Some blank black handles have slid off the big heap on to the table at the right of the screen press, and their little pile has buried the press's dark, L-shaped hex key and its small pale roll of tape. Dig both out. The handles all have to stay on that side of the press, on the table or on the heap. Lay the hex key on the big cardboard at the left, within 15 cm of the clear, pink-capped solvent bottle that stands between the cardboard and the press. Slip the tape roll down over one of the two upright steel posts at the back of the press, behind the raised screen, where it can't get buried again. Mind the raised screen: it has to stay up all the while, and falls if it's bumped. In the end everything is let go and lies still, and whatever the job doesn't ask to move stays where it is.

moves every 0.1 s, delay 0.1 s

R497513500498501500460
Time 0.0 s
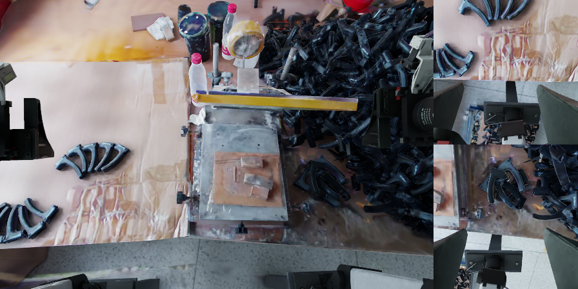C563 R589603311501586551600498502087 L412610304503588547600495504087

R495526500497502500460
R491547499495504500471
R486557497494505500492
R484564495492507500495
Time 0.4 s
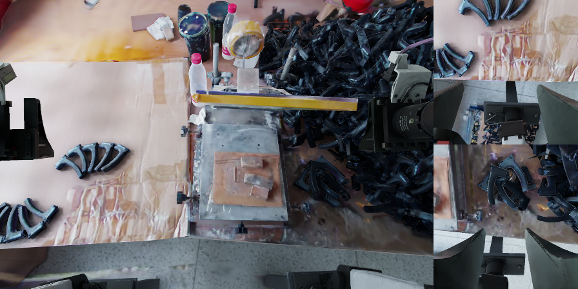C563 R586618312501590544600499501041 L412610304503588547600495504087

R485566496491509500500
R486568496490510500500
R486568496489511500500
R488559497489510500500
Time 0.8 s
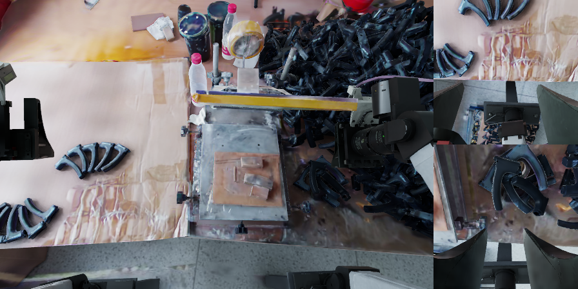C563 R581642312503594534600499495041 L412610304503588547600495504087

R490551497489510500500
R494533499494508499500
R496522500496506499500
R498511501499504499500
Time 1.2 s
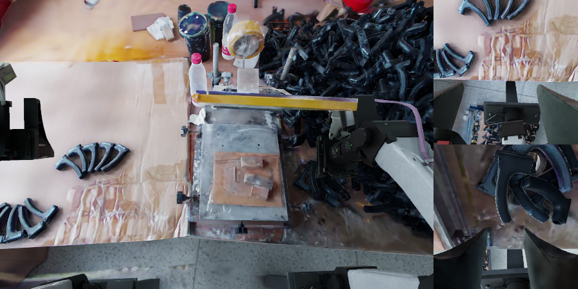C563 R579656311505597524599498487041 L412610304503588547600495504087

R498506501
R499503501
R499502501
R499502501
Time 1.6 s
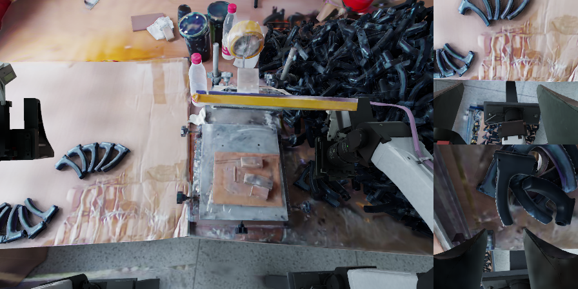C563 R579657311505597523599498486041 L412610304503588547600495504087

R499502501
R499502501
R499502502
R499502502
R500501501
hold
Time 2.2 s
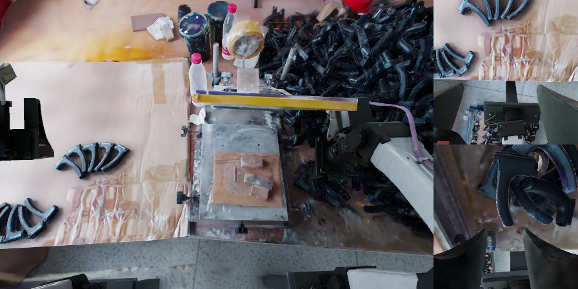C563 R579657312506597524599498485041 L412610304503588547600495504087

hold
R498509497500499500500
R497518493500498500500
R497522489499497500500
R497519489500497500500
R497516494
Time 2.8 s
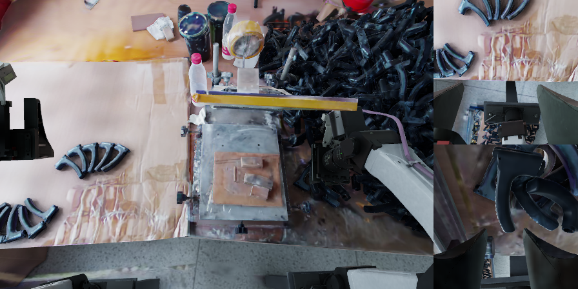C563 R578664309505597522599498487041 L412610304503588547600495504087

R498514497
R499513500
R499513500
R499513500
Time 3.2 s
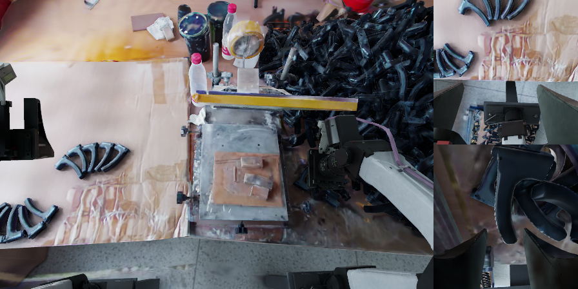C563 R578669309505597525599498487041 L412610304503588547600495504087

R499514499
R499510499499498500460
R499505499499498500460
R499502500499498500482
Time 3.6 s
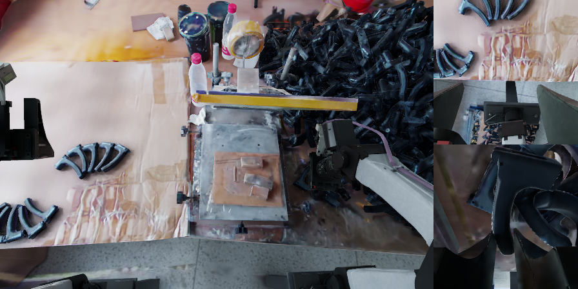C563 R578672309505597524599498487016 L412610304503588547600495504087

R500502499499498499485
R500501499499498499485
R500501500500498500485
R500491506
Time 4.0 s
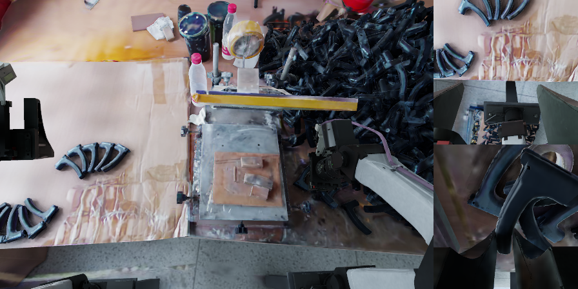C563 R577673309505597524599498487016 L412610304503588547600495504087

R500481512
R500469513
R500460515504498500490
R507458501504496500490
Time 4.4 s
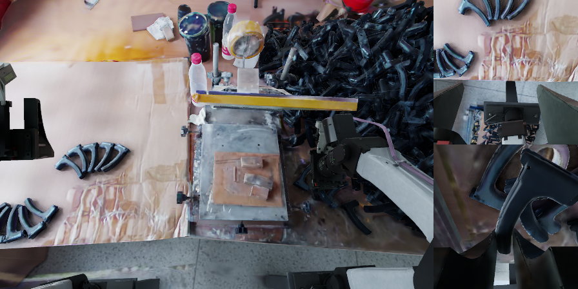C563 R578667309505598519599497488016 L412610304503588547600495504087

R514455490505494500490
R525467475507491501490
R534481465508489501490
R538498450505486501490
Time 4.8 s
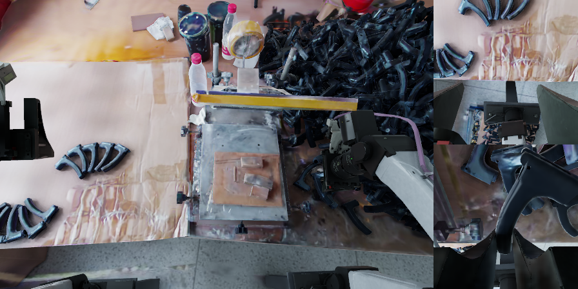C563 R585658300506597523600496492016 L412610304503588547600495504087

R537507442501483501490
R534512446501482502490
R530515453502481502490
R519532469503481502490
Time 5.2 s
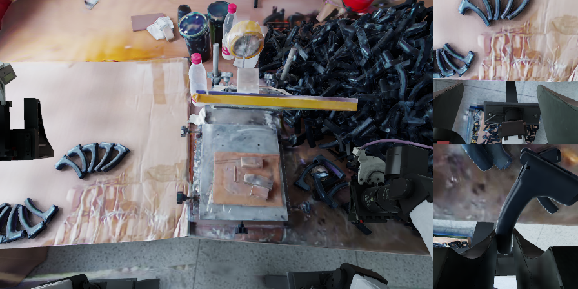C563 R598662281503598522600497499016 L412610304503588547600495504087

R509547483503482501490
R501546493502486502490
R497538495501490503490
R496526497500494503490
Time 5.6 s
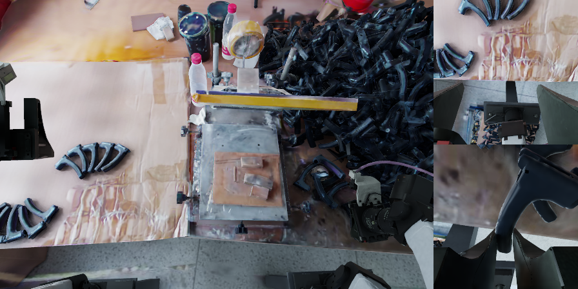C563 R601676277501597526599495513017 L412610304503588547600495504087

R496519496499497503490
R498508500501498502520
R499503502502499502520
R499501501502499502517
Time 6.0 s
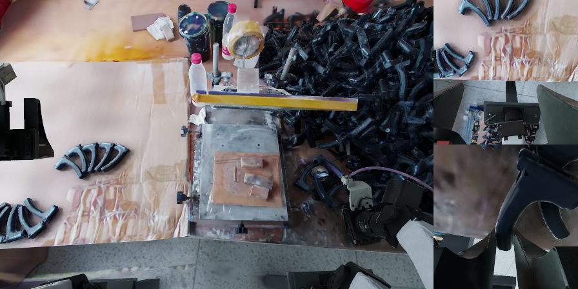C563 R600681276499597523599497515035 L412610304503588547600495504087

hold
R498500502
R498500502
R498500502
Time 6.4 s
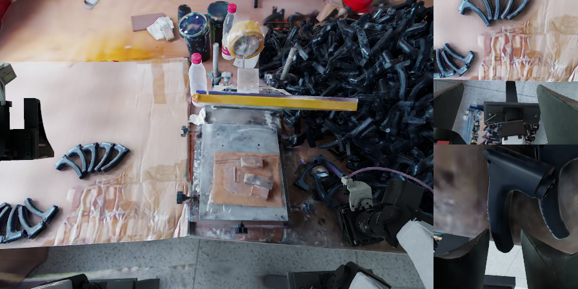C563 R600681275499597523599497515035 L412610304503588547600495504087

R498484502
R498469502502498502500
R501447511505496501500
R506433524509495499500
R504447545509491499505
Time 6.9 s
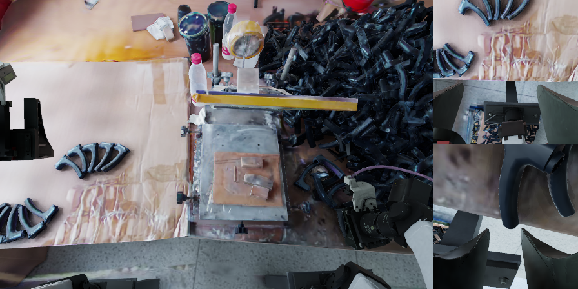C563 R599669274496598518599501517035 L412610304503588547600495504087

R501466561509488499505
R495484571506486501500
R493493575504487503500
R493494579505487503500
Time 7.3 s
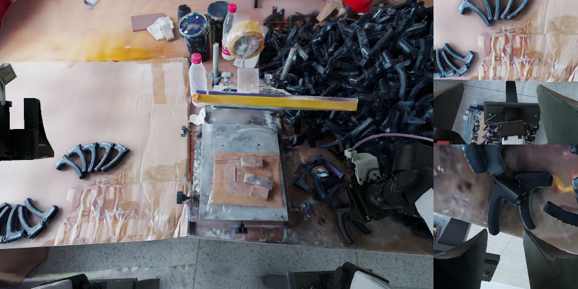C563 R599663291495598522595498530040 L412610304503588547600495504087

R492494581505486503500
R492494569505487503500
R493493559505488502500
R495493542505491502500
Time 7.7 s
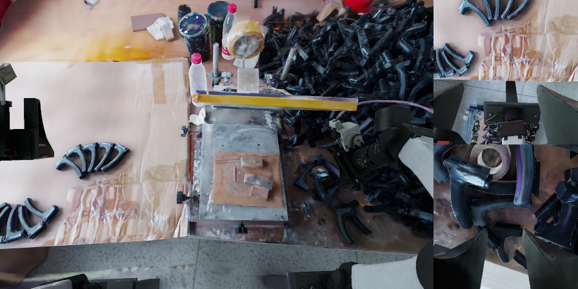C563 R598664316491597521590499544040 L412610304503588547600495504087

R495493532505493502500
R496493520504495502500
R496493514503496502500
R496493511503497502500
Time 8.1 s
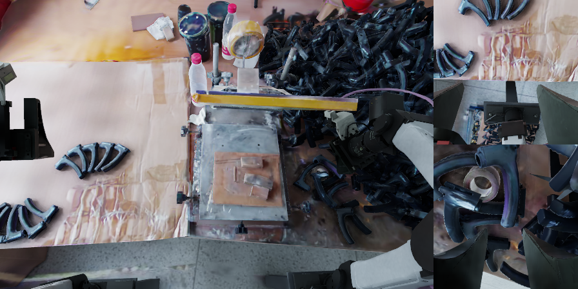C563 R597664322490597522588498547040 L412610304503588547600495504087

R496494510503497503500
R495494509503497503500
R496494509503498503500
R496494508503498502500
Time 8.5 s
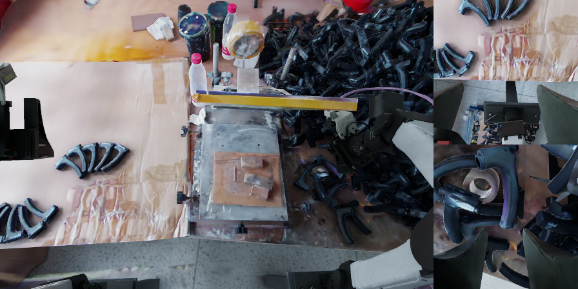C563 R597664322490597522588498548040 L412610304503588547600495504087

R496494508503498502500
R496494508503498502500
R496494508503498502500
R496494508503498502500
R497494508503498502500
R498495506
R499498503
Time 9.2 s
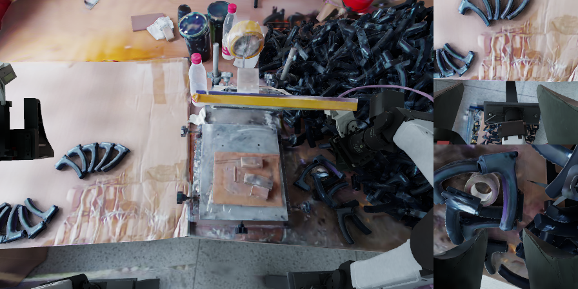C563 R596662323488596525587498549040 L412610304503588547600495504087

hold
hold
hold
R502506500505505497500
R504513499510510494500
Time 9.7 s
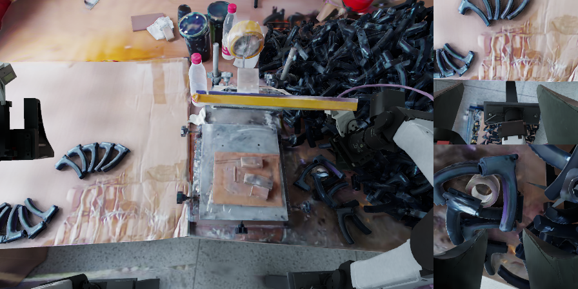C563 R597662325488595528587496549040 L412610304503588547600495504087

R504518490511514492500
R505516482510517491500
R505515485506513493500
R505516485501510496500
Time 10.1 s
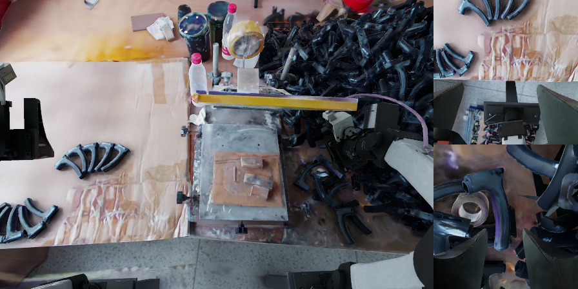C563 R597668325499591542591484538040 L412610304503588547600495504087

R504518488499507497500
R503519490498505498500
R503520490497504498500
R503521490497503499500
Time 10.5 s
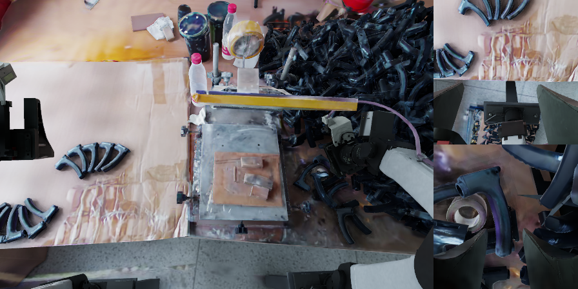C563 R597672325501590544592482535040 L412610304503588547600495504087

R502518489496503499460
R502513488496503499460
R502509490497503499480
R502509489497503499480
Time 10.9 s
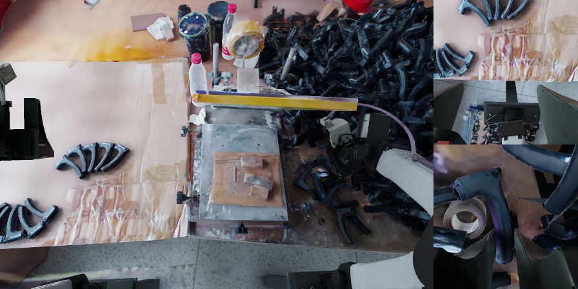C563 R597674325501590544592482535021 L412610304503588547600495504087

R502509489497503499480
R502500494497503499490
R503491499497503499490
R503478500497503499490
R504468504500503499490
R501461494502506500490
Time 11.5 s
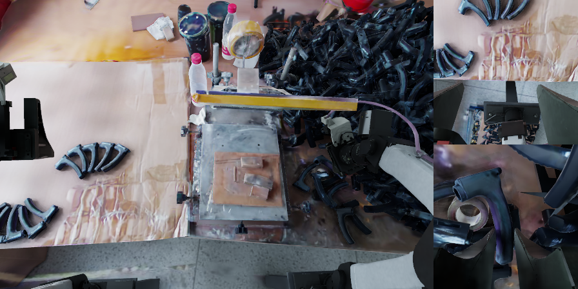C563 R597670324500592539592485535021 L412610304503588547600495504087

R499456483504507500490
R494467463506511502490
R491482450507513504490
R487502431503515506490
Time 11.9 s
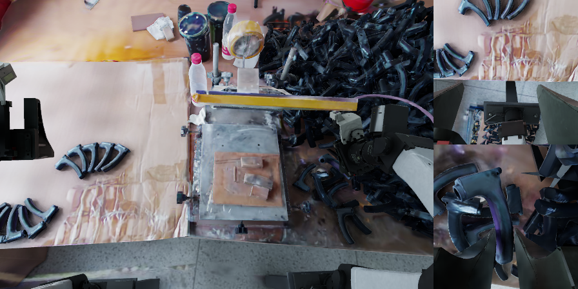C563 R595658315501590544594484529021 L412610304503588547600495504087

R484513424500515508490
R485514424500516509490
R486513426501517509490
R488524440501516508490
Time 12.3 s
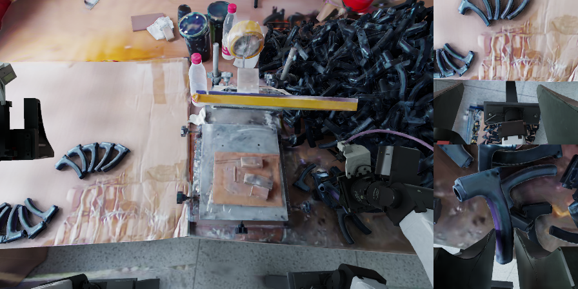C563 R590661289500590544598492517021 L412610304503588547600495504087

R490536454502514508490
R494542471499511506490
R496542484498508505490
R498531493499506503490
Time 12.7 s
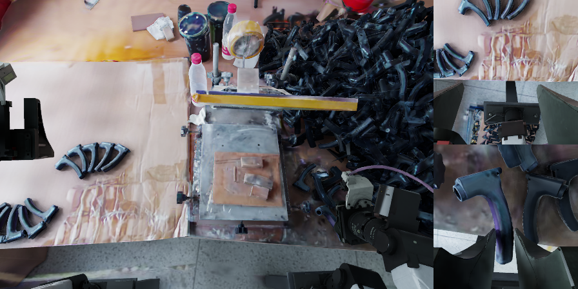C563 R588671279500588547600496507021 L412610304503588547600495504087

R499525492498505503490
R500517493498505502516
R500512493498504502516
R500509493498504502514
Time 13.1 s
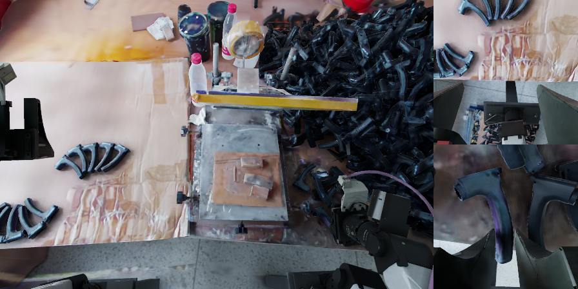C563 R588675279500588548600497506035 L412610304503588547600495504087

R500509493498504502500
R500509493498503501500
R500509493498503501500
R501509493498503501500
R501494493497502501500
R500478493497501501500
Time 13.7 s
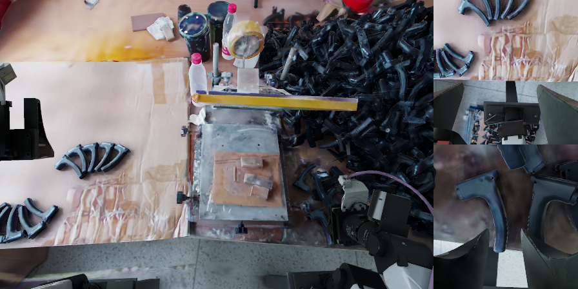C563 R588675278499588547600498506036 L412610304503588547600495504087

R499466514498497499500
R499461539500493498500
R494476554495489498500
R493488563494488497500
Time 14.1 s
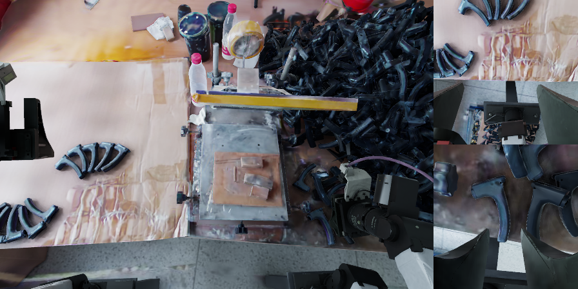C563 R586664287494591541599500515036 L412610304503588547600495504087

R494495557494490497500
R496496547496492496500
R499495533499495496500
R501496524500496496500
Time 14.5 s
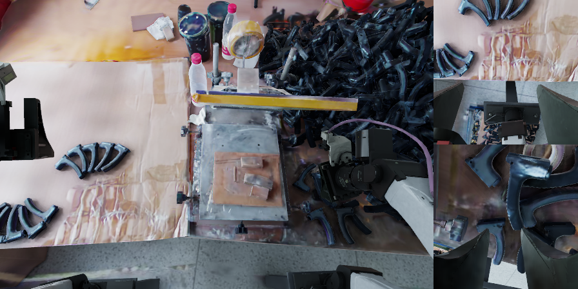C563 R582663305489594533596502527036 L412610304503588547600495504087

R503497512500498497500
R504498506501499497500
R504499502
R504499501
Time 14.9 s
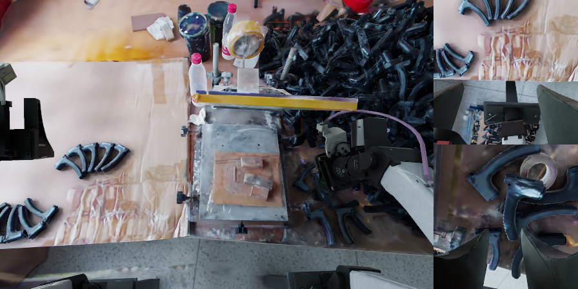C563 R582663308489594532596501529036 L412610304503588547600495504087

R504499501
R504499501
R504499500
R504499501
R503499501
R502499501
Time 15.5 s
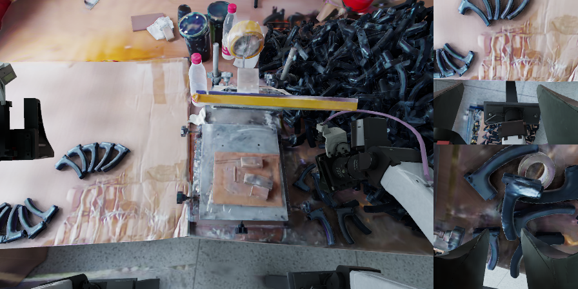C563 R582663308491594532596500529036 L412610304503588547600495504087

R502499500
R502499500
hold
hold
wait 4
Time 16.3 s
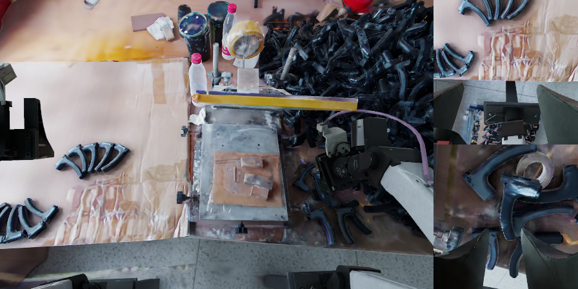C563 R583663308491594533596499529036 L412610304503588547600495504087

hold
R500506499500502500500
R499514499500504500500
R499520495498505500500
R498525489496506501500
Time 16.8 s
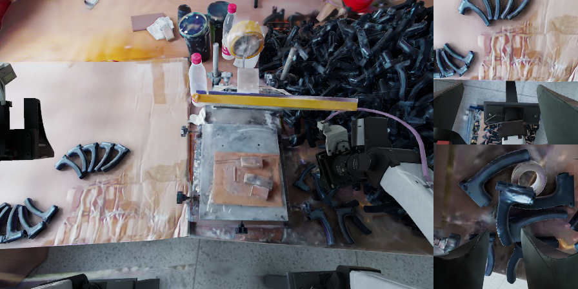C563 R583664310493593537596497527036 L412610304503588547600495504087

R498527489495505501500
R498528489495503501500
R498529489494502501500
R498529489494502501500
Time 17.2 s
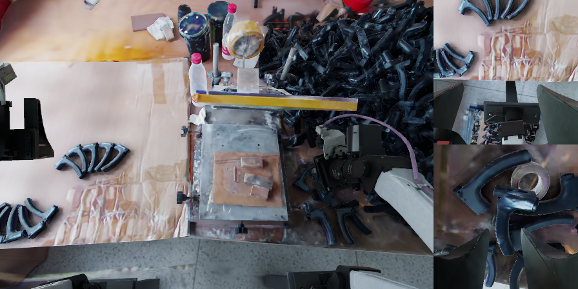C563 R583670310494592538597496524036 L412610304503588547600495504087

R498527490494502501500
R498525490494502501500
R498520489494501501464
R497515489494501501464
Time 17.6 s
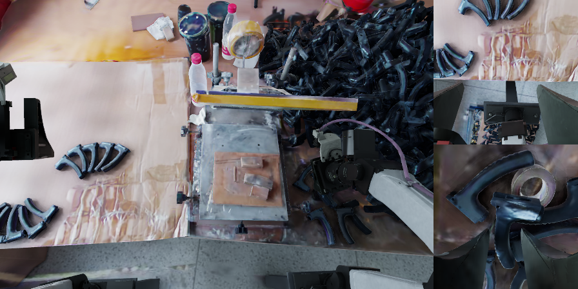C563 R583674310494592538597497524018 L412610304503588547600495504087

R497512489494501501483
R498512489494501501484
R498512490494501501484
R498503494494501501490
R498493499494501501490
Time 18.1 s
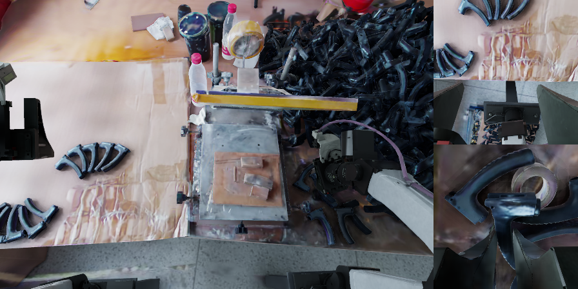C563 R583674310494593537597497524017 L412610304503588547600495504087

R498481501495503501490
R498471506499505501490
R498469497499513501490
R498469489500521501490
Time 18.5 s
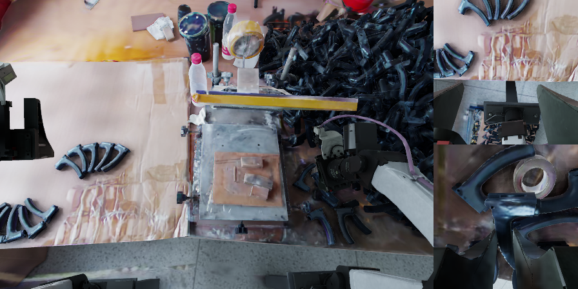C563 R583668309494595532598499521017 L412610304503588547600495504087

R497480480500530501490
R497493473499537501490
R497505464497542502490
R498515454493545502490
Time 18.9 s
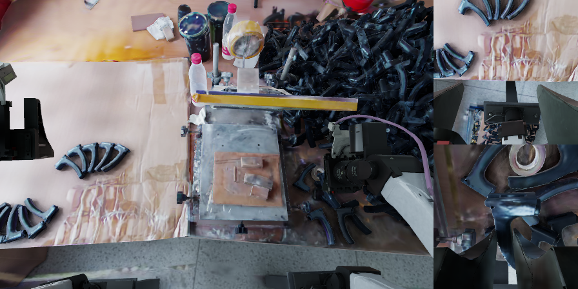C563 R582661303502594535600499497017 L412610304503588547600495504087

R498516454493547502490
R499514456495548501490
R500516459496547501490
R500519462496547500490
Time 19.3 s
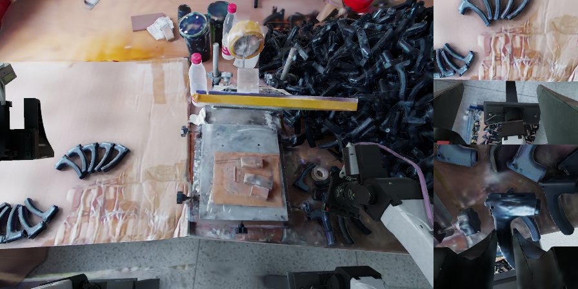C563 R582665289513596526590499456017 L412610304503588547600495504087

R501526473496539500490
R502531484497531500490
R503527491497522499490
R502522492496515499490
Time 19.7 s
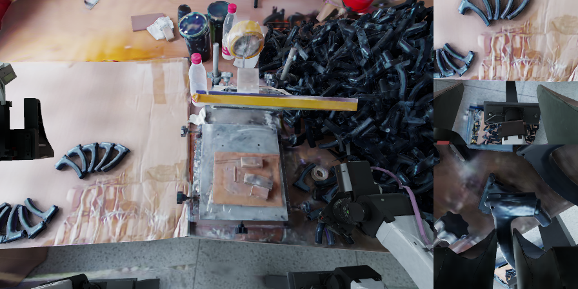C563 R582672281520596519567500426017 L412610304503588547600495504087

R502515492496510499520
R502511492496506499520
R503508492496504498516
R503508492496503498500
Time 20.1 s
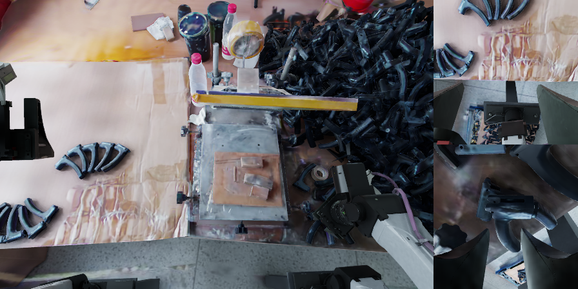C563 R582674281521596517563500422036 L412610304503588547600495504087

R503508492496502498500
R503508491496502498500
R503494492497502497500
R503479492497502497500
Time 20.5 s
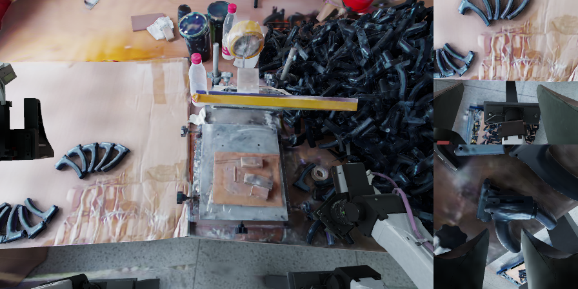C563 R582674280522596516562499422036 L412610304503588547600495504087

R512474513502502494500
R520475538508502492500
R530489550508501489500
R538500553506501487500
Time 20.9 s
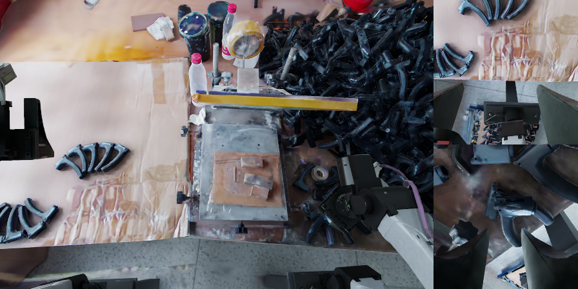C563 R585666289526594522561502421036 L412610304503588547600495504087

R537505545503500488500
R533504535501500489500
R524503523500500491500
R519502516500500493500
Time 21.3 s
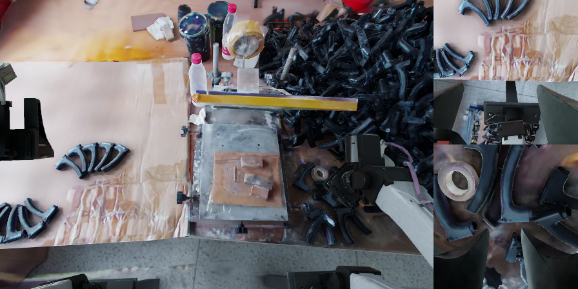C563 R593668303535589528562501421036 L412610304503588547600495504087

R513501507499501495500
R510501503498502497500
R508501502498502498500
R508501501498502498500
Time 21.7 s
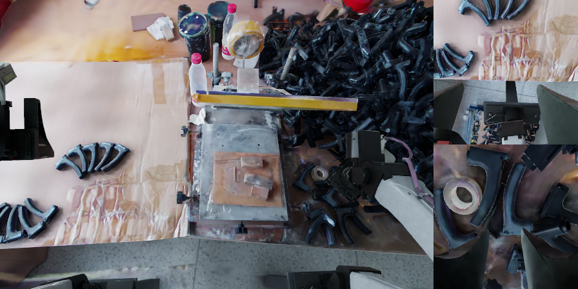C563 R595668305537588529562500422036 L412610304503588547600495504087

R507501501498502498500
R507501501498502498500
R507501501
R506501500
R506501500
R506501500
R506501500
R506501500
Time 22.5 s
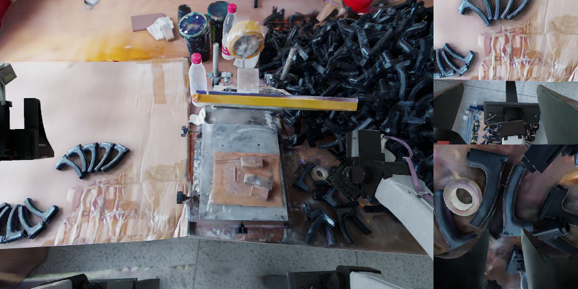C563 R595668305537588529562499422036 L412610304503588547600495504087

R505501499
R504501499
R502501500
hold
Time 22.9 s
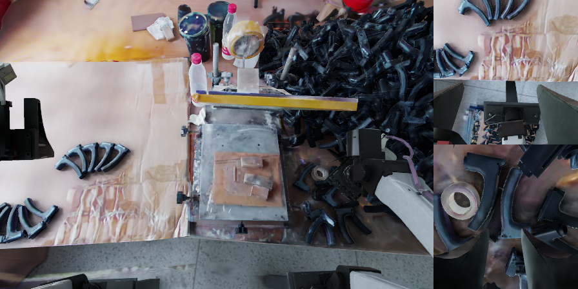C563 R596668305539588527561498421036 L412610304503588547600495504087

hold
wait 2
R501507497500500501500
R502513495499499502500
R501519492498498503500
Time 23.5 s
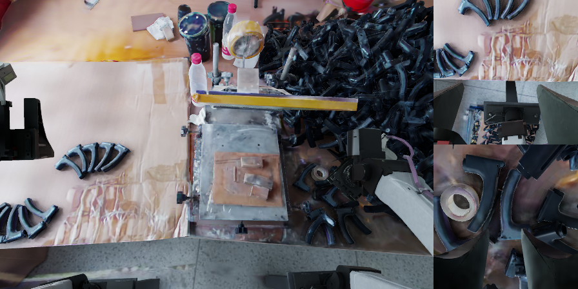C563 R597668306539587529560499420036 L412610304503588547600495504087

R498526485495497504500
R495529485495497504500
R494529487496498503500
R494528489496498503500
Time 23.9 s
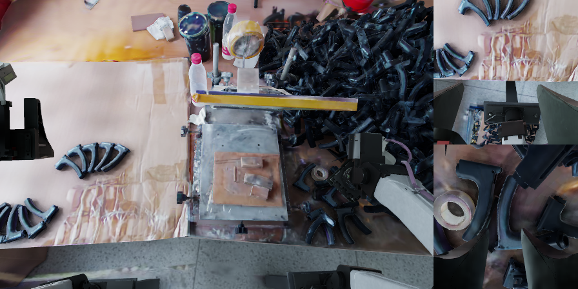C563 R598673305538588528561499421036 L412610304503588547600495504087

R495527489496498503500
R495524490497498503500
R495523489497499503500
R495518489496499502464
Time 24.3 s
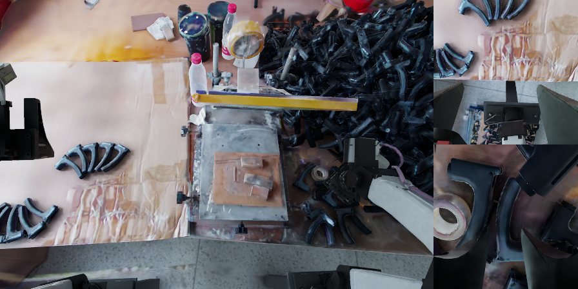C563 R598679306538588528562499421036 L412610304503588547600495504087

R495513489496499502464
R495510490497499502483
R495510490497499502483
R495510490497499502483
R493500494497499502490
R492491498497499502490
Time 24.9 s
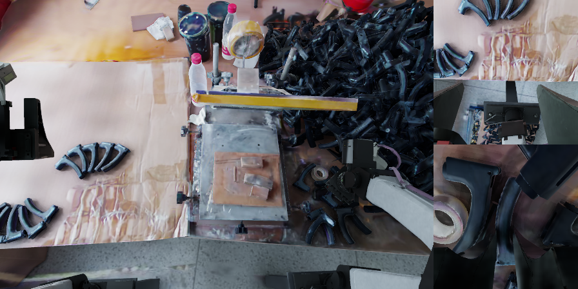C563 R598680305538588527562498421018 L412610304503588547600495504087

R491477498
R490464503
R491443505506502501490
R492428504508504501490
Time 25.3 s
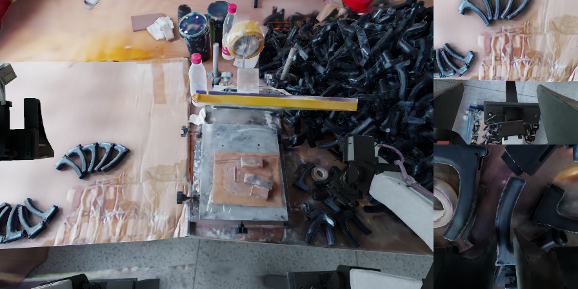C563 R597672301537591518562491422018 L412610304503588547600495504087

R514445492509511500490
R535469481509516499490
R554493463505521499490
R559506452501521500490
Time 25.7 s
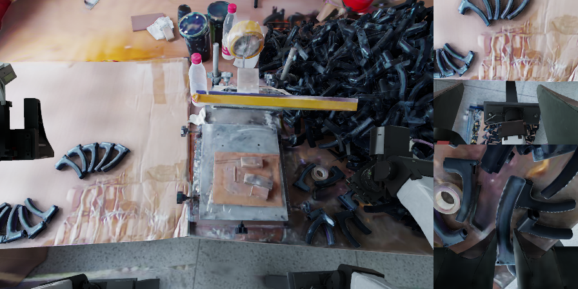C563 R604658297540589520550497413018 L412610304503588547600495504087

R558513449499519501490
R556514451500517502490
R542527461500512502490
R528541471500509502490
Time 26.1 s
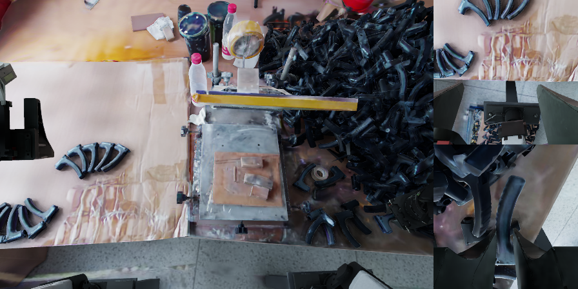C563 R629662278546588507518499402018 L412610304503588547600495504087

R509548483498504504490
R508543487497504500490
R507527491497503497490
R507518491497504496490
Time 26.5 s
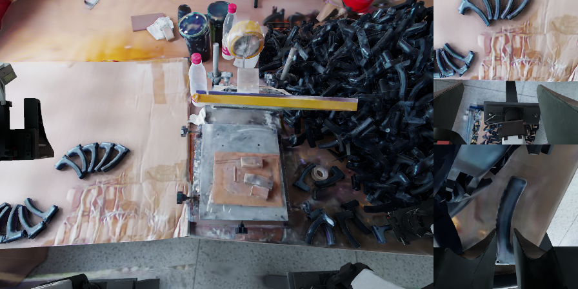C563 R629677276540591507516501401018 L412610304503588547600495504087

R507508492497504496519
R507504492498504496519
R507501493498503496516
R502502494498502498500
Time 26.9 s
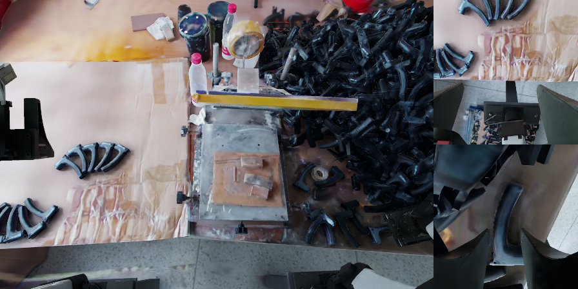C563 R631679275543590505515499401035 L412610304503588547600495504087

R499502496
R498502497
R498502498
R498487498501500500500
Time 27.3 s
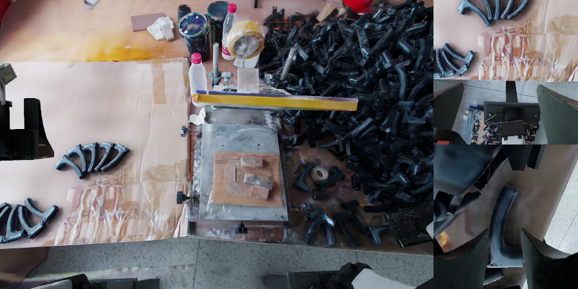C563 R632679274544590504514497401036 L412610304503588547600495504087

R498472498
R497454508505498496500
R500442522509497492500
R486459540511496491500
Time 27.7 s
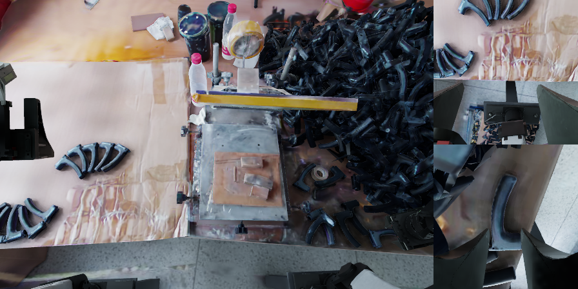C563 R629669273543590503515497401036 L412610304503588547600495504087

R473479554512496491500
R462495559511497492500
R462500560512500492500
R462503559512502492500
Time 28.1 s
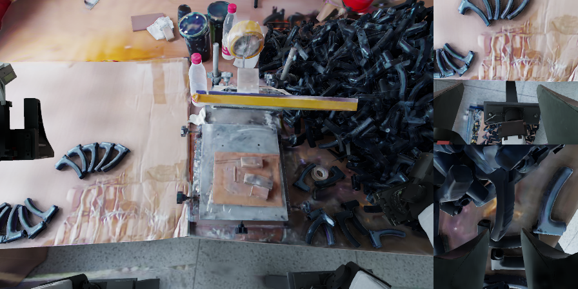C563 R617665292549585518528505404036 L412610304503588547600495504087

R463503559512503492500
R470498553512503492500
R477496545511504493500
R486494531509504495500
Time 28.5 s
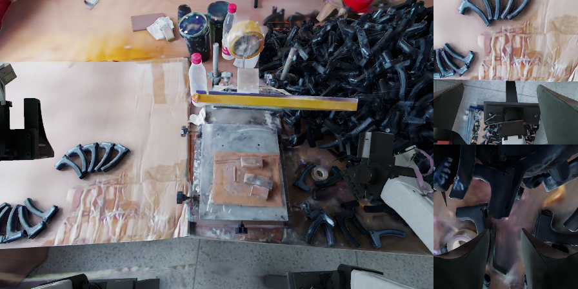C563 R605668309554580527532510406036 L412610304503588547600495504087

R490494523508504496500
R495493515506503497500
R498493510505502498500
R499494508504501498500
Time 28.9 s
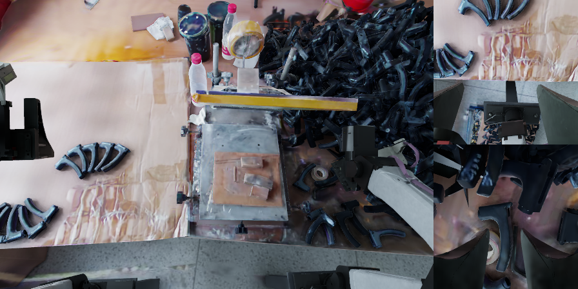C563 R603668313557577528530513405036 L412610304503588547600495504087

R499494507503501499500
R498495506503501499500
R498495506
R498495505
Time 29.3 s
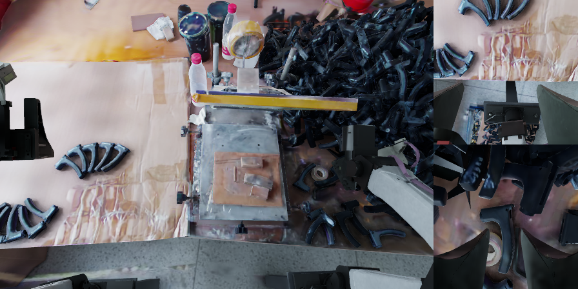C563 R603668313557577528529514405036 L412610304503588547600495504087

R497495505
R497495505
R497495505
R497495505
R497495505
R498496504
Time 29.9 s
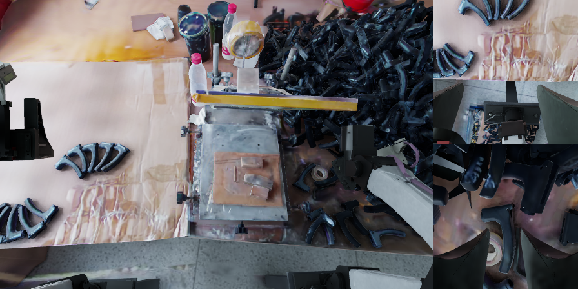C563 R603668314558576529529514405036 L412610304503588547600495504087

R500497503
R500498502
R500498502
R500498502
R500498502
R500498502
R500498502
hold
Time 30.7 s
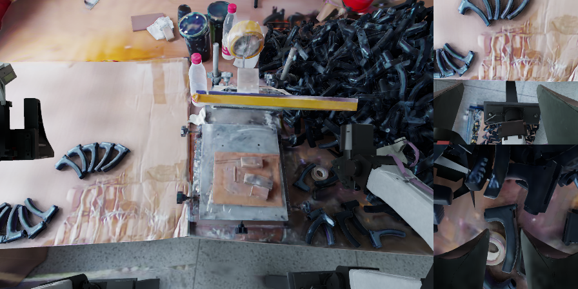C563 R603667314558576530529515405036 L412610304503588547600495504087

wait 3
R499507499501495500500
R498514498501491500500
R497523489498488501500
R496528481494486501500
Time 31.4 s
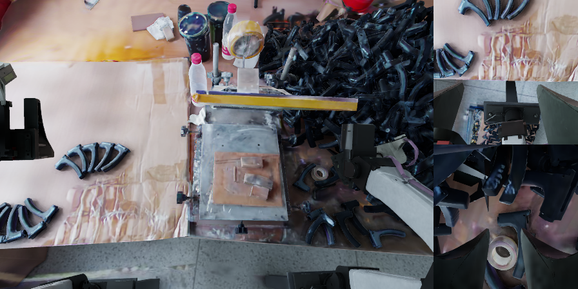C563 R602668317557573538534521408036 L412610304503588547600495504087

R497527484494489502500
R499526485495493502500
R499527486495496502500
R499531485493497502500
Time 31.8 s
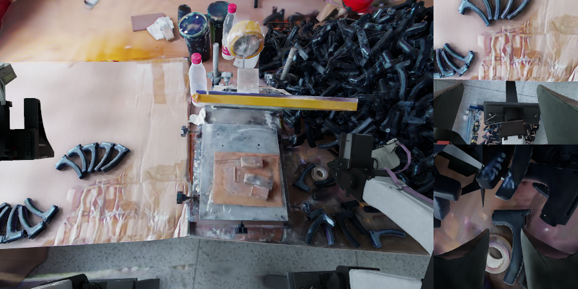C563 R602672317554572543541522411036 L412610304503588547600495504087

R500531484493498502500
R500528485493498502500
R499527482492499502465
R499527479491499503465
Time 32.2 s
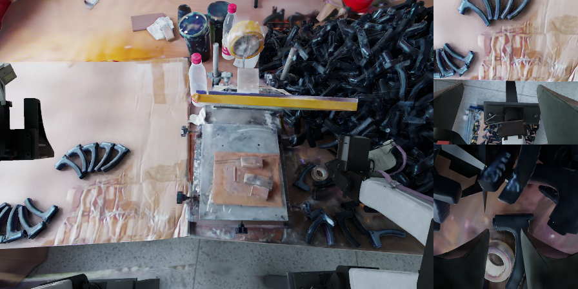C563 R602675319555571545542523412017 L412610304503588547600495504087

R498525479491499503484
R498519482493499503500
R499514485495499503500
R499514485495499503500
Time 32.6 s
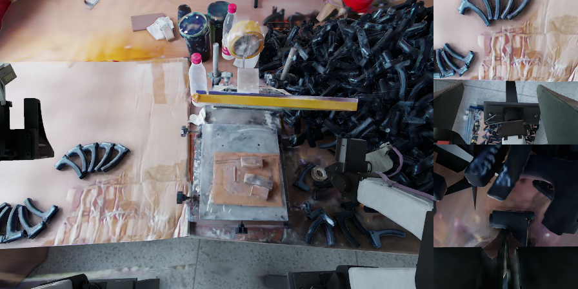C563 R602678317554573543542521412000 L412610304503588547600495504087

R499505489495499502500
R499495492495500502500
R498484491496500502500
R496471497
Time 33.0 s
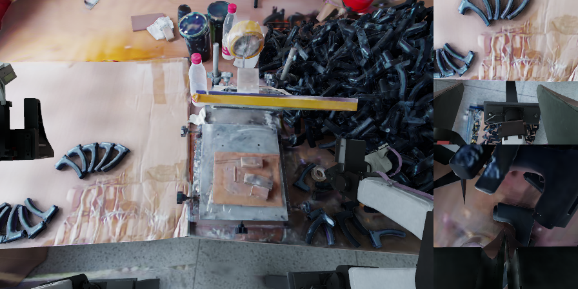C563 R601678314553576537542514410000 L412610304503588547600495504087

R495467499503500501500
R494470498503500501500
R495482498
R497490498
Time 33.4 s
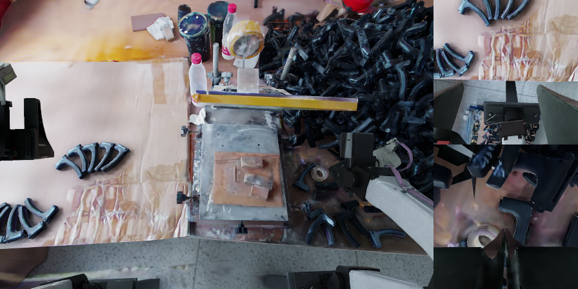C563 R600669314553575539542516411000 L412610304503588547600495504087

R499496498
R499498498
R499498498
R499498498
R499497498
R499497498
R500497498
R500497498
R500497498
R500497498
R500497498
R499497498
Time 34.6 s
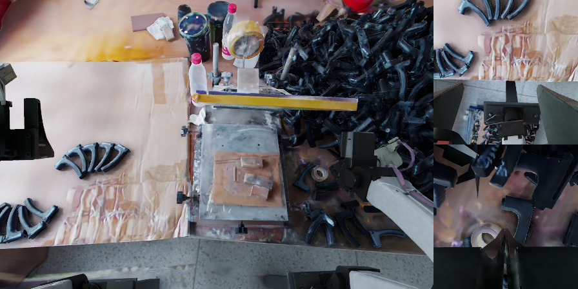C563 R600668314553575539542517411000 L412610304503588547600495504087

R499498499
hold
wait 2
R503501496497502499540
R506502493495504498540
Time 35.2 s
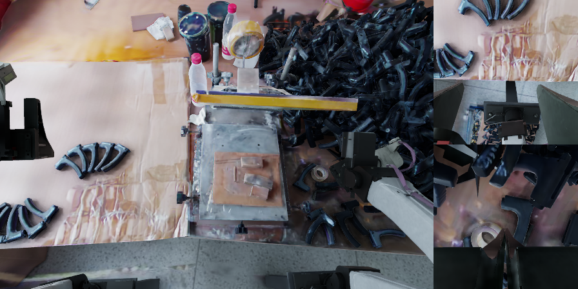C563 R600668313553576538542516410013 L412610304503588547600495504087

R510504493493505497526
R512508492492506496500
R509514492494505497500
R506517492496504498500
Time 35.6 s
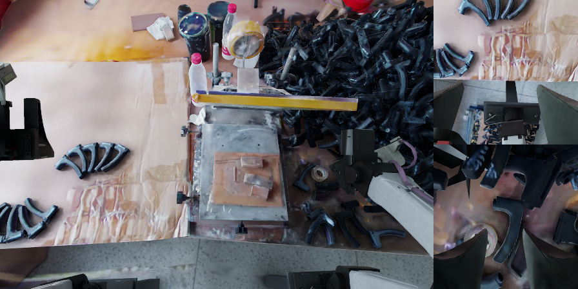C563 R602668312556576532539510408040 L412610304503588547600495504087

R504518492497503499500
R503522490496502499500
R502528487495501499500
R502532485494501500500
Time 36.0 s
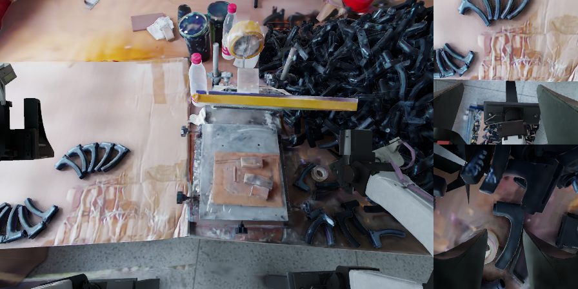C563 R602670313558575533537512408040 L412610304503588547600495504087

R502533485494501500500
R502533486494501500500
R502530487494501500500
R502529486494501500500
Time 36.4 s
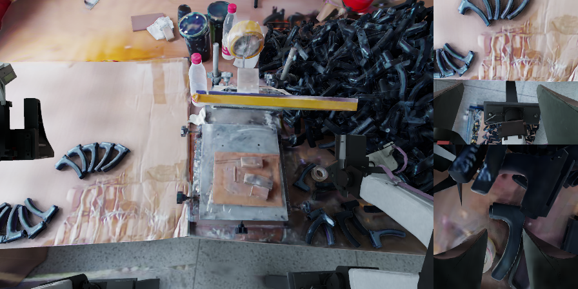C563 R602676313558575532537511408040 L412610304503588547600495504087

R502523486495501500500
R502518485495501500500
R502515486495501500500
R502514487495501500500
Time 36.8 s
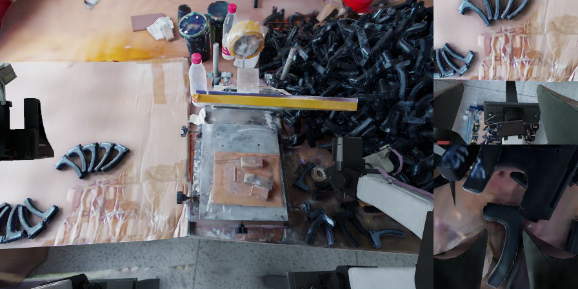C563 R602678313558575532537511408040 L412610304503588547600495504087

R502514487495501500500
R502514487495501500500
R502514487495501500500
R502514487495501500500
R502511489496501500500
R501507493
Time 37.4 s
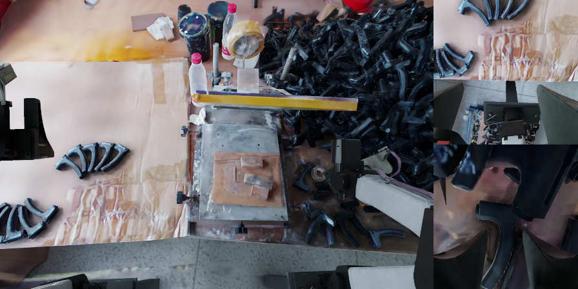C563 R602681311558576530537508407040 L412610304503588547600495504087

R501505496
R501505496
R500505495
R500505495498500500460
R500505495498500500460
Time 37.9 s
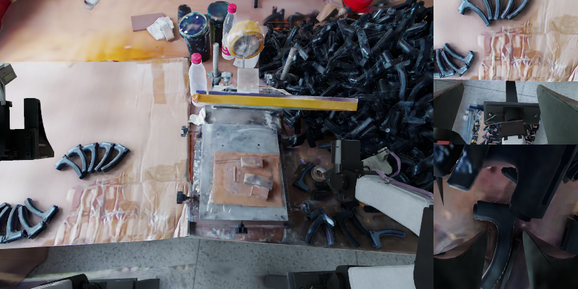C563 R602681311558576530537508407030 L412610304503588547600495504087

R500504496498500501481
R500504496498500501483
R500504496498500501483
R500504496498500501483
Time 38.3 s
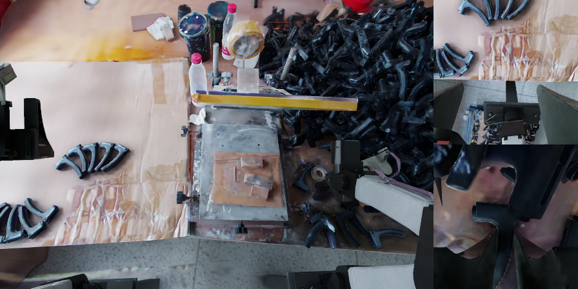C563 R603681311559575530537508407018 L412610304503588547600495504087

R497494499
R494485502
R492473504
R490462509504500501490
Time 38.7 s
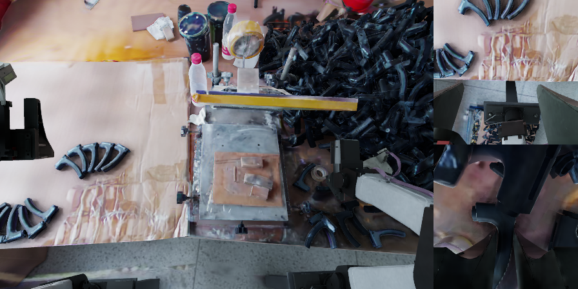C563 R602680307558578522536500407018 L412610304503588547600495504087

R490448508507501501490
R491441502508503501490
R503457484507506503490
R513475469506509504490
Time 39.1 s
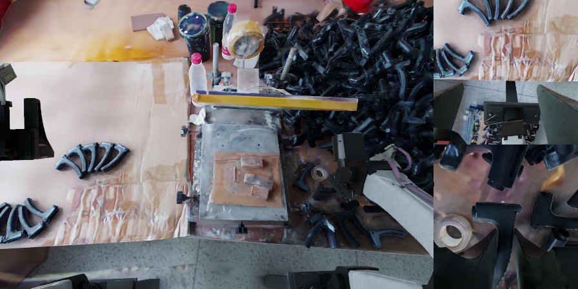C563 R600667303558579521534500406018 L412610304503588547600495504087

R521493452502510506490
R523506439497510507490
R521510439495509508490
R520511440495507508490
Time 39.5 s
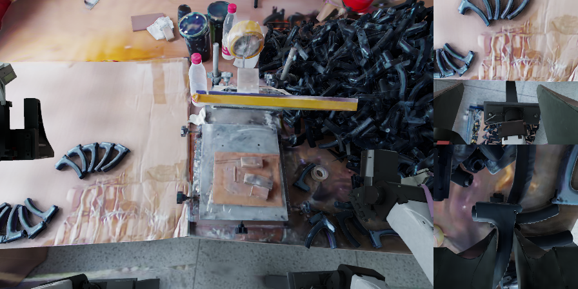C563 R609666284556582512518502402018 L412610304503588547600495504087

R512517458495503507490
R504526470493500505490
R497524486494497505490
R497515497498498503490
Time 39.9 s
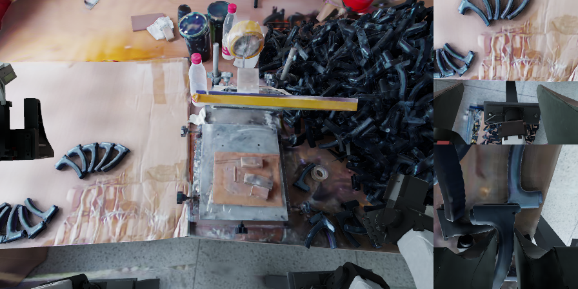C563 R612672273552585505511499401018 L412610304503588547600495504087

R499507501500498502519
R499503501500498501519
R499501501500498501516
hold
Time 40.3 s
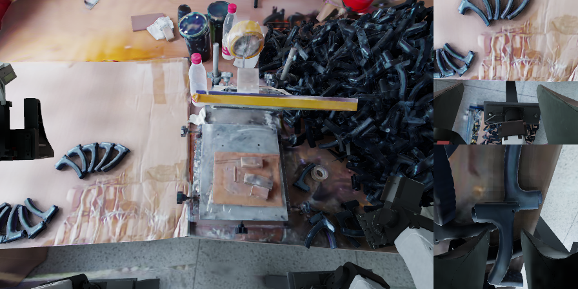C563 R612674273551586504512497401036 L412610304503588547600495504087

hold
hold
hold
R499487501
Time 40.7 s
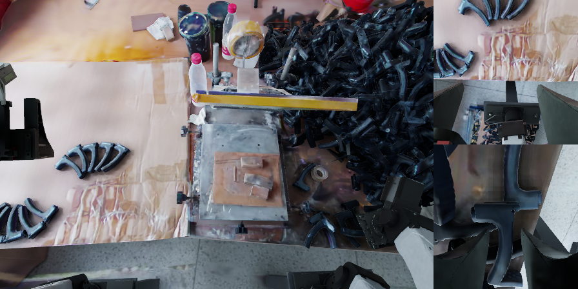C563 R612674273551586504513497401036 L412610304503588547600495504087

R499474501501500502500
R492467516502500502494
R486465537506500500494
R474480549505501501500
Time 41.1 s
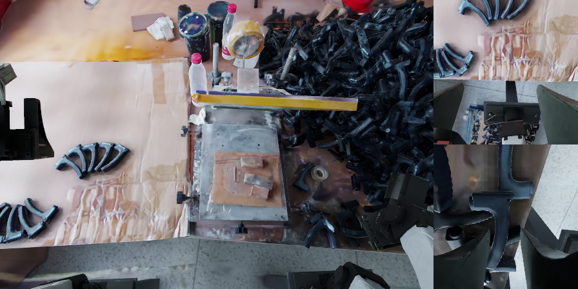C563 R609668275548588502516494401031 L412610304503588547600495504087

R467492554504504501500
R464498556504506502500
R463498558505508501500
R469496551506508501500
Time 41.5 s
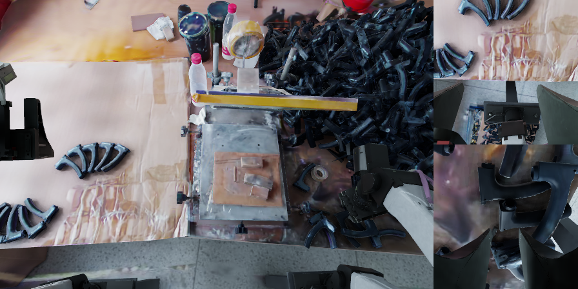C563 R597669291544590501519492402031 L412610304503588547600495504087

R474497543506507501500
R482495531505506500500
R486495524504504500500
R491495516503503500500
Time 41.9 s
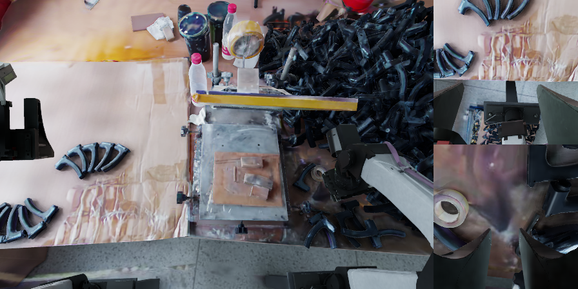C563 R590670302543590502515495401031 L412610304503588547600495504087

R495494510503502500500
R497494508
R497494507
R497494507
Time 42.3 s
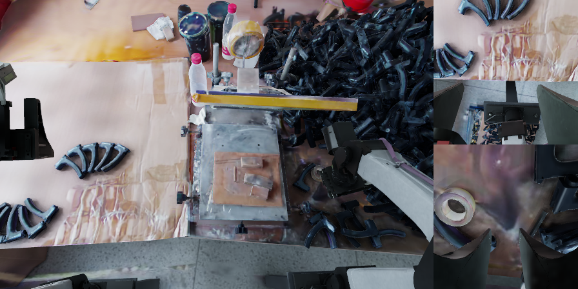C563 R590670302543590502514496401031 L412610304503588547600495504087

R497494506
R497494506
R497494506
R497494507
R497494506
R497495506
R497495505
R497495505
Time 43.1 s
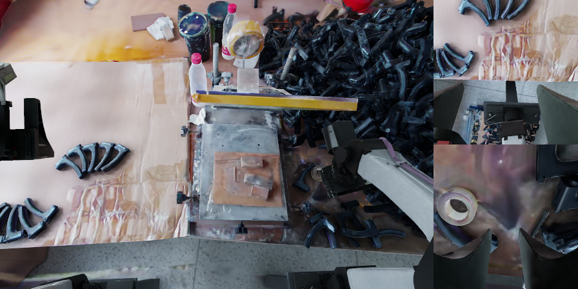C563 R590669303543590503513496401031 L412610304503588547600495504087

R498495505
R498496505
R498496505
R498496505
R498496505
R498496505
R498497503
R499498502
hold
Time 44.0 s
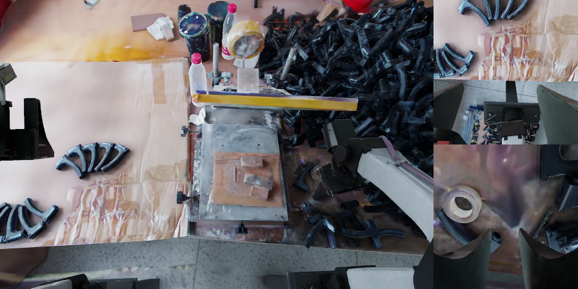C563 R589669304543590504513498401031 L412610304503588547600495504087

hold
hold
hold
R501501493498505502494
R502502486497509504493
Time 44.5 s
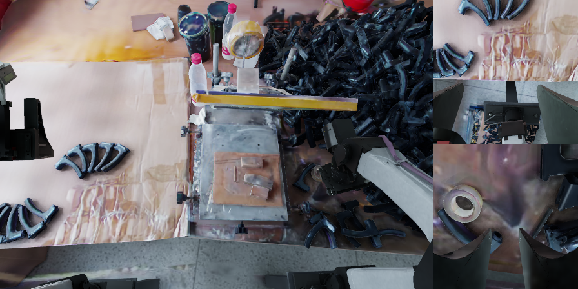C563 R589668303543590503513497401028 L412610304503588547600495504087

R504505475495516507500
R506507467493522510500
R506507466493523511500
R503507468495520510500
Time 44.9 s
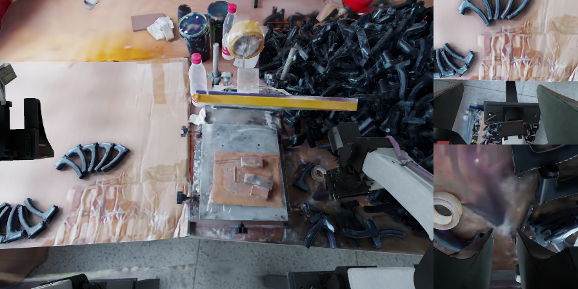C563 R591669297538592490499490401024 L412610304503588547600495504087

R500505476497515508500
R500504481498511506500
R499503487499507505500
R499502489500505503500
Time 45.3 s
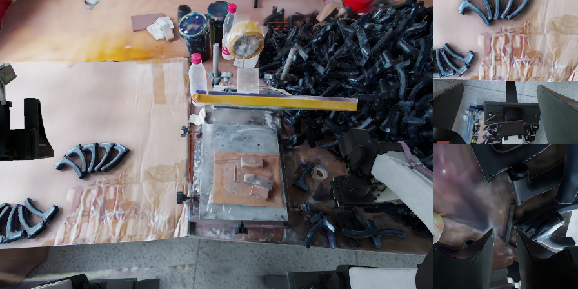C563 R592670291529594481485485402024 L412610304503588547600495504087

R499502490500503502500
R500502490500503502500
R500502491
R500502491
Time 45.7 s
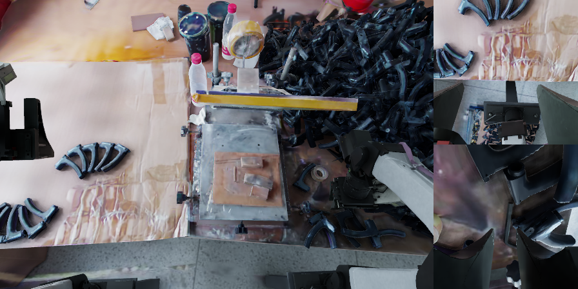C563 R591671291528594481484485402024 L412610304503588547600495504087

R501502491
R501501491
R501501491
R501502491
R501502491
R500502491
R500502491
R500501491
R501502491
R501502491
R500502491
R500501491
R501501492
R500501492
R500501492
R501501492
R501501492
R500502492
R500502492
R500505489
R500509486
R500511485
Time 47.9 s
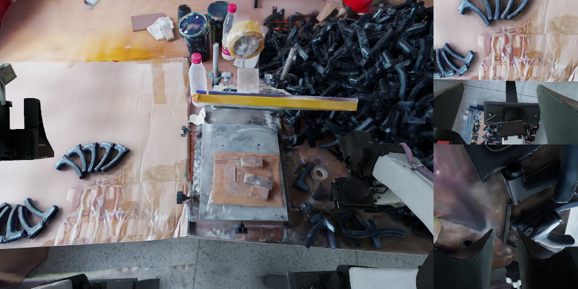C563 R591671290528594480484484403024 L412610304503588547600495504087

R500511486
R501513489
R501517491
R501519492
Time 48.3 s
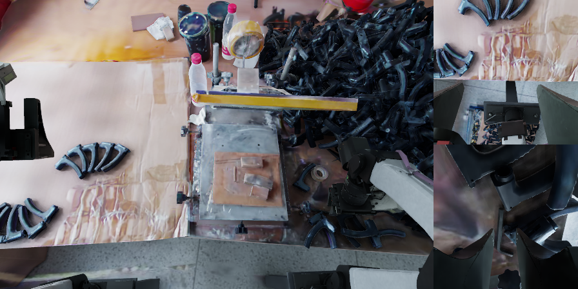C563 R591675288528594481483486402024 L412610304503588547600495504087

R500520491
R500521489497501502500
R500520489497501502500
R500515489497501502500
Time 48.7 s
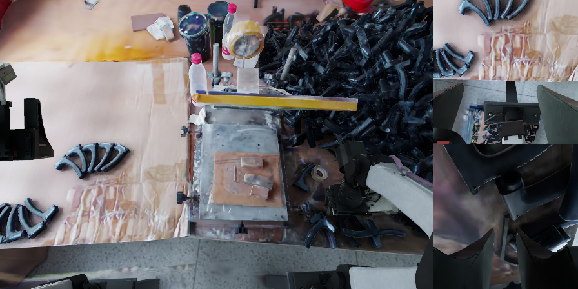C563 R591680288528594482483487402024 L412610304503588547600495504087

R501510489497501501500
R501507490498501501500
R501506490
R501506490498501501500
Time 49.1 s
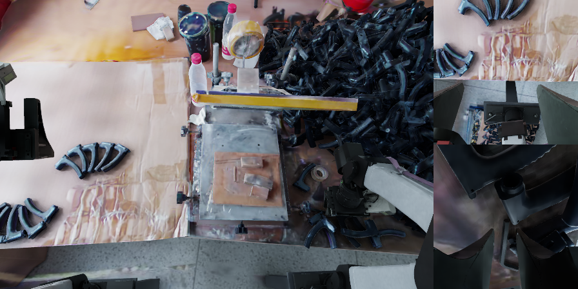C563 R591681288528594482483486402024 L412610304503588547600495504087

R501506490498501501500
R501506490498501501500
R501506490498501501500
R501506490
R501505491
R501504493
R500502496
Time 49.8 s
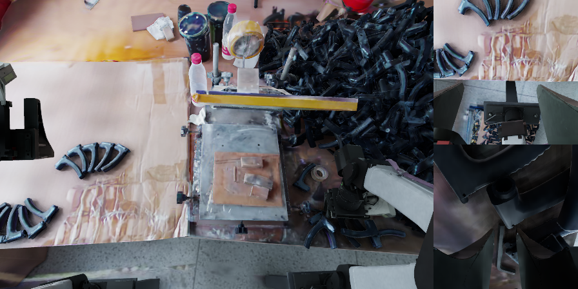C563 R591682287527594481483485403024 L412610304503588547600495504087

R500502496
R500502499500505501494
R501501502501509501494
R501501502501508501478
R500501502501506500481
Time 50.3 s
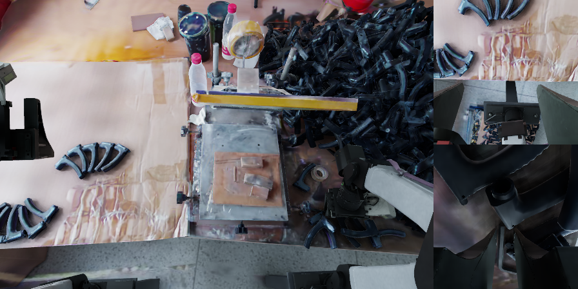C563 R592682287526594480478486403008 L412610304503588547600495504087

R500500502501503500493
R500500501500502500493
R500500501500502500493
R501496508
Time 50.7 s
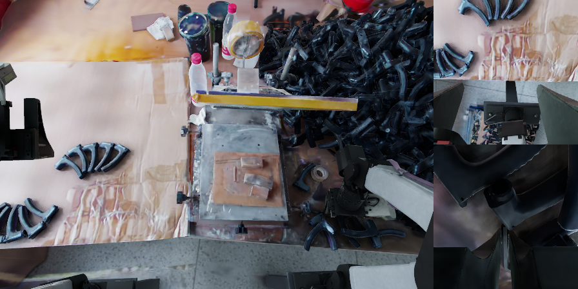C563 R592682287526594480477486404007 L412610304503588547600495504087

R502491514
R510488521
R517487525
R523477523503499501493
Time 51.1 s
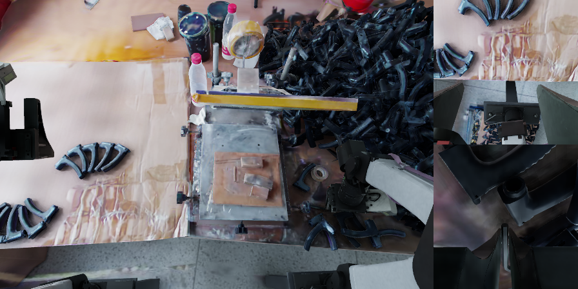C563 R594680292525595480474486404007 L412610304503588547600495504087

R524466520503496502493
R513444515506491503493 L513506497500501495460
R502426511509487504493 L527511495500502490460
R477430507516482505493 L552521489500503481467
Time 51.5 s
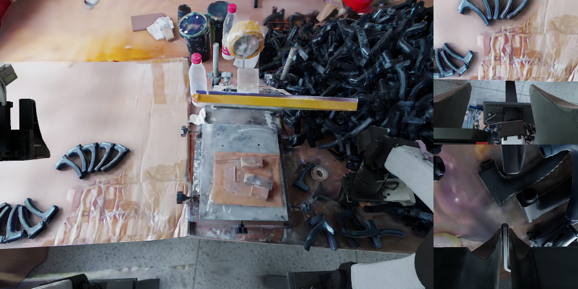C563 R599666293523595479479484404007 L414612303505589546600492504048

R458443507521479507493 L572525486501504473488
R435464500520475510493 L584528481501504468494
R422477497519473512493 L587528480500503465500
R420487492518472514493 L588529478498503464500
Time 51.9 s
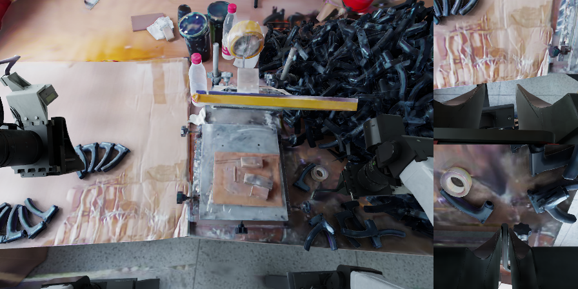C563 R583652295519598508505507400007 L437622300530582548594468496036

R423490494520472515493 L588529477496503464500
R430492495521471515493 L587529475494503464500
R434493495521470515493 L585529473492503464500
R438495494520468514493 L583529471490503464500
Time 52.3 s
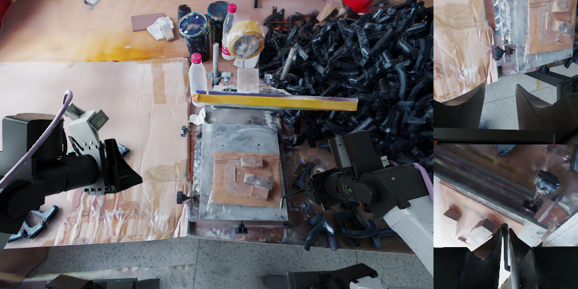C563 R563650296501594534531532410007 L462631298557566549580441487036

R440496493520465513493 L580531469488503465500
R441497491520464512493 L577533469486504467500
R442497490521463512493 L574535469485504469500
R450498488518467510493 L561534474484503476500
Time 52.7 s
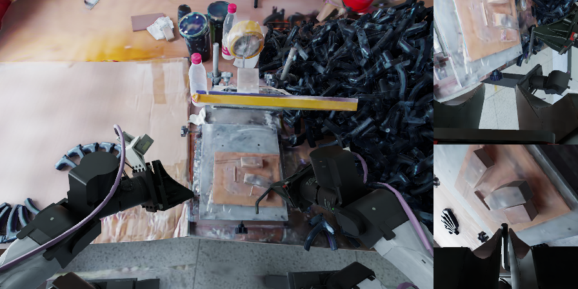C563 R541649299469577555552563442007 L495639291585531542544414475036

R459499487515471507493 L546537479482501483500
R471500488510478504493 L528528489486498490500
R479501489506483503494 L518521493489497494500
R487503490503488501493 L508513496493497497500
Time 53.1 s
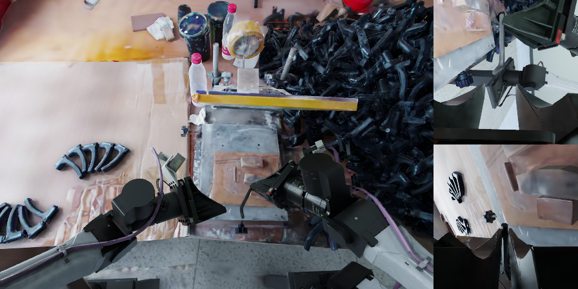C563 R532649299452567557558573464007 L509648285591521536528405484036

R492502491502492501493 L503509498495498499500
R494500493501494501493 L499507499496498500500
R495500493501495501493 L499506499
R495499494501495501493 L499506499
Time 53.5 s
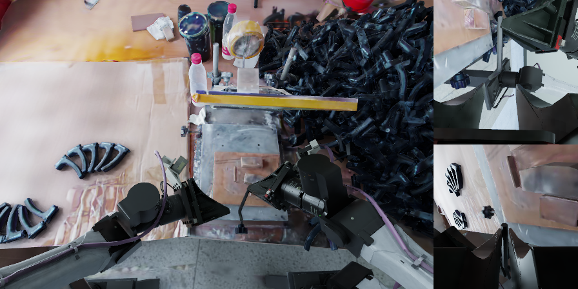C563 R531650298449566555559573466007 L509648285591520536526404488036

R495499494501496501493 L499506498
R495499495501496501493 L499507498
R496499495501496501493 L499507498
R496499495501496501493 L499506498
R496499495500496501494 L499506498
R496499495500496501494 L499506498
R496499495501496501494 L499506498
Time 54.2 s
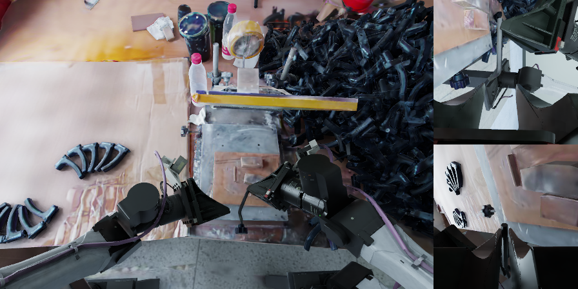C563 R530650298449566555559573467007 L509648285591520536526404488036

R496499496501497501494 L499506498
R496499496501497500493 L499505498
R496499496501497500493 L500504499
R496499496501497501494
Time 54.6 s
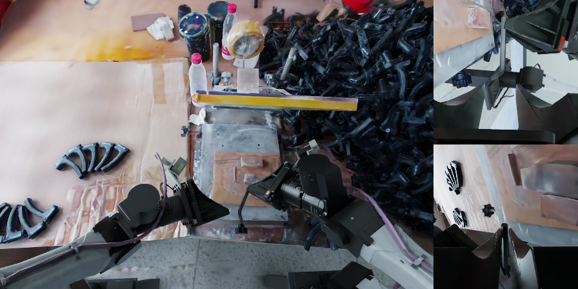C563 R530650298449566555559574467007 L509650285591521537527404489036

R496499496501497501493
R497499496500497501493
R497499496500497501493
R497499496501497500493
R497499496501497500493
R497499496501497501493
R497499496501497501493
R497499496501497500493
R497499496500497500493
R497499496501497500493 L506501502
R497499496501497501493 L512502505
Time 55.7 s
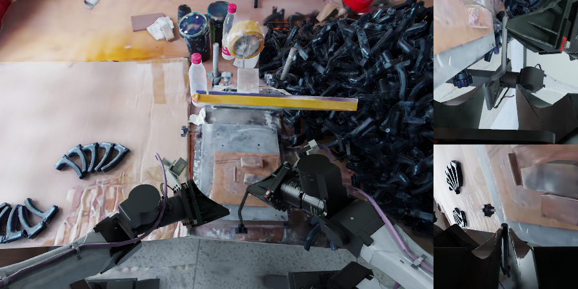C563 R530650298449566555559574467008 L510650285591521537527404489036

R497499496501497501493 L519503509
R497499496501497500493 L525497514
R497499496501497500493 L526490516503499498500
R497499496501497501493 L523489516503499497500
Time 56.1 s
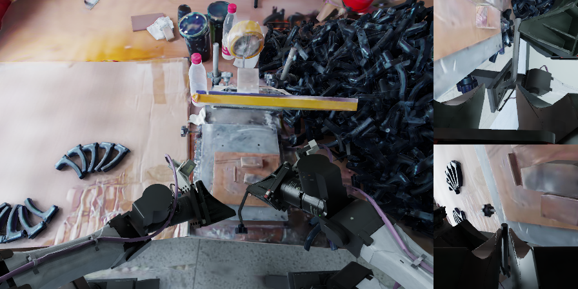C563 R530650298449566555559574467008 L515655286590525535529405491036

R497499496501497501493 L517489513503499497500
R497499496501497501493 L514489511503499498500
R497499496501497501493 L510488509502499498464
R497499496501497501493 L509487508503500497464
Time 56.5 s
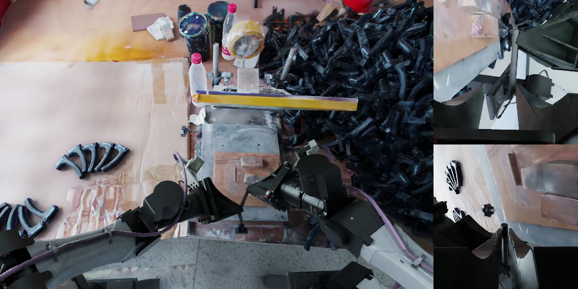C563 R530650298449566555560573467008 L519654287591523535528404490017

R496497496501497501493 L504492507502499499483
R495495496501497502493 L502496507501499500491
R496496496501497502493 L502496507501499500491
R496495496501497502493 L502496508501499500491
R495496496501497501523 L502496507
R495496496501497502523 L502496507
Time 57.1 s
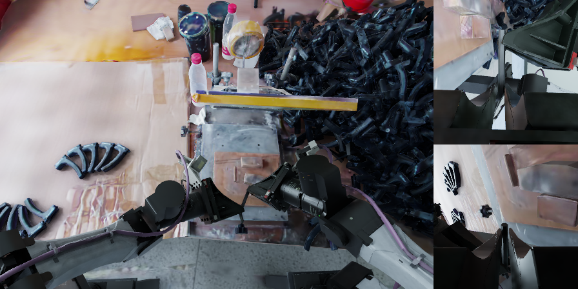C563 R530651298449567555560573466011 L520653287591522535527404489010

R496496496501497502518 L502495507
R496496497501497501500 L502493507
R497496497 L502493507
R497496497 L503492507
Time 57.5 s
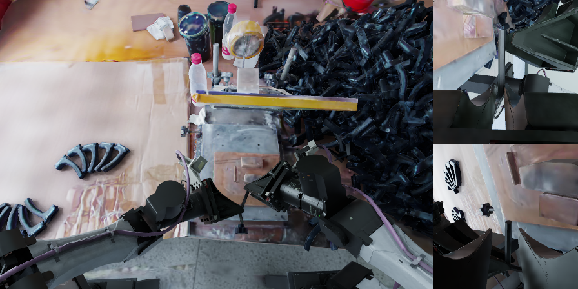C563 R530650297448566554560573467029 L520654287591523535528405490010

R497496498 L503492507
R503490492 L488491508502498500491
R509483486 L474489509502498502491
R523475483505497498532 L448484509503497504491
R532469484509496496532 L431477507506499505491
R543477496517493487518 L428478513507500508491
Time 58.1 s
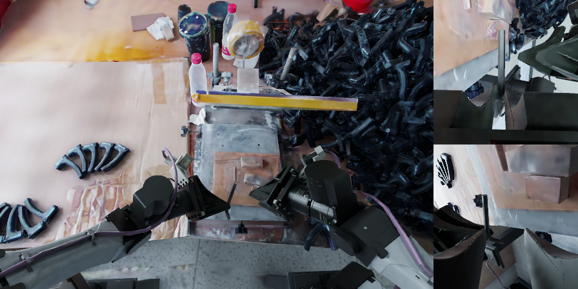C563 R538648290451570552563569465061 L504655291585533541537407497010

R548486507523488479500 L433482519509501511491
R554497511526485472500 L444489533510502517491
R557503511527483468500 L454486550513502521491
R556506513526482467500 L460485567516501526491
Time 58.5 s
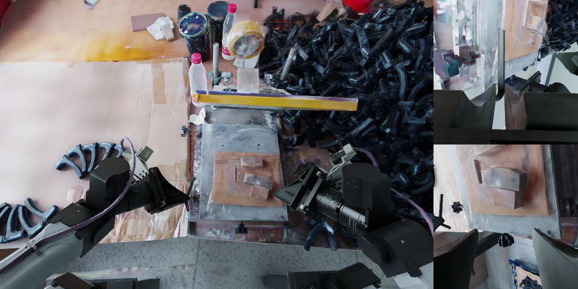C563 R555645293464568564579559483061 L481657299574551544555417504010

R554514513523482467500 L460495575515499531491
R549522517519483469500 L458503581514496535491
R545523522517484471500 L455506584513494537491
R538525528514485475500 L459508586512493536491
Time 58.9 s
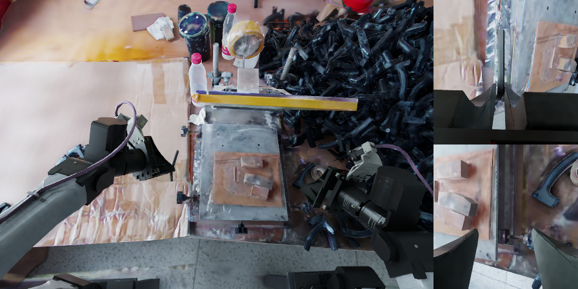C563 R570648299476561575593536500061 L472659318556567548576435502010

R534529531510486478500 L463509587511492535491
R530532534507488482500 L473513586509492532491
R527533536506489484500 L481515585507492530491
R521528530505491488500 L492517584507492527491
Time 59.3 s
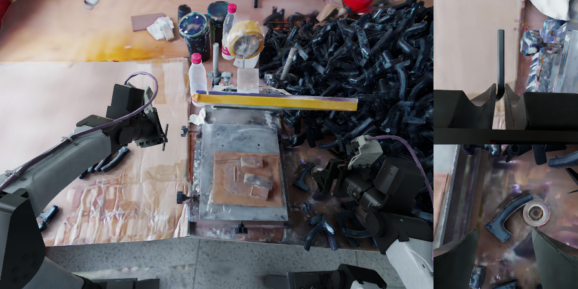C563 R582655312483555582598514512061 L463666345528579555593464505010

R516524523503493491500 L502518584507493524491
R510516515502494494500 L504519575506494521491
R507512509501495496500 L502519567506494518491
R504504505502496497500 L497516546505496513491
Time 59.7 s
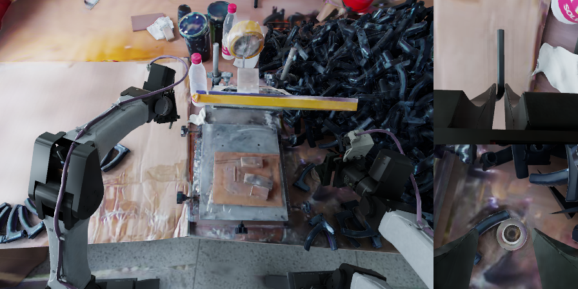C563 R587664321484555582598504517061 L466678372504581558599488510010

R501499503502497498500 L495512531505497508491
R500498501 L494505518503498505491
L496506513502499503491
L496506508501500502525
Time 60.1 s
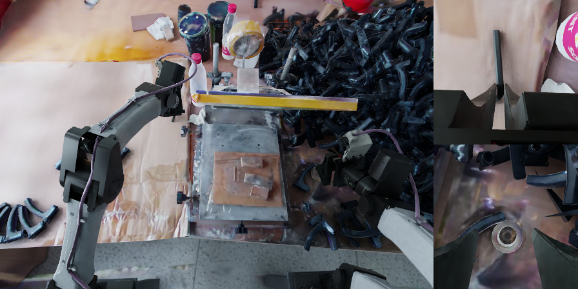C563 R588664321484554582598501519061 L466682379498579561599494512009

L496506505500500502526
L496505504500500501520
L496501505
L497499505
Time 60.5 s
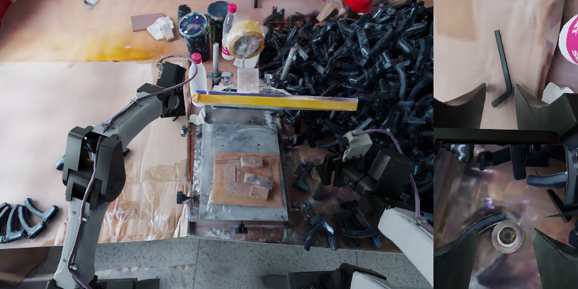C563 R588664321483554582598501520061 L466684379498580560599494512034

L497499505
L496499505
L496487500
L495475496
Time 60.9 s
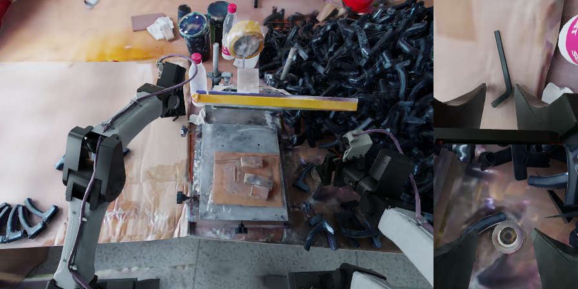C563 R588664321482554582598502520061 L466683379498580560599494512034

L490457481
L486437469
L482419461505500500500
L481412460508500499500
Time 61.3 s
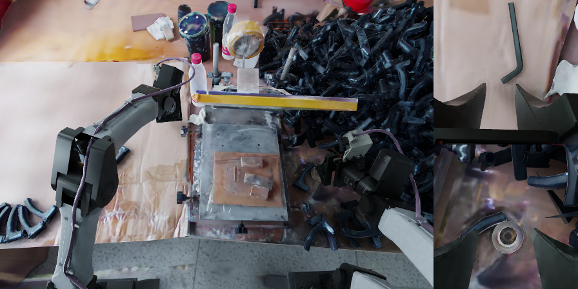C563 R588664321482554582598502520061 L462676368496583556599496512034

L482426463507500499500
L483446467504500500500
L486466477
L488478483
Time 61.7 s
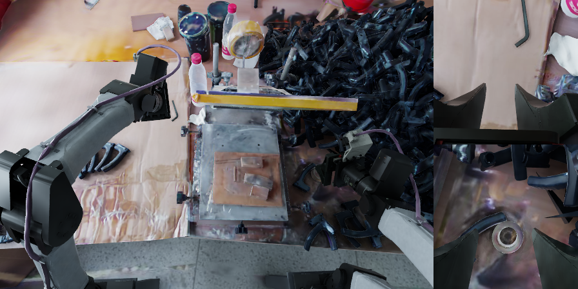C563 R588664321482554583598502520061 L458657357498580560599494512034

L491483491
L493484494
L494483497
L493483498
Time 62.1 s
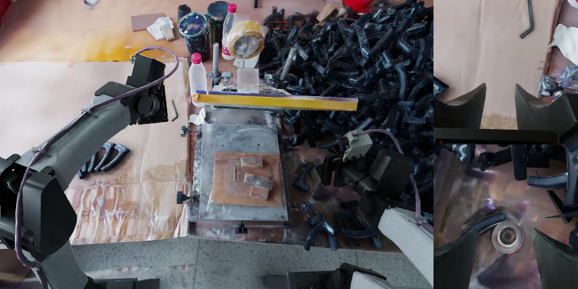C563 R588664321482554583598502520061 L457657356497581559599495512034

L494482498
L494482498
L494482498
L494482498503500500500
L494482498503500500500
L495485499
L496489499
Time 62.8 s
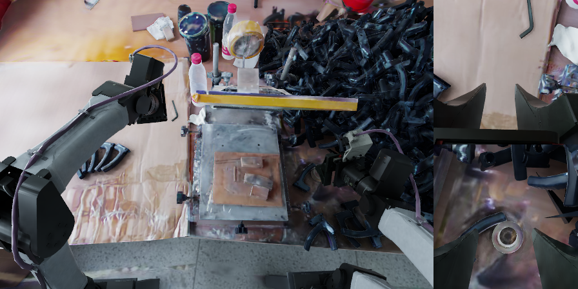C563 R588664321482554583598502520061 L457655355498580560599494511034

L496492499
L496492499
L496492499
L497492499
L497492499
L497492499
L497493499
L497493499
L497493499
L497493499
L497493499
L497494500
L498497500
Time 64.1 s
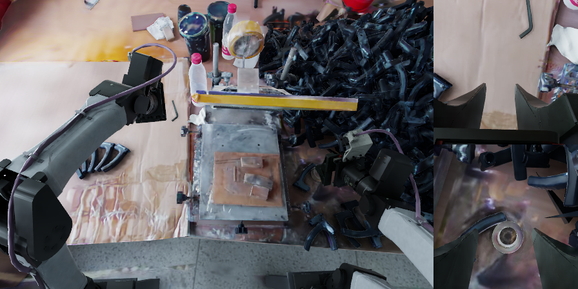C563 R588664321482554583598502520061 L457653355498579561599494511034

L498500500
L498501500
L498501500
R500506499 L498501500
R501511497 L498501500
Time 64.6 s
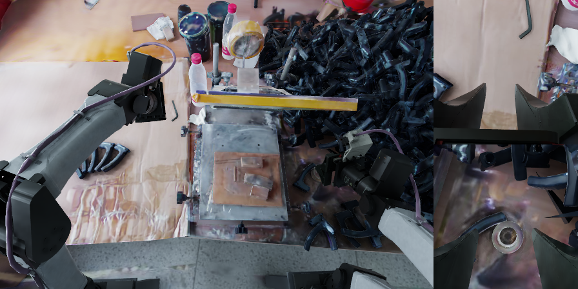C563 R588663322482552583598501520061 L457653355498579561599494511034

R501524492 L498500501
R500536485496499502500
R498538482494498502500
R496533482494497502500
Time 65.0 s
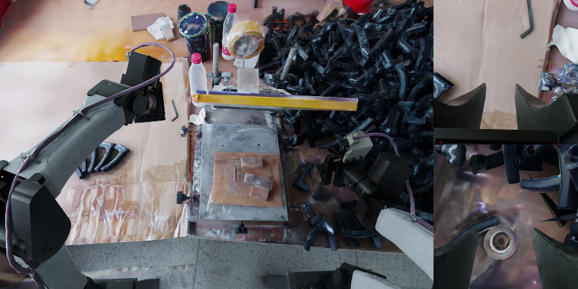C563 R590669321484551585598500518061 L456653355498579561599494511034

R494527487496497501500
R494528489497497501500
R493530488496497502500
R493530487495497502500
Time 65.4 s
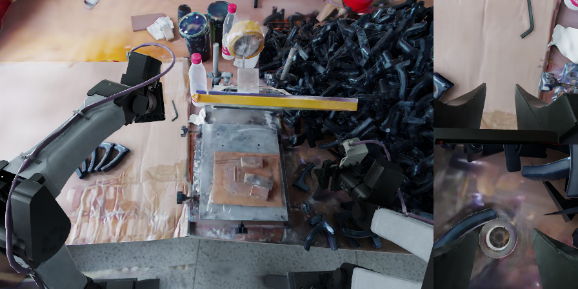C563 R590674321484550585598499519061 L456653355498579561599495511034

R494527488495498502500
R494525489496498502500
R494519489496498502460
R493515487495498502460
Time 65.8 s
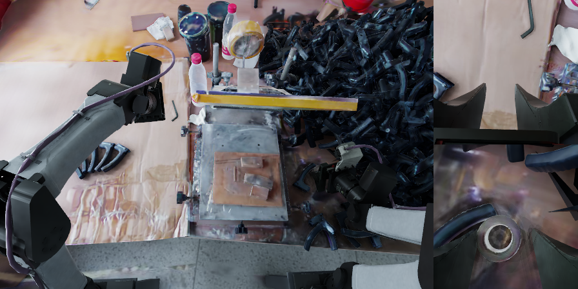C563 R590680321483551584598500520046 L456653355498579561599495511034

R494510489496498502460
R494510489496498502460
R494510489496498502460
R494500495496498502490
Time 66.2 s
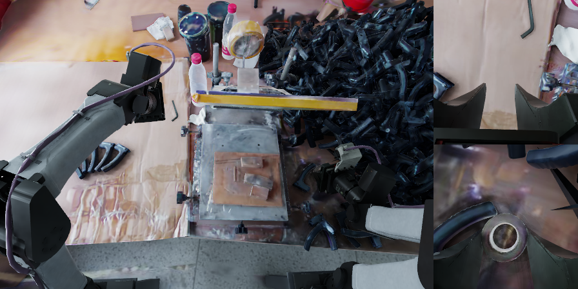C563 R590680321483551584598500520047 L456653355498579561599495511034

R494491501496498502490
R495477503498498501490
R498464506501497500490
R501439513506495500490
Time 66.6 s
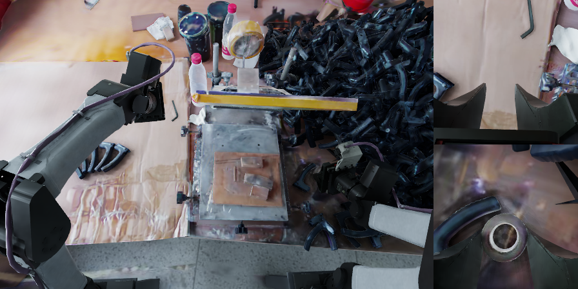C563 R589678319481558579598505520047 L456653355498579561599494511034

R501420521509493499490
R498410529512491500490
R493410534512490500490
R488415535511489501490
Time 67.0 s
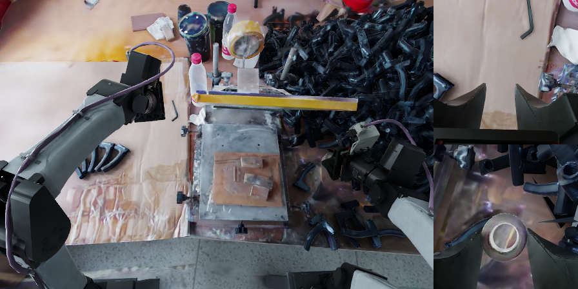C563 R590654326476554581596505526047 L456653355498579561599494511034

R484417535510488501490
R480418535510487502490
R477422535508486502490
R473429536506486502490
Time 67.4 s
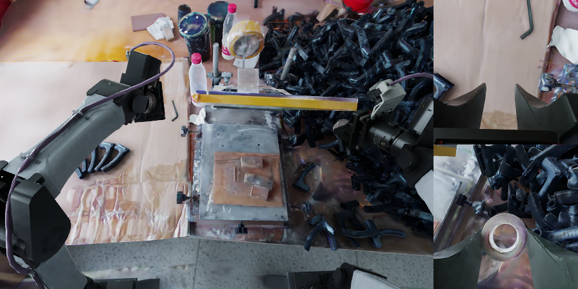C563 R588627337468547582594504535047 L456653355498579561599494511034

R469433539506486502490
R462441543506486502490
R457448545504487502490
R451457548502488501490
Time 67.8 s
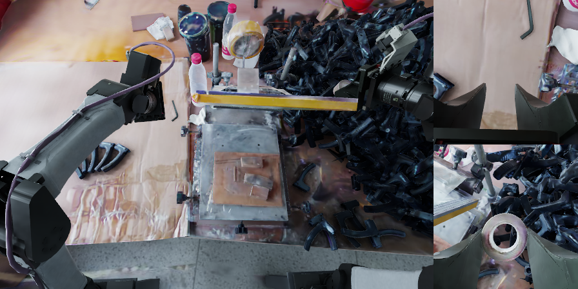C563 R579607352456542579588502547047 L456653355498579561599494511034

R449462551501489501490
R450473550501491501490
R453483548501495501490
R462494537
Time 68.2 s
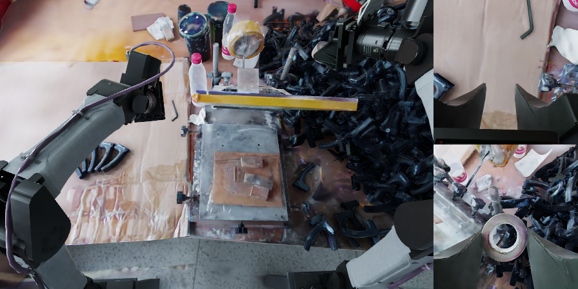C563 R564597370447541574582502558047 L456653355498579561599494511034

R470500528
R480501518
R485500512
R489500506
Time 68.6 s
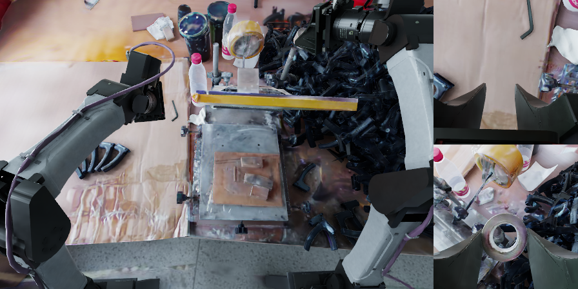C563 R557597378447541574582502558047 L456653355498579561599494511034

R491500503
R492500501
R492501501
R492502500
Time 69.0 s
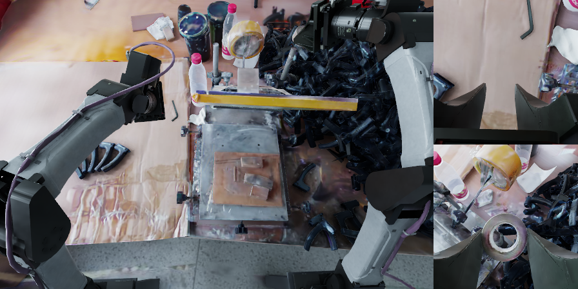C563 R557597378447541575582502557047 L456653355498579561599494511034

R492502500
R492502500
R492502500
R492502500
R491502500
R493502501
R496501501
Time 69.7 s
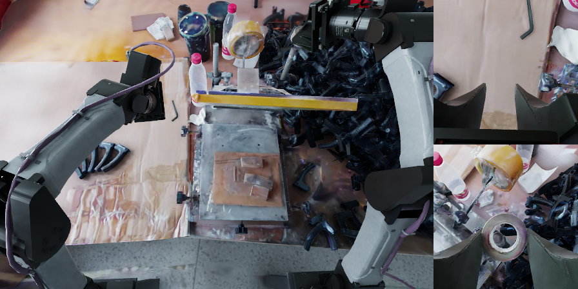C563 R555597378447541574582502558047 L456653355498579561599494511034

hold
hold
hold
hold
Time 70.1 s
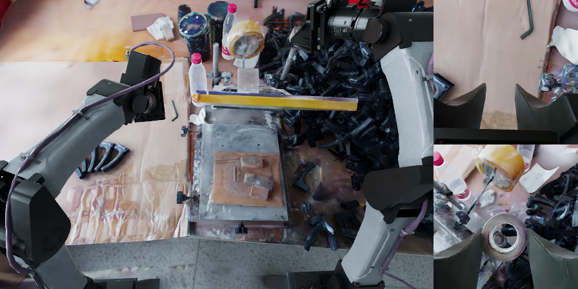C563 R555597378447541574582503557047 L456653355498579561599494511034

hold
hold
hold
hold
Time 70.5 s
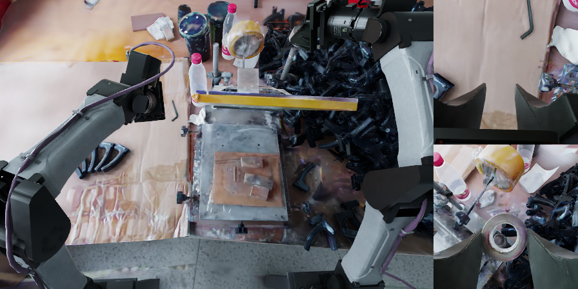C563 R555597378447541574582503557047 L456653355498579561599494511034

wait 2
R497503495
R495505490
R496512489
R499508488
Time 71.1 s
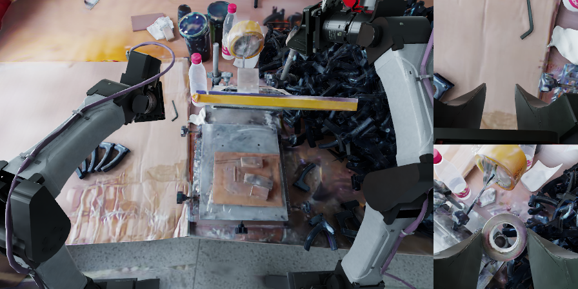C563 R554601379447542574582503557047 L456653355498579561599494511034

R500509489
R500512491
R501509492
R501504491
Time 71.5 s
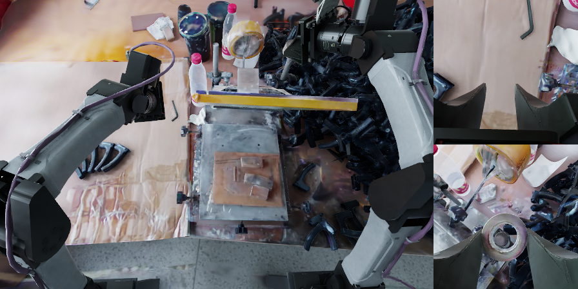C563 R554610379447544573582505557046 L456653355498579561599494511034

R501500490503500500490
R501501490503500500490
R501497490503500500490
R501492490
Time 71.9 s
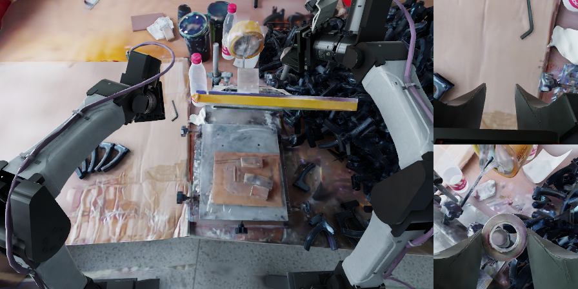C563 R554614378447544573582505557046 L456653355498579561599494511034

R501487491503499500490
R500484491504499500490
R500484491504499500490
R500484491504499500490
R500484491504499500490
R500484491504499500490
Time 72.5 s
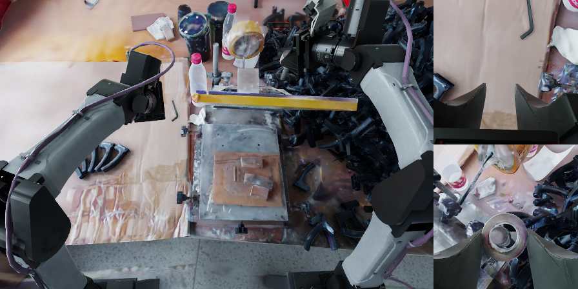C563 R554615378447544572582505557046 L456653355498579561599494511034

R500486493504500500490
R500491496
hold
R500505500
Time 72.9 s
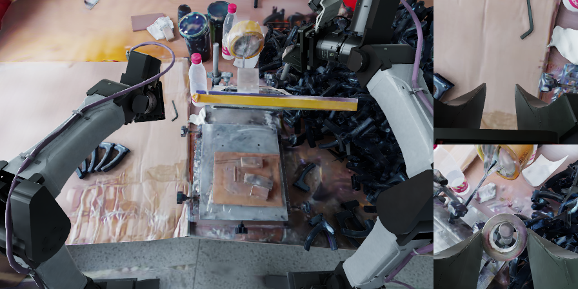C563 R554609376447541574582502557046 L456653355498579561599494511034

R500507500
R500506500
R500505500
R500504501
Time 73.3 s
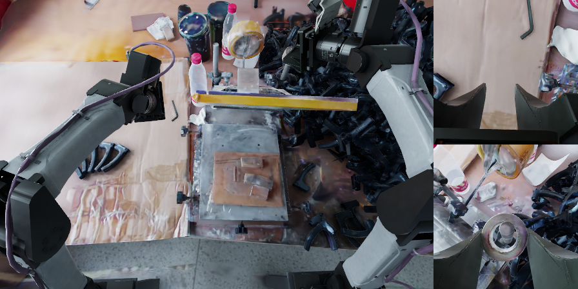C563 R554610376447541574582503557046 L456653355498579561599494511034

R500503500
R500503500
R500503501
R500504501
R500503500
R500503500
R500503500
R500503500
R500503501
R499509501499497499490
R499515502498495499490
R497525503497491498490
R495534504495488498490
R494543505493485498490
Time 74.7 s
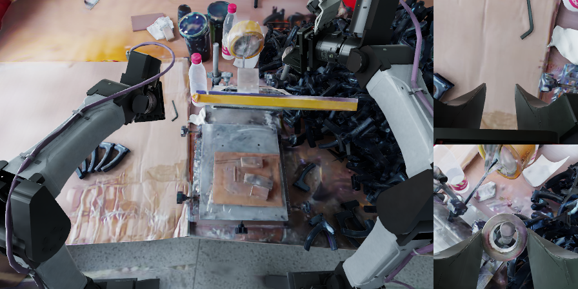C563 R553612376444542572579500561046 L456653355498579561599494511034

R494547506493484497490
R494539506495485498490
R494529505497486499490
R495519504499488501490
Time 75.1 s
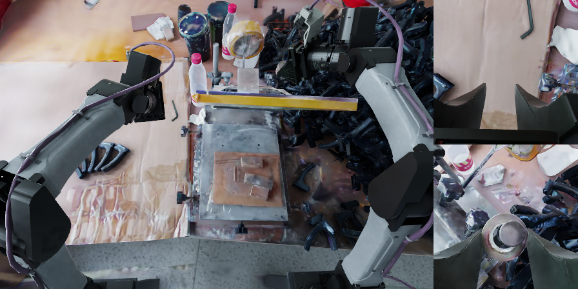C563 R552624377439550562571501570046 L456653355498579561599494511034

R496515505499490502490
R496512504499493502514
R497511504498495502513
R498510504498496502512
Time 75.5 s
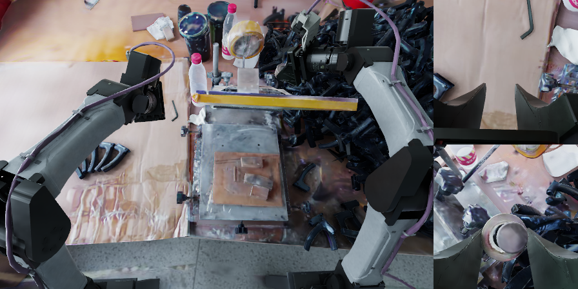C563 R551625377436549559568501574053 L456653355498579561599494511034

R499510505498497502500
R500511505498498502500
R501511506
R506507502
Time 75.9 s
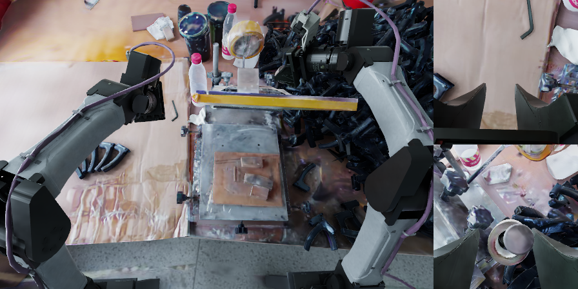C563 R551625377434548557566501575059 L456653355498579561599494511034

R511502498
R521494491498500501500
R532484487500502502500
R540474484503505502500
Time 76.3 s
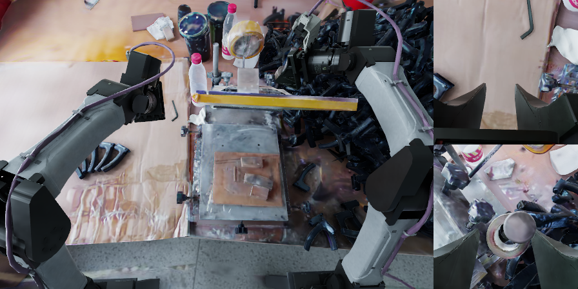C563 R554626375434550556567504574059 L456653355498579561599494511034

R542467482504507503500
R535472483503506503500
R528481486501505503500
R520493490499503503500
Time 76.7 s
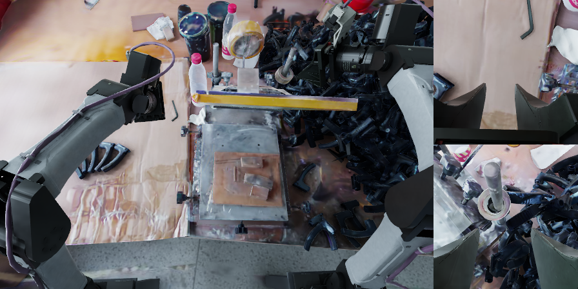C563 R566614369438545564572500569059 L456653355498579561599494511034

R515499493498503503500
R510502495498502503500
R507501496498501503500
R506499498
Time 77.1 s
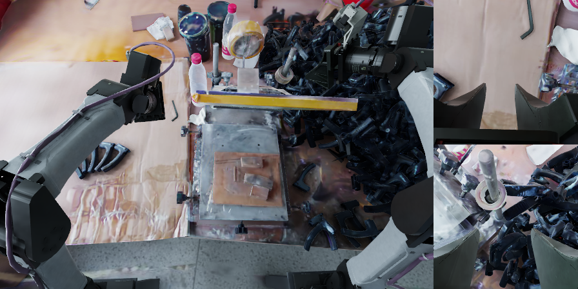C563 R568615368439546565573501568059 L456653355498579561599494511034

R506498498
R506498498
R506498498
R506498499
R506498499
R506498499
R506498499
R506498499
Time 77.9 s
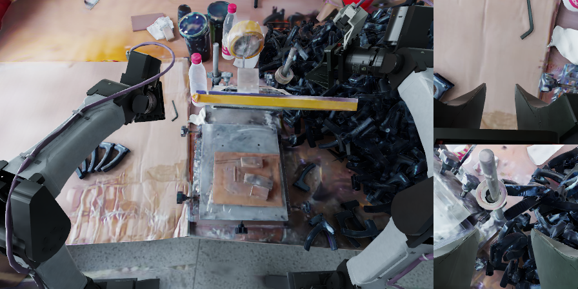C563 R569615368439545565573502568059 L456653355498579561599494511034

R505499499
R502499499
hold
hold
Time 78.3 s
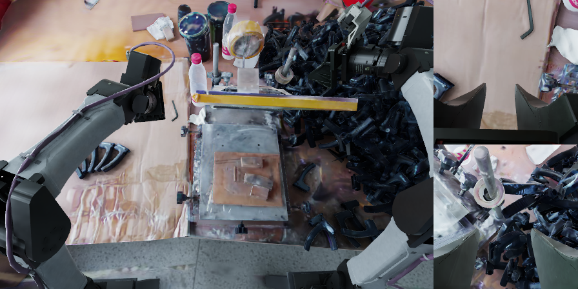C563 R570615368439545565574503567059 L456653355498579561599494511034

hold
hold
hold
hold
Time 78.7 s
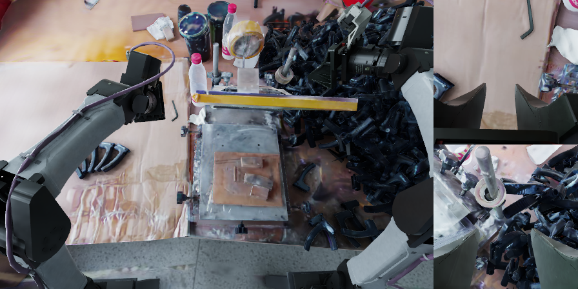C563 R570615368439545565574503568059 L456653355498579561599494511034

hold
hold
hold
hold
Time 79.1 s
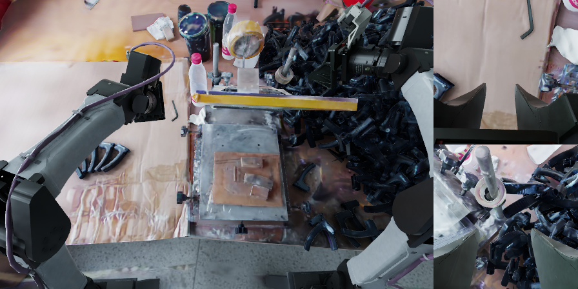C563 R570615368439545565574503568059 L456653355498579561599494511034

hold
hold
hold
hold
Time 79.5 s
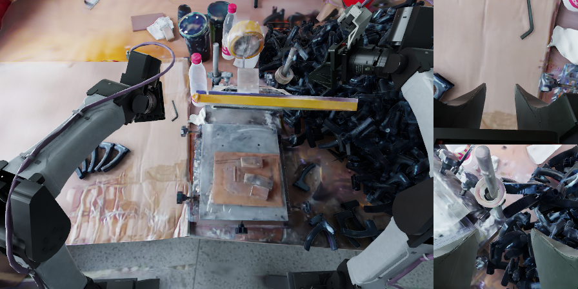C563 R570615368439545565574503568059 L456653355498579561599494511034

done
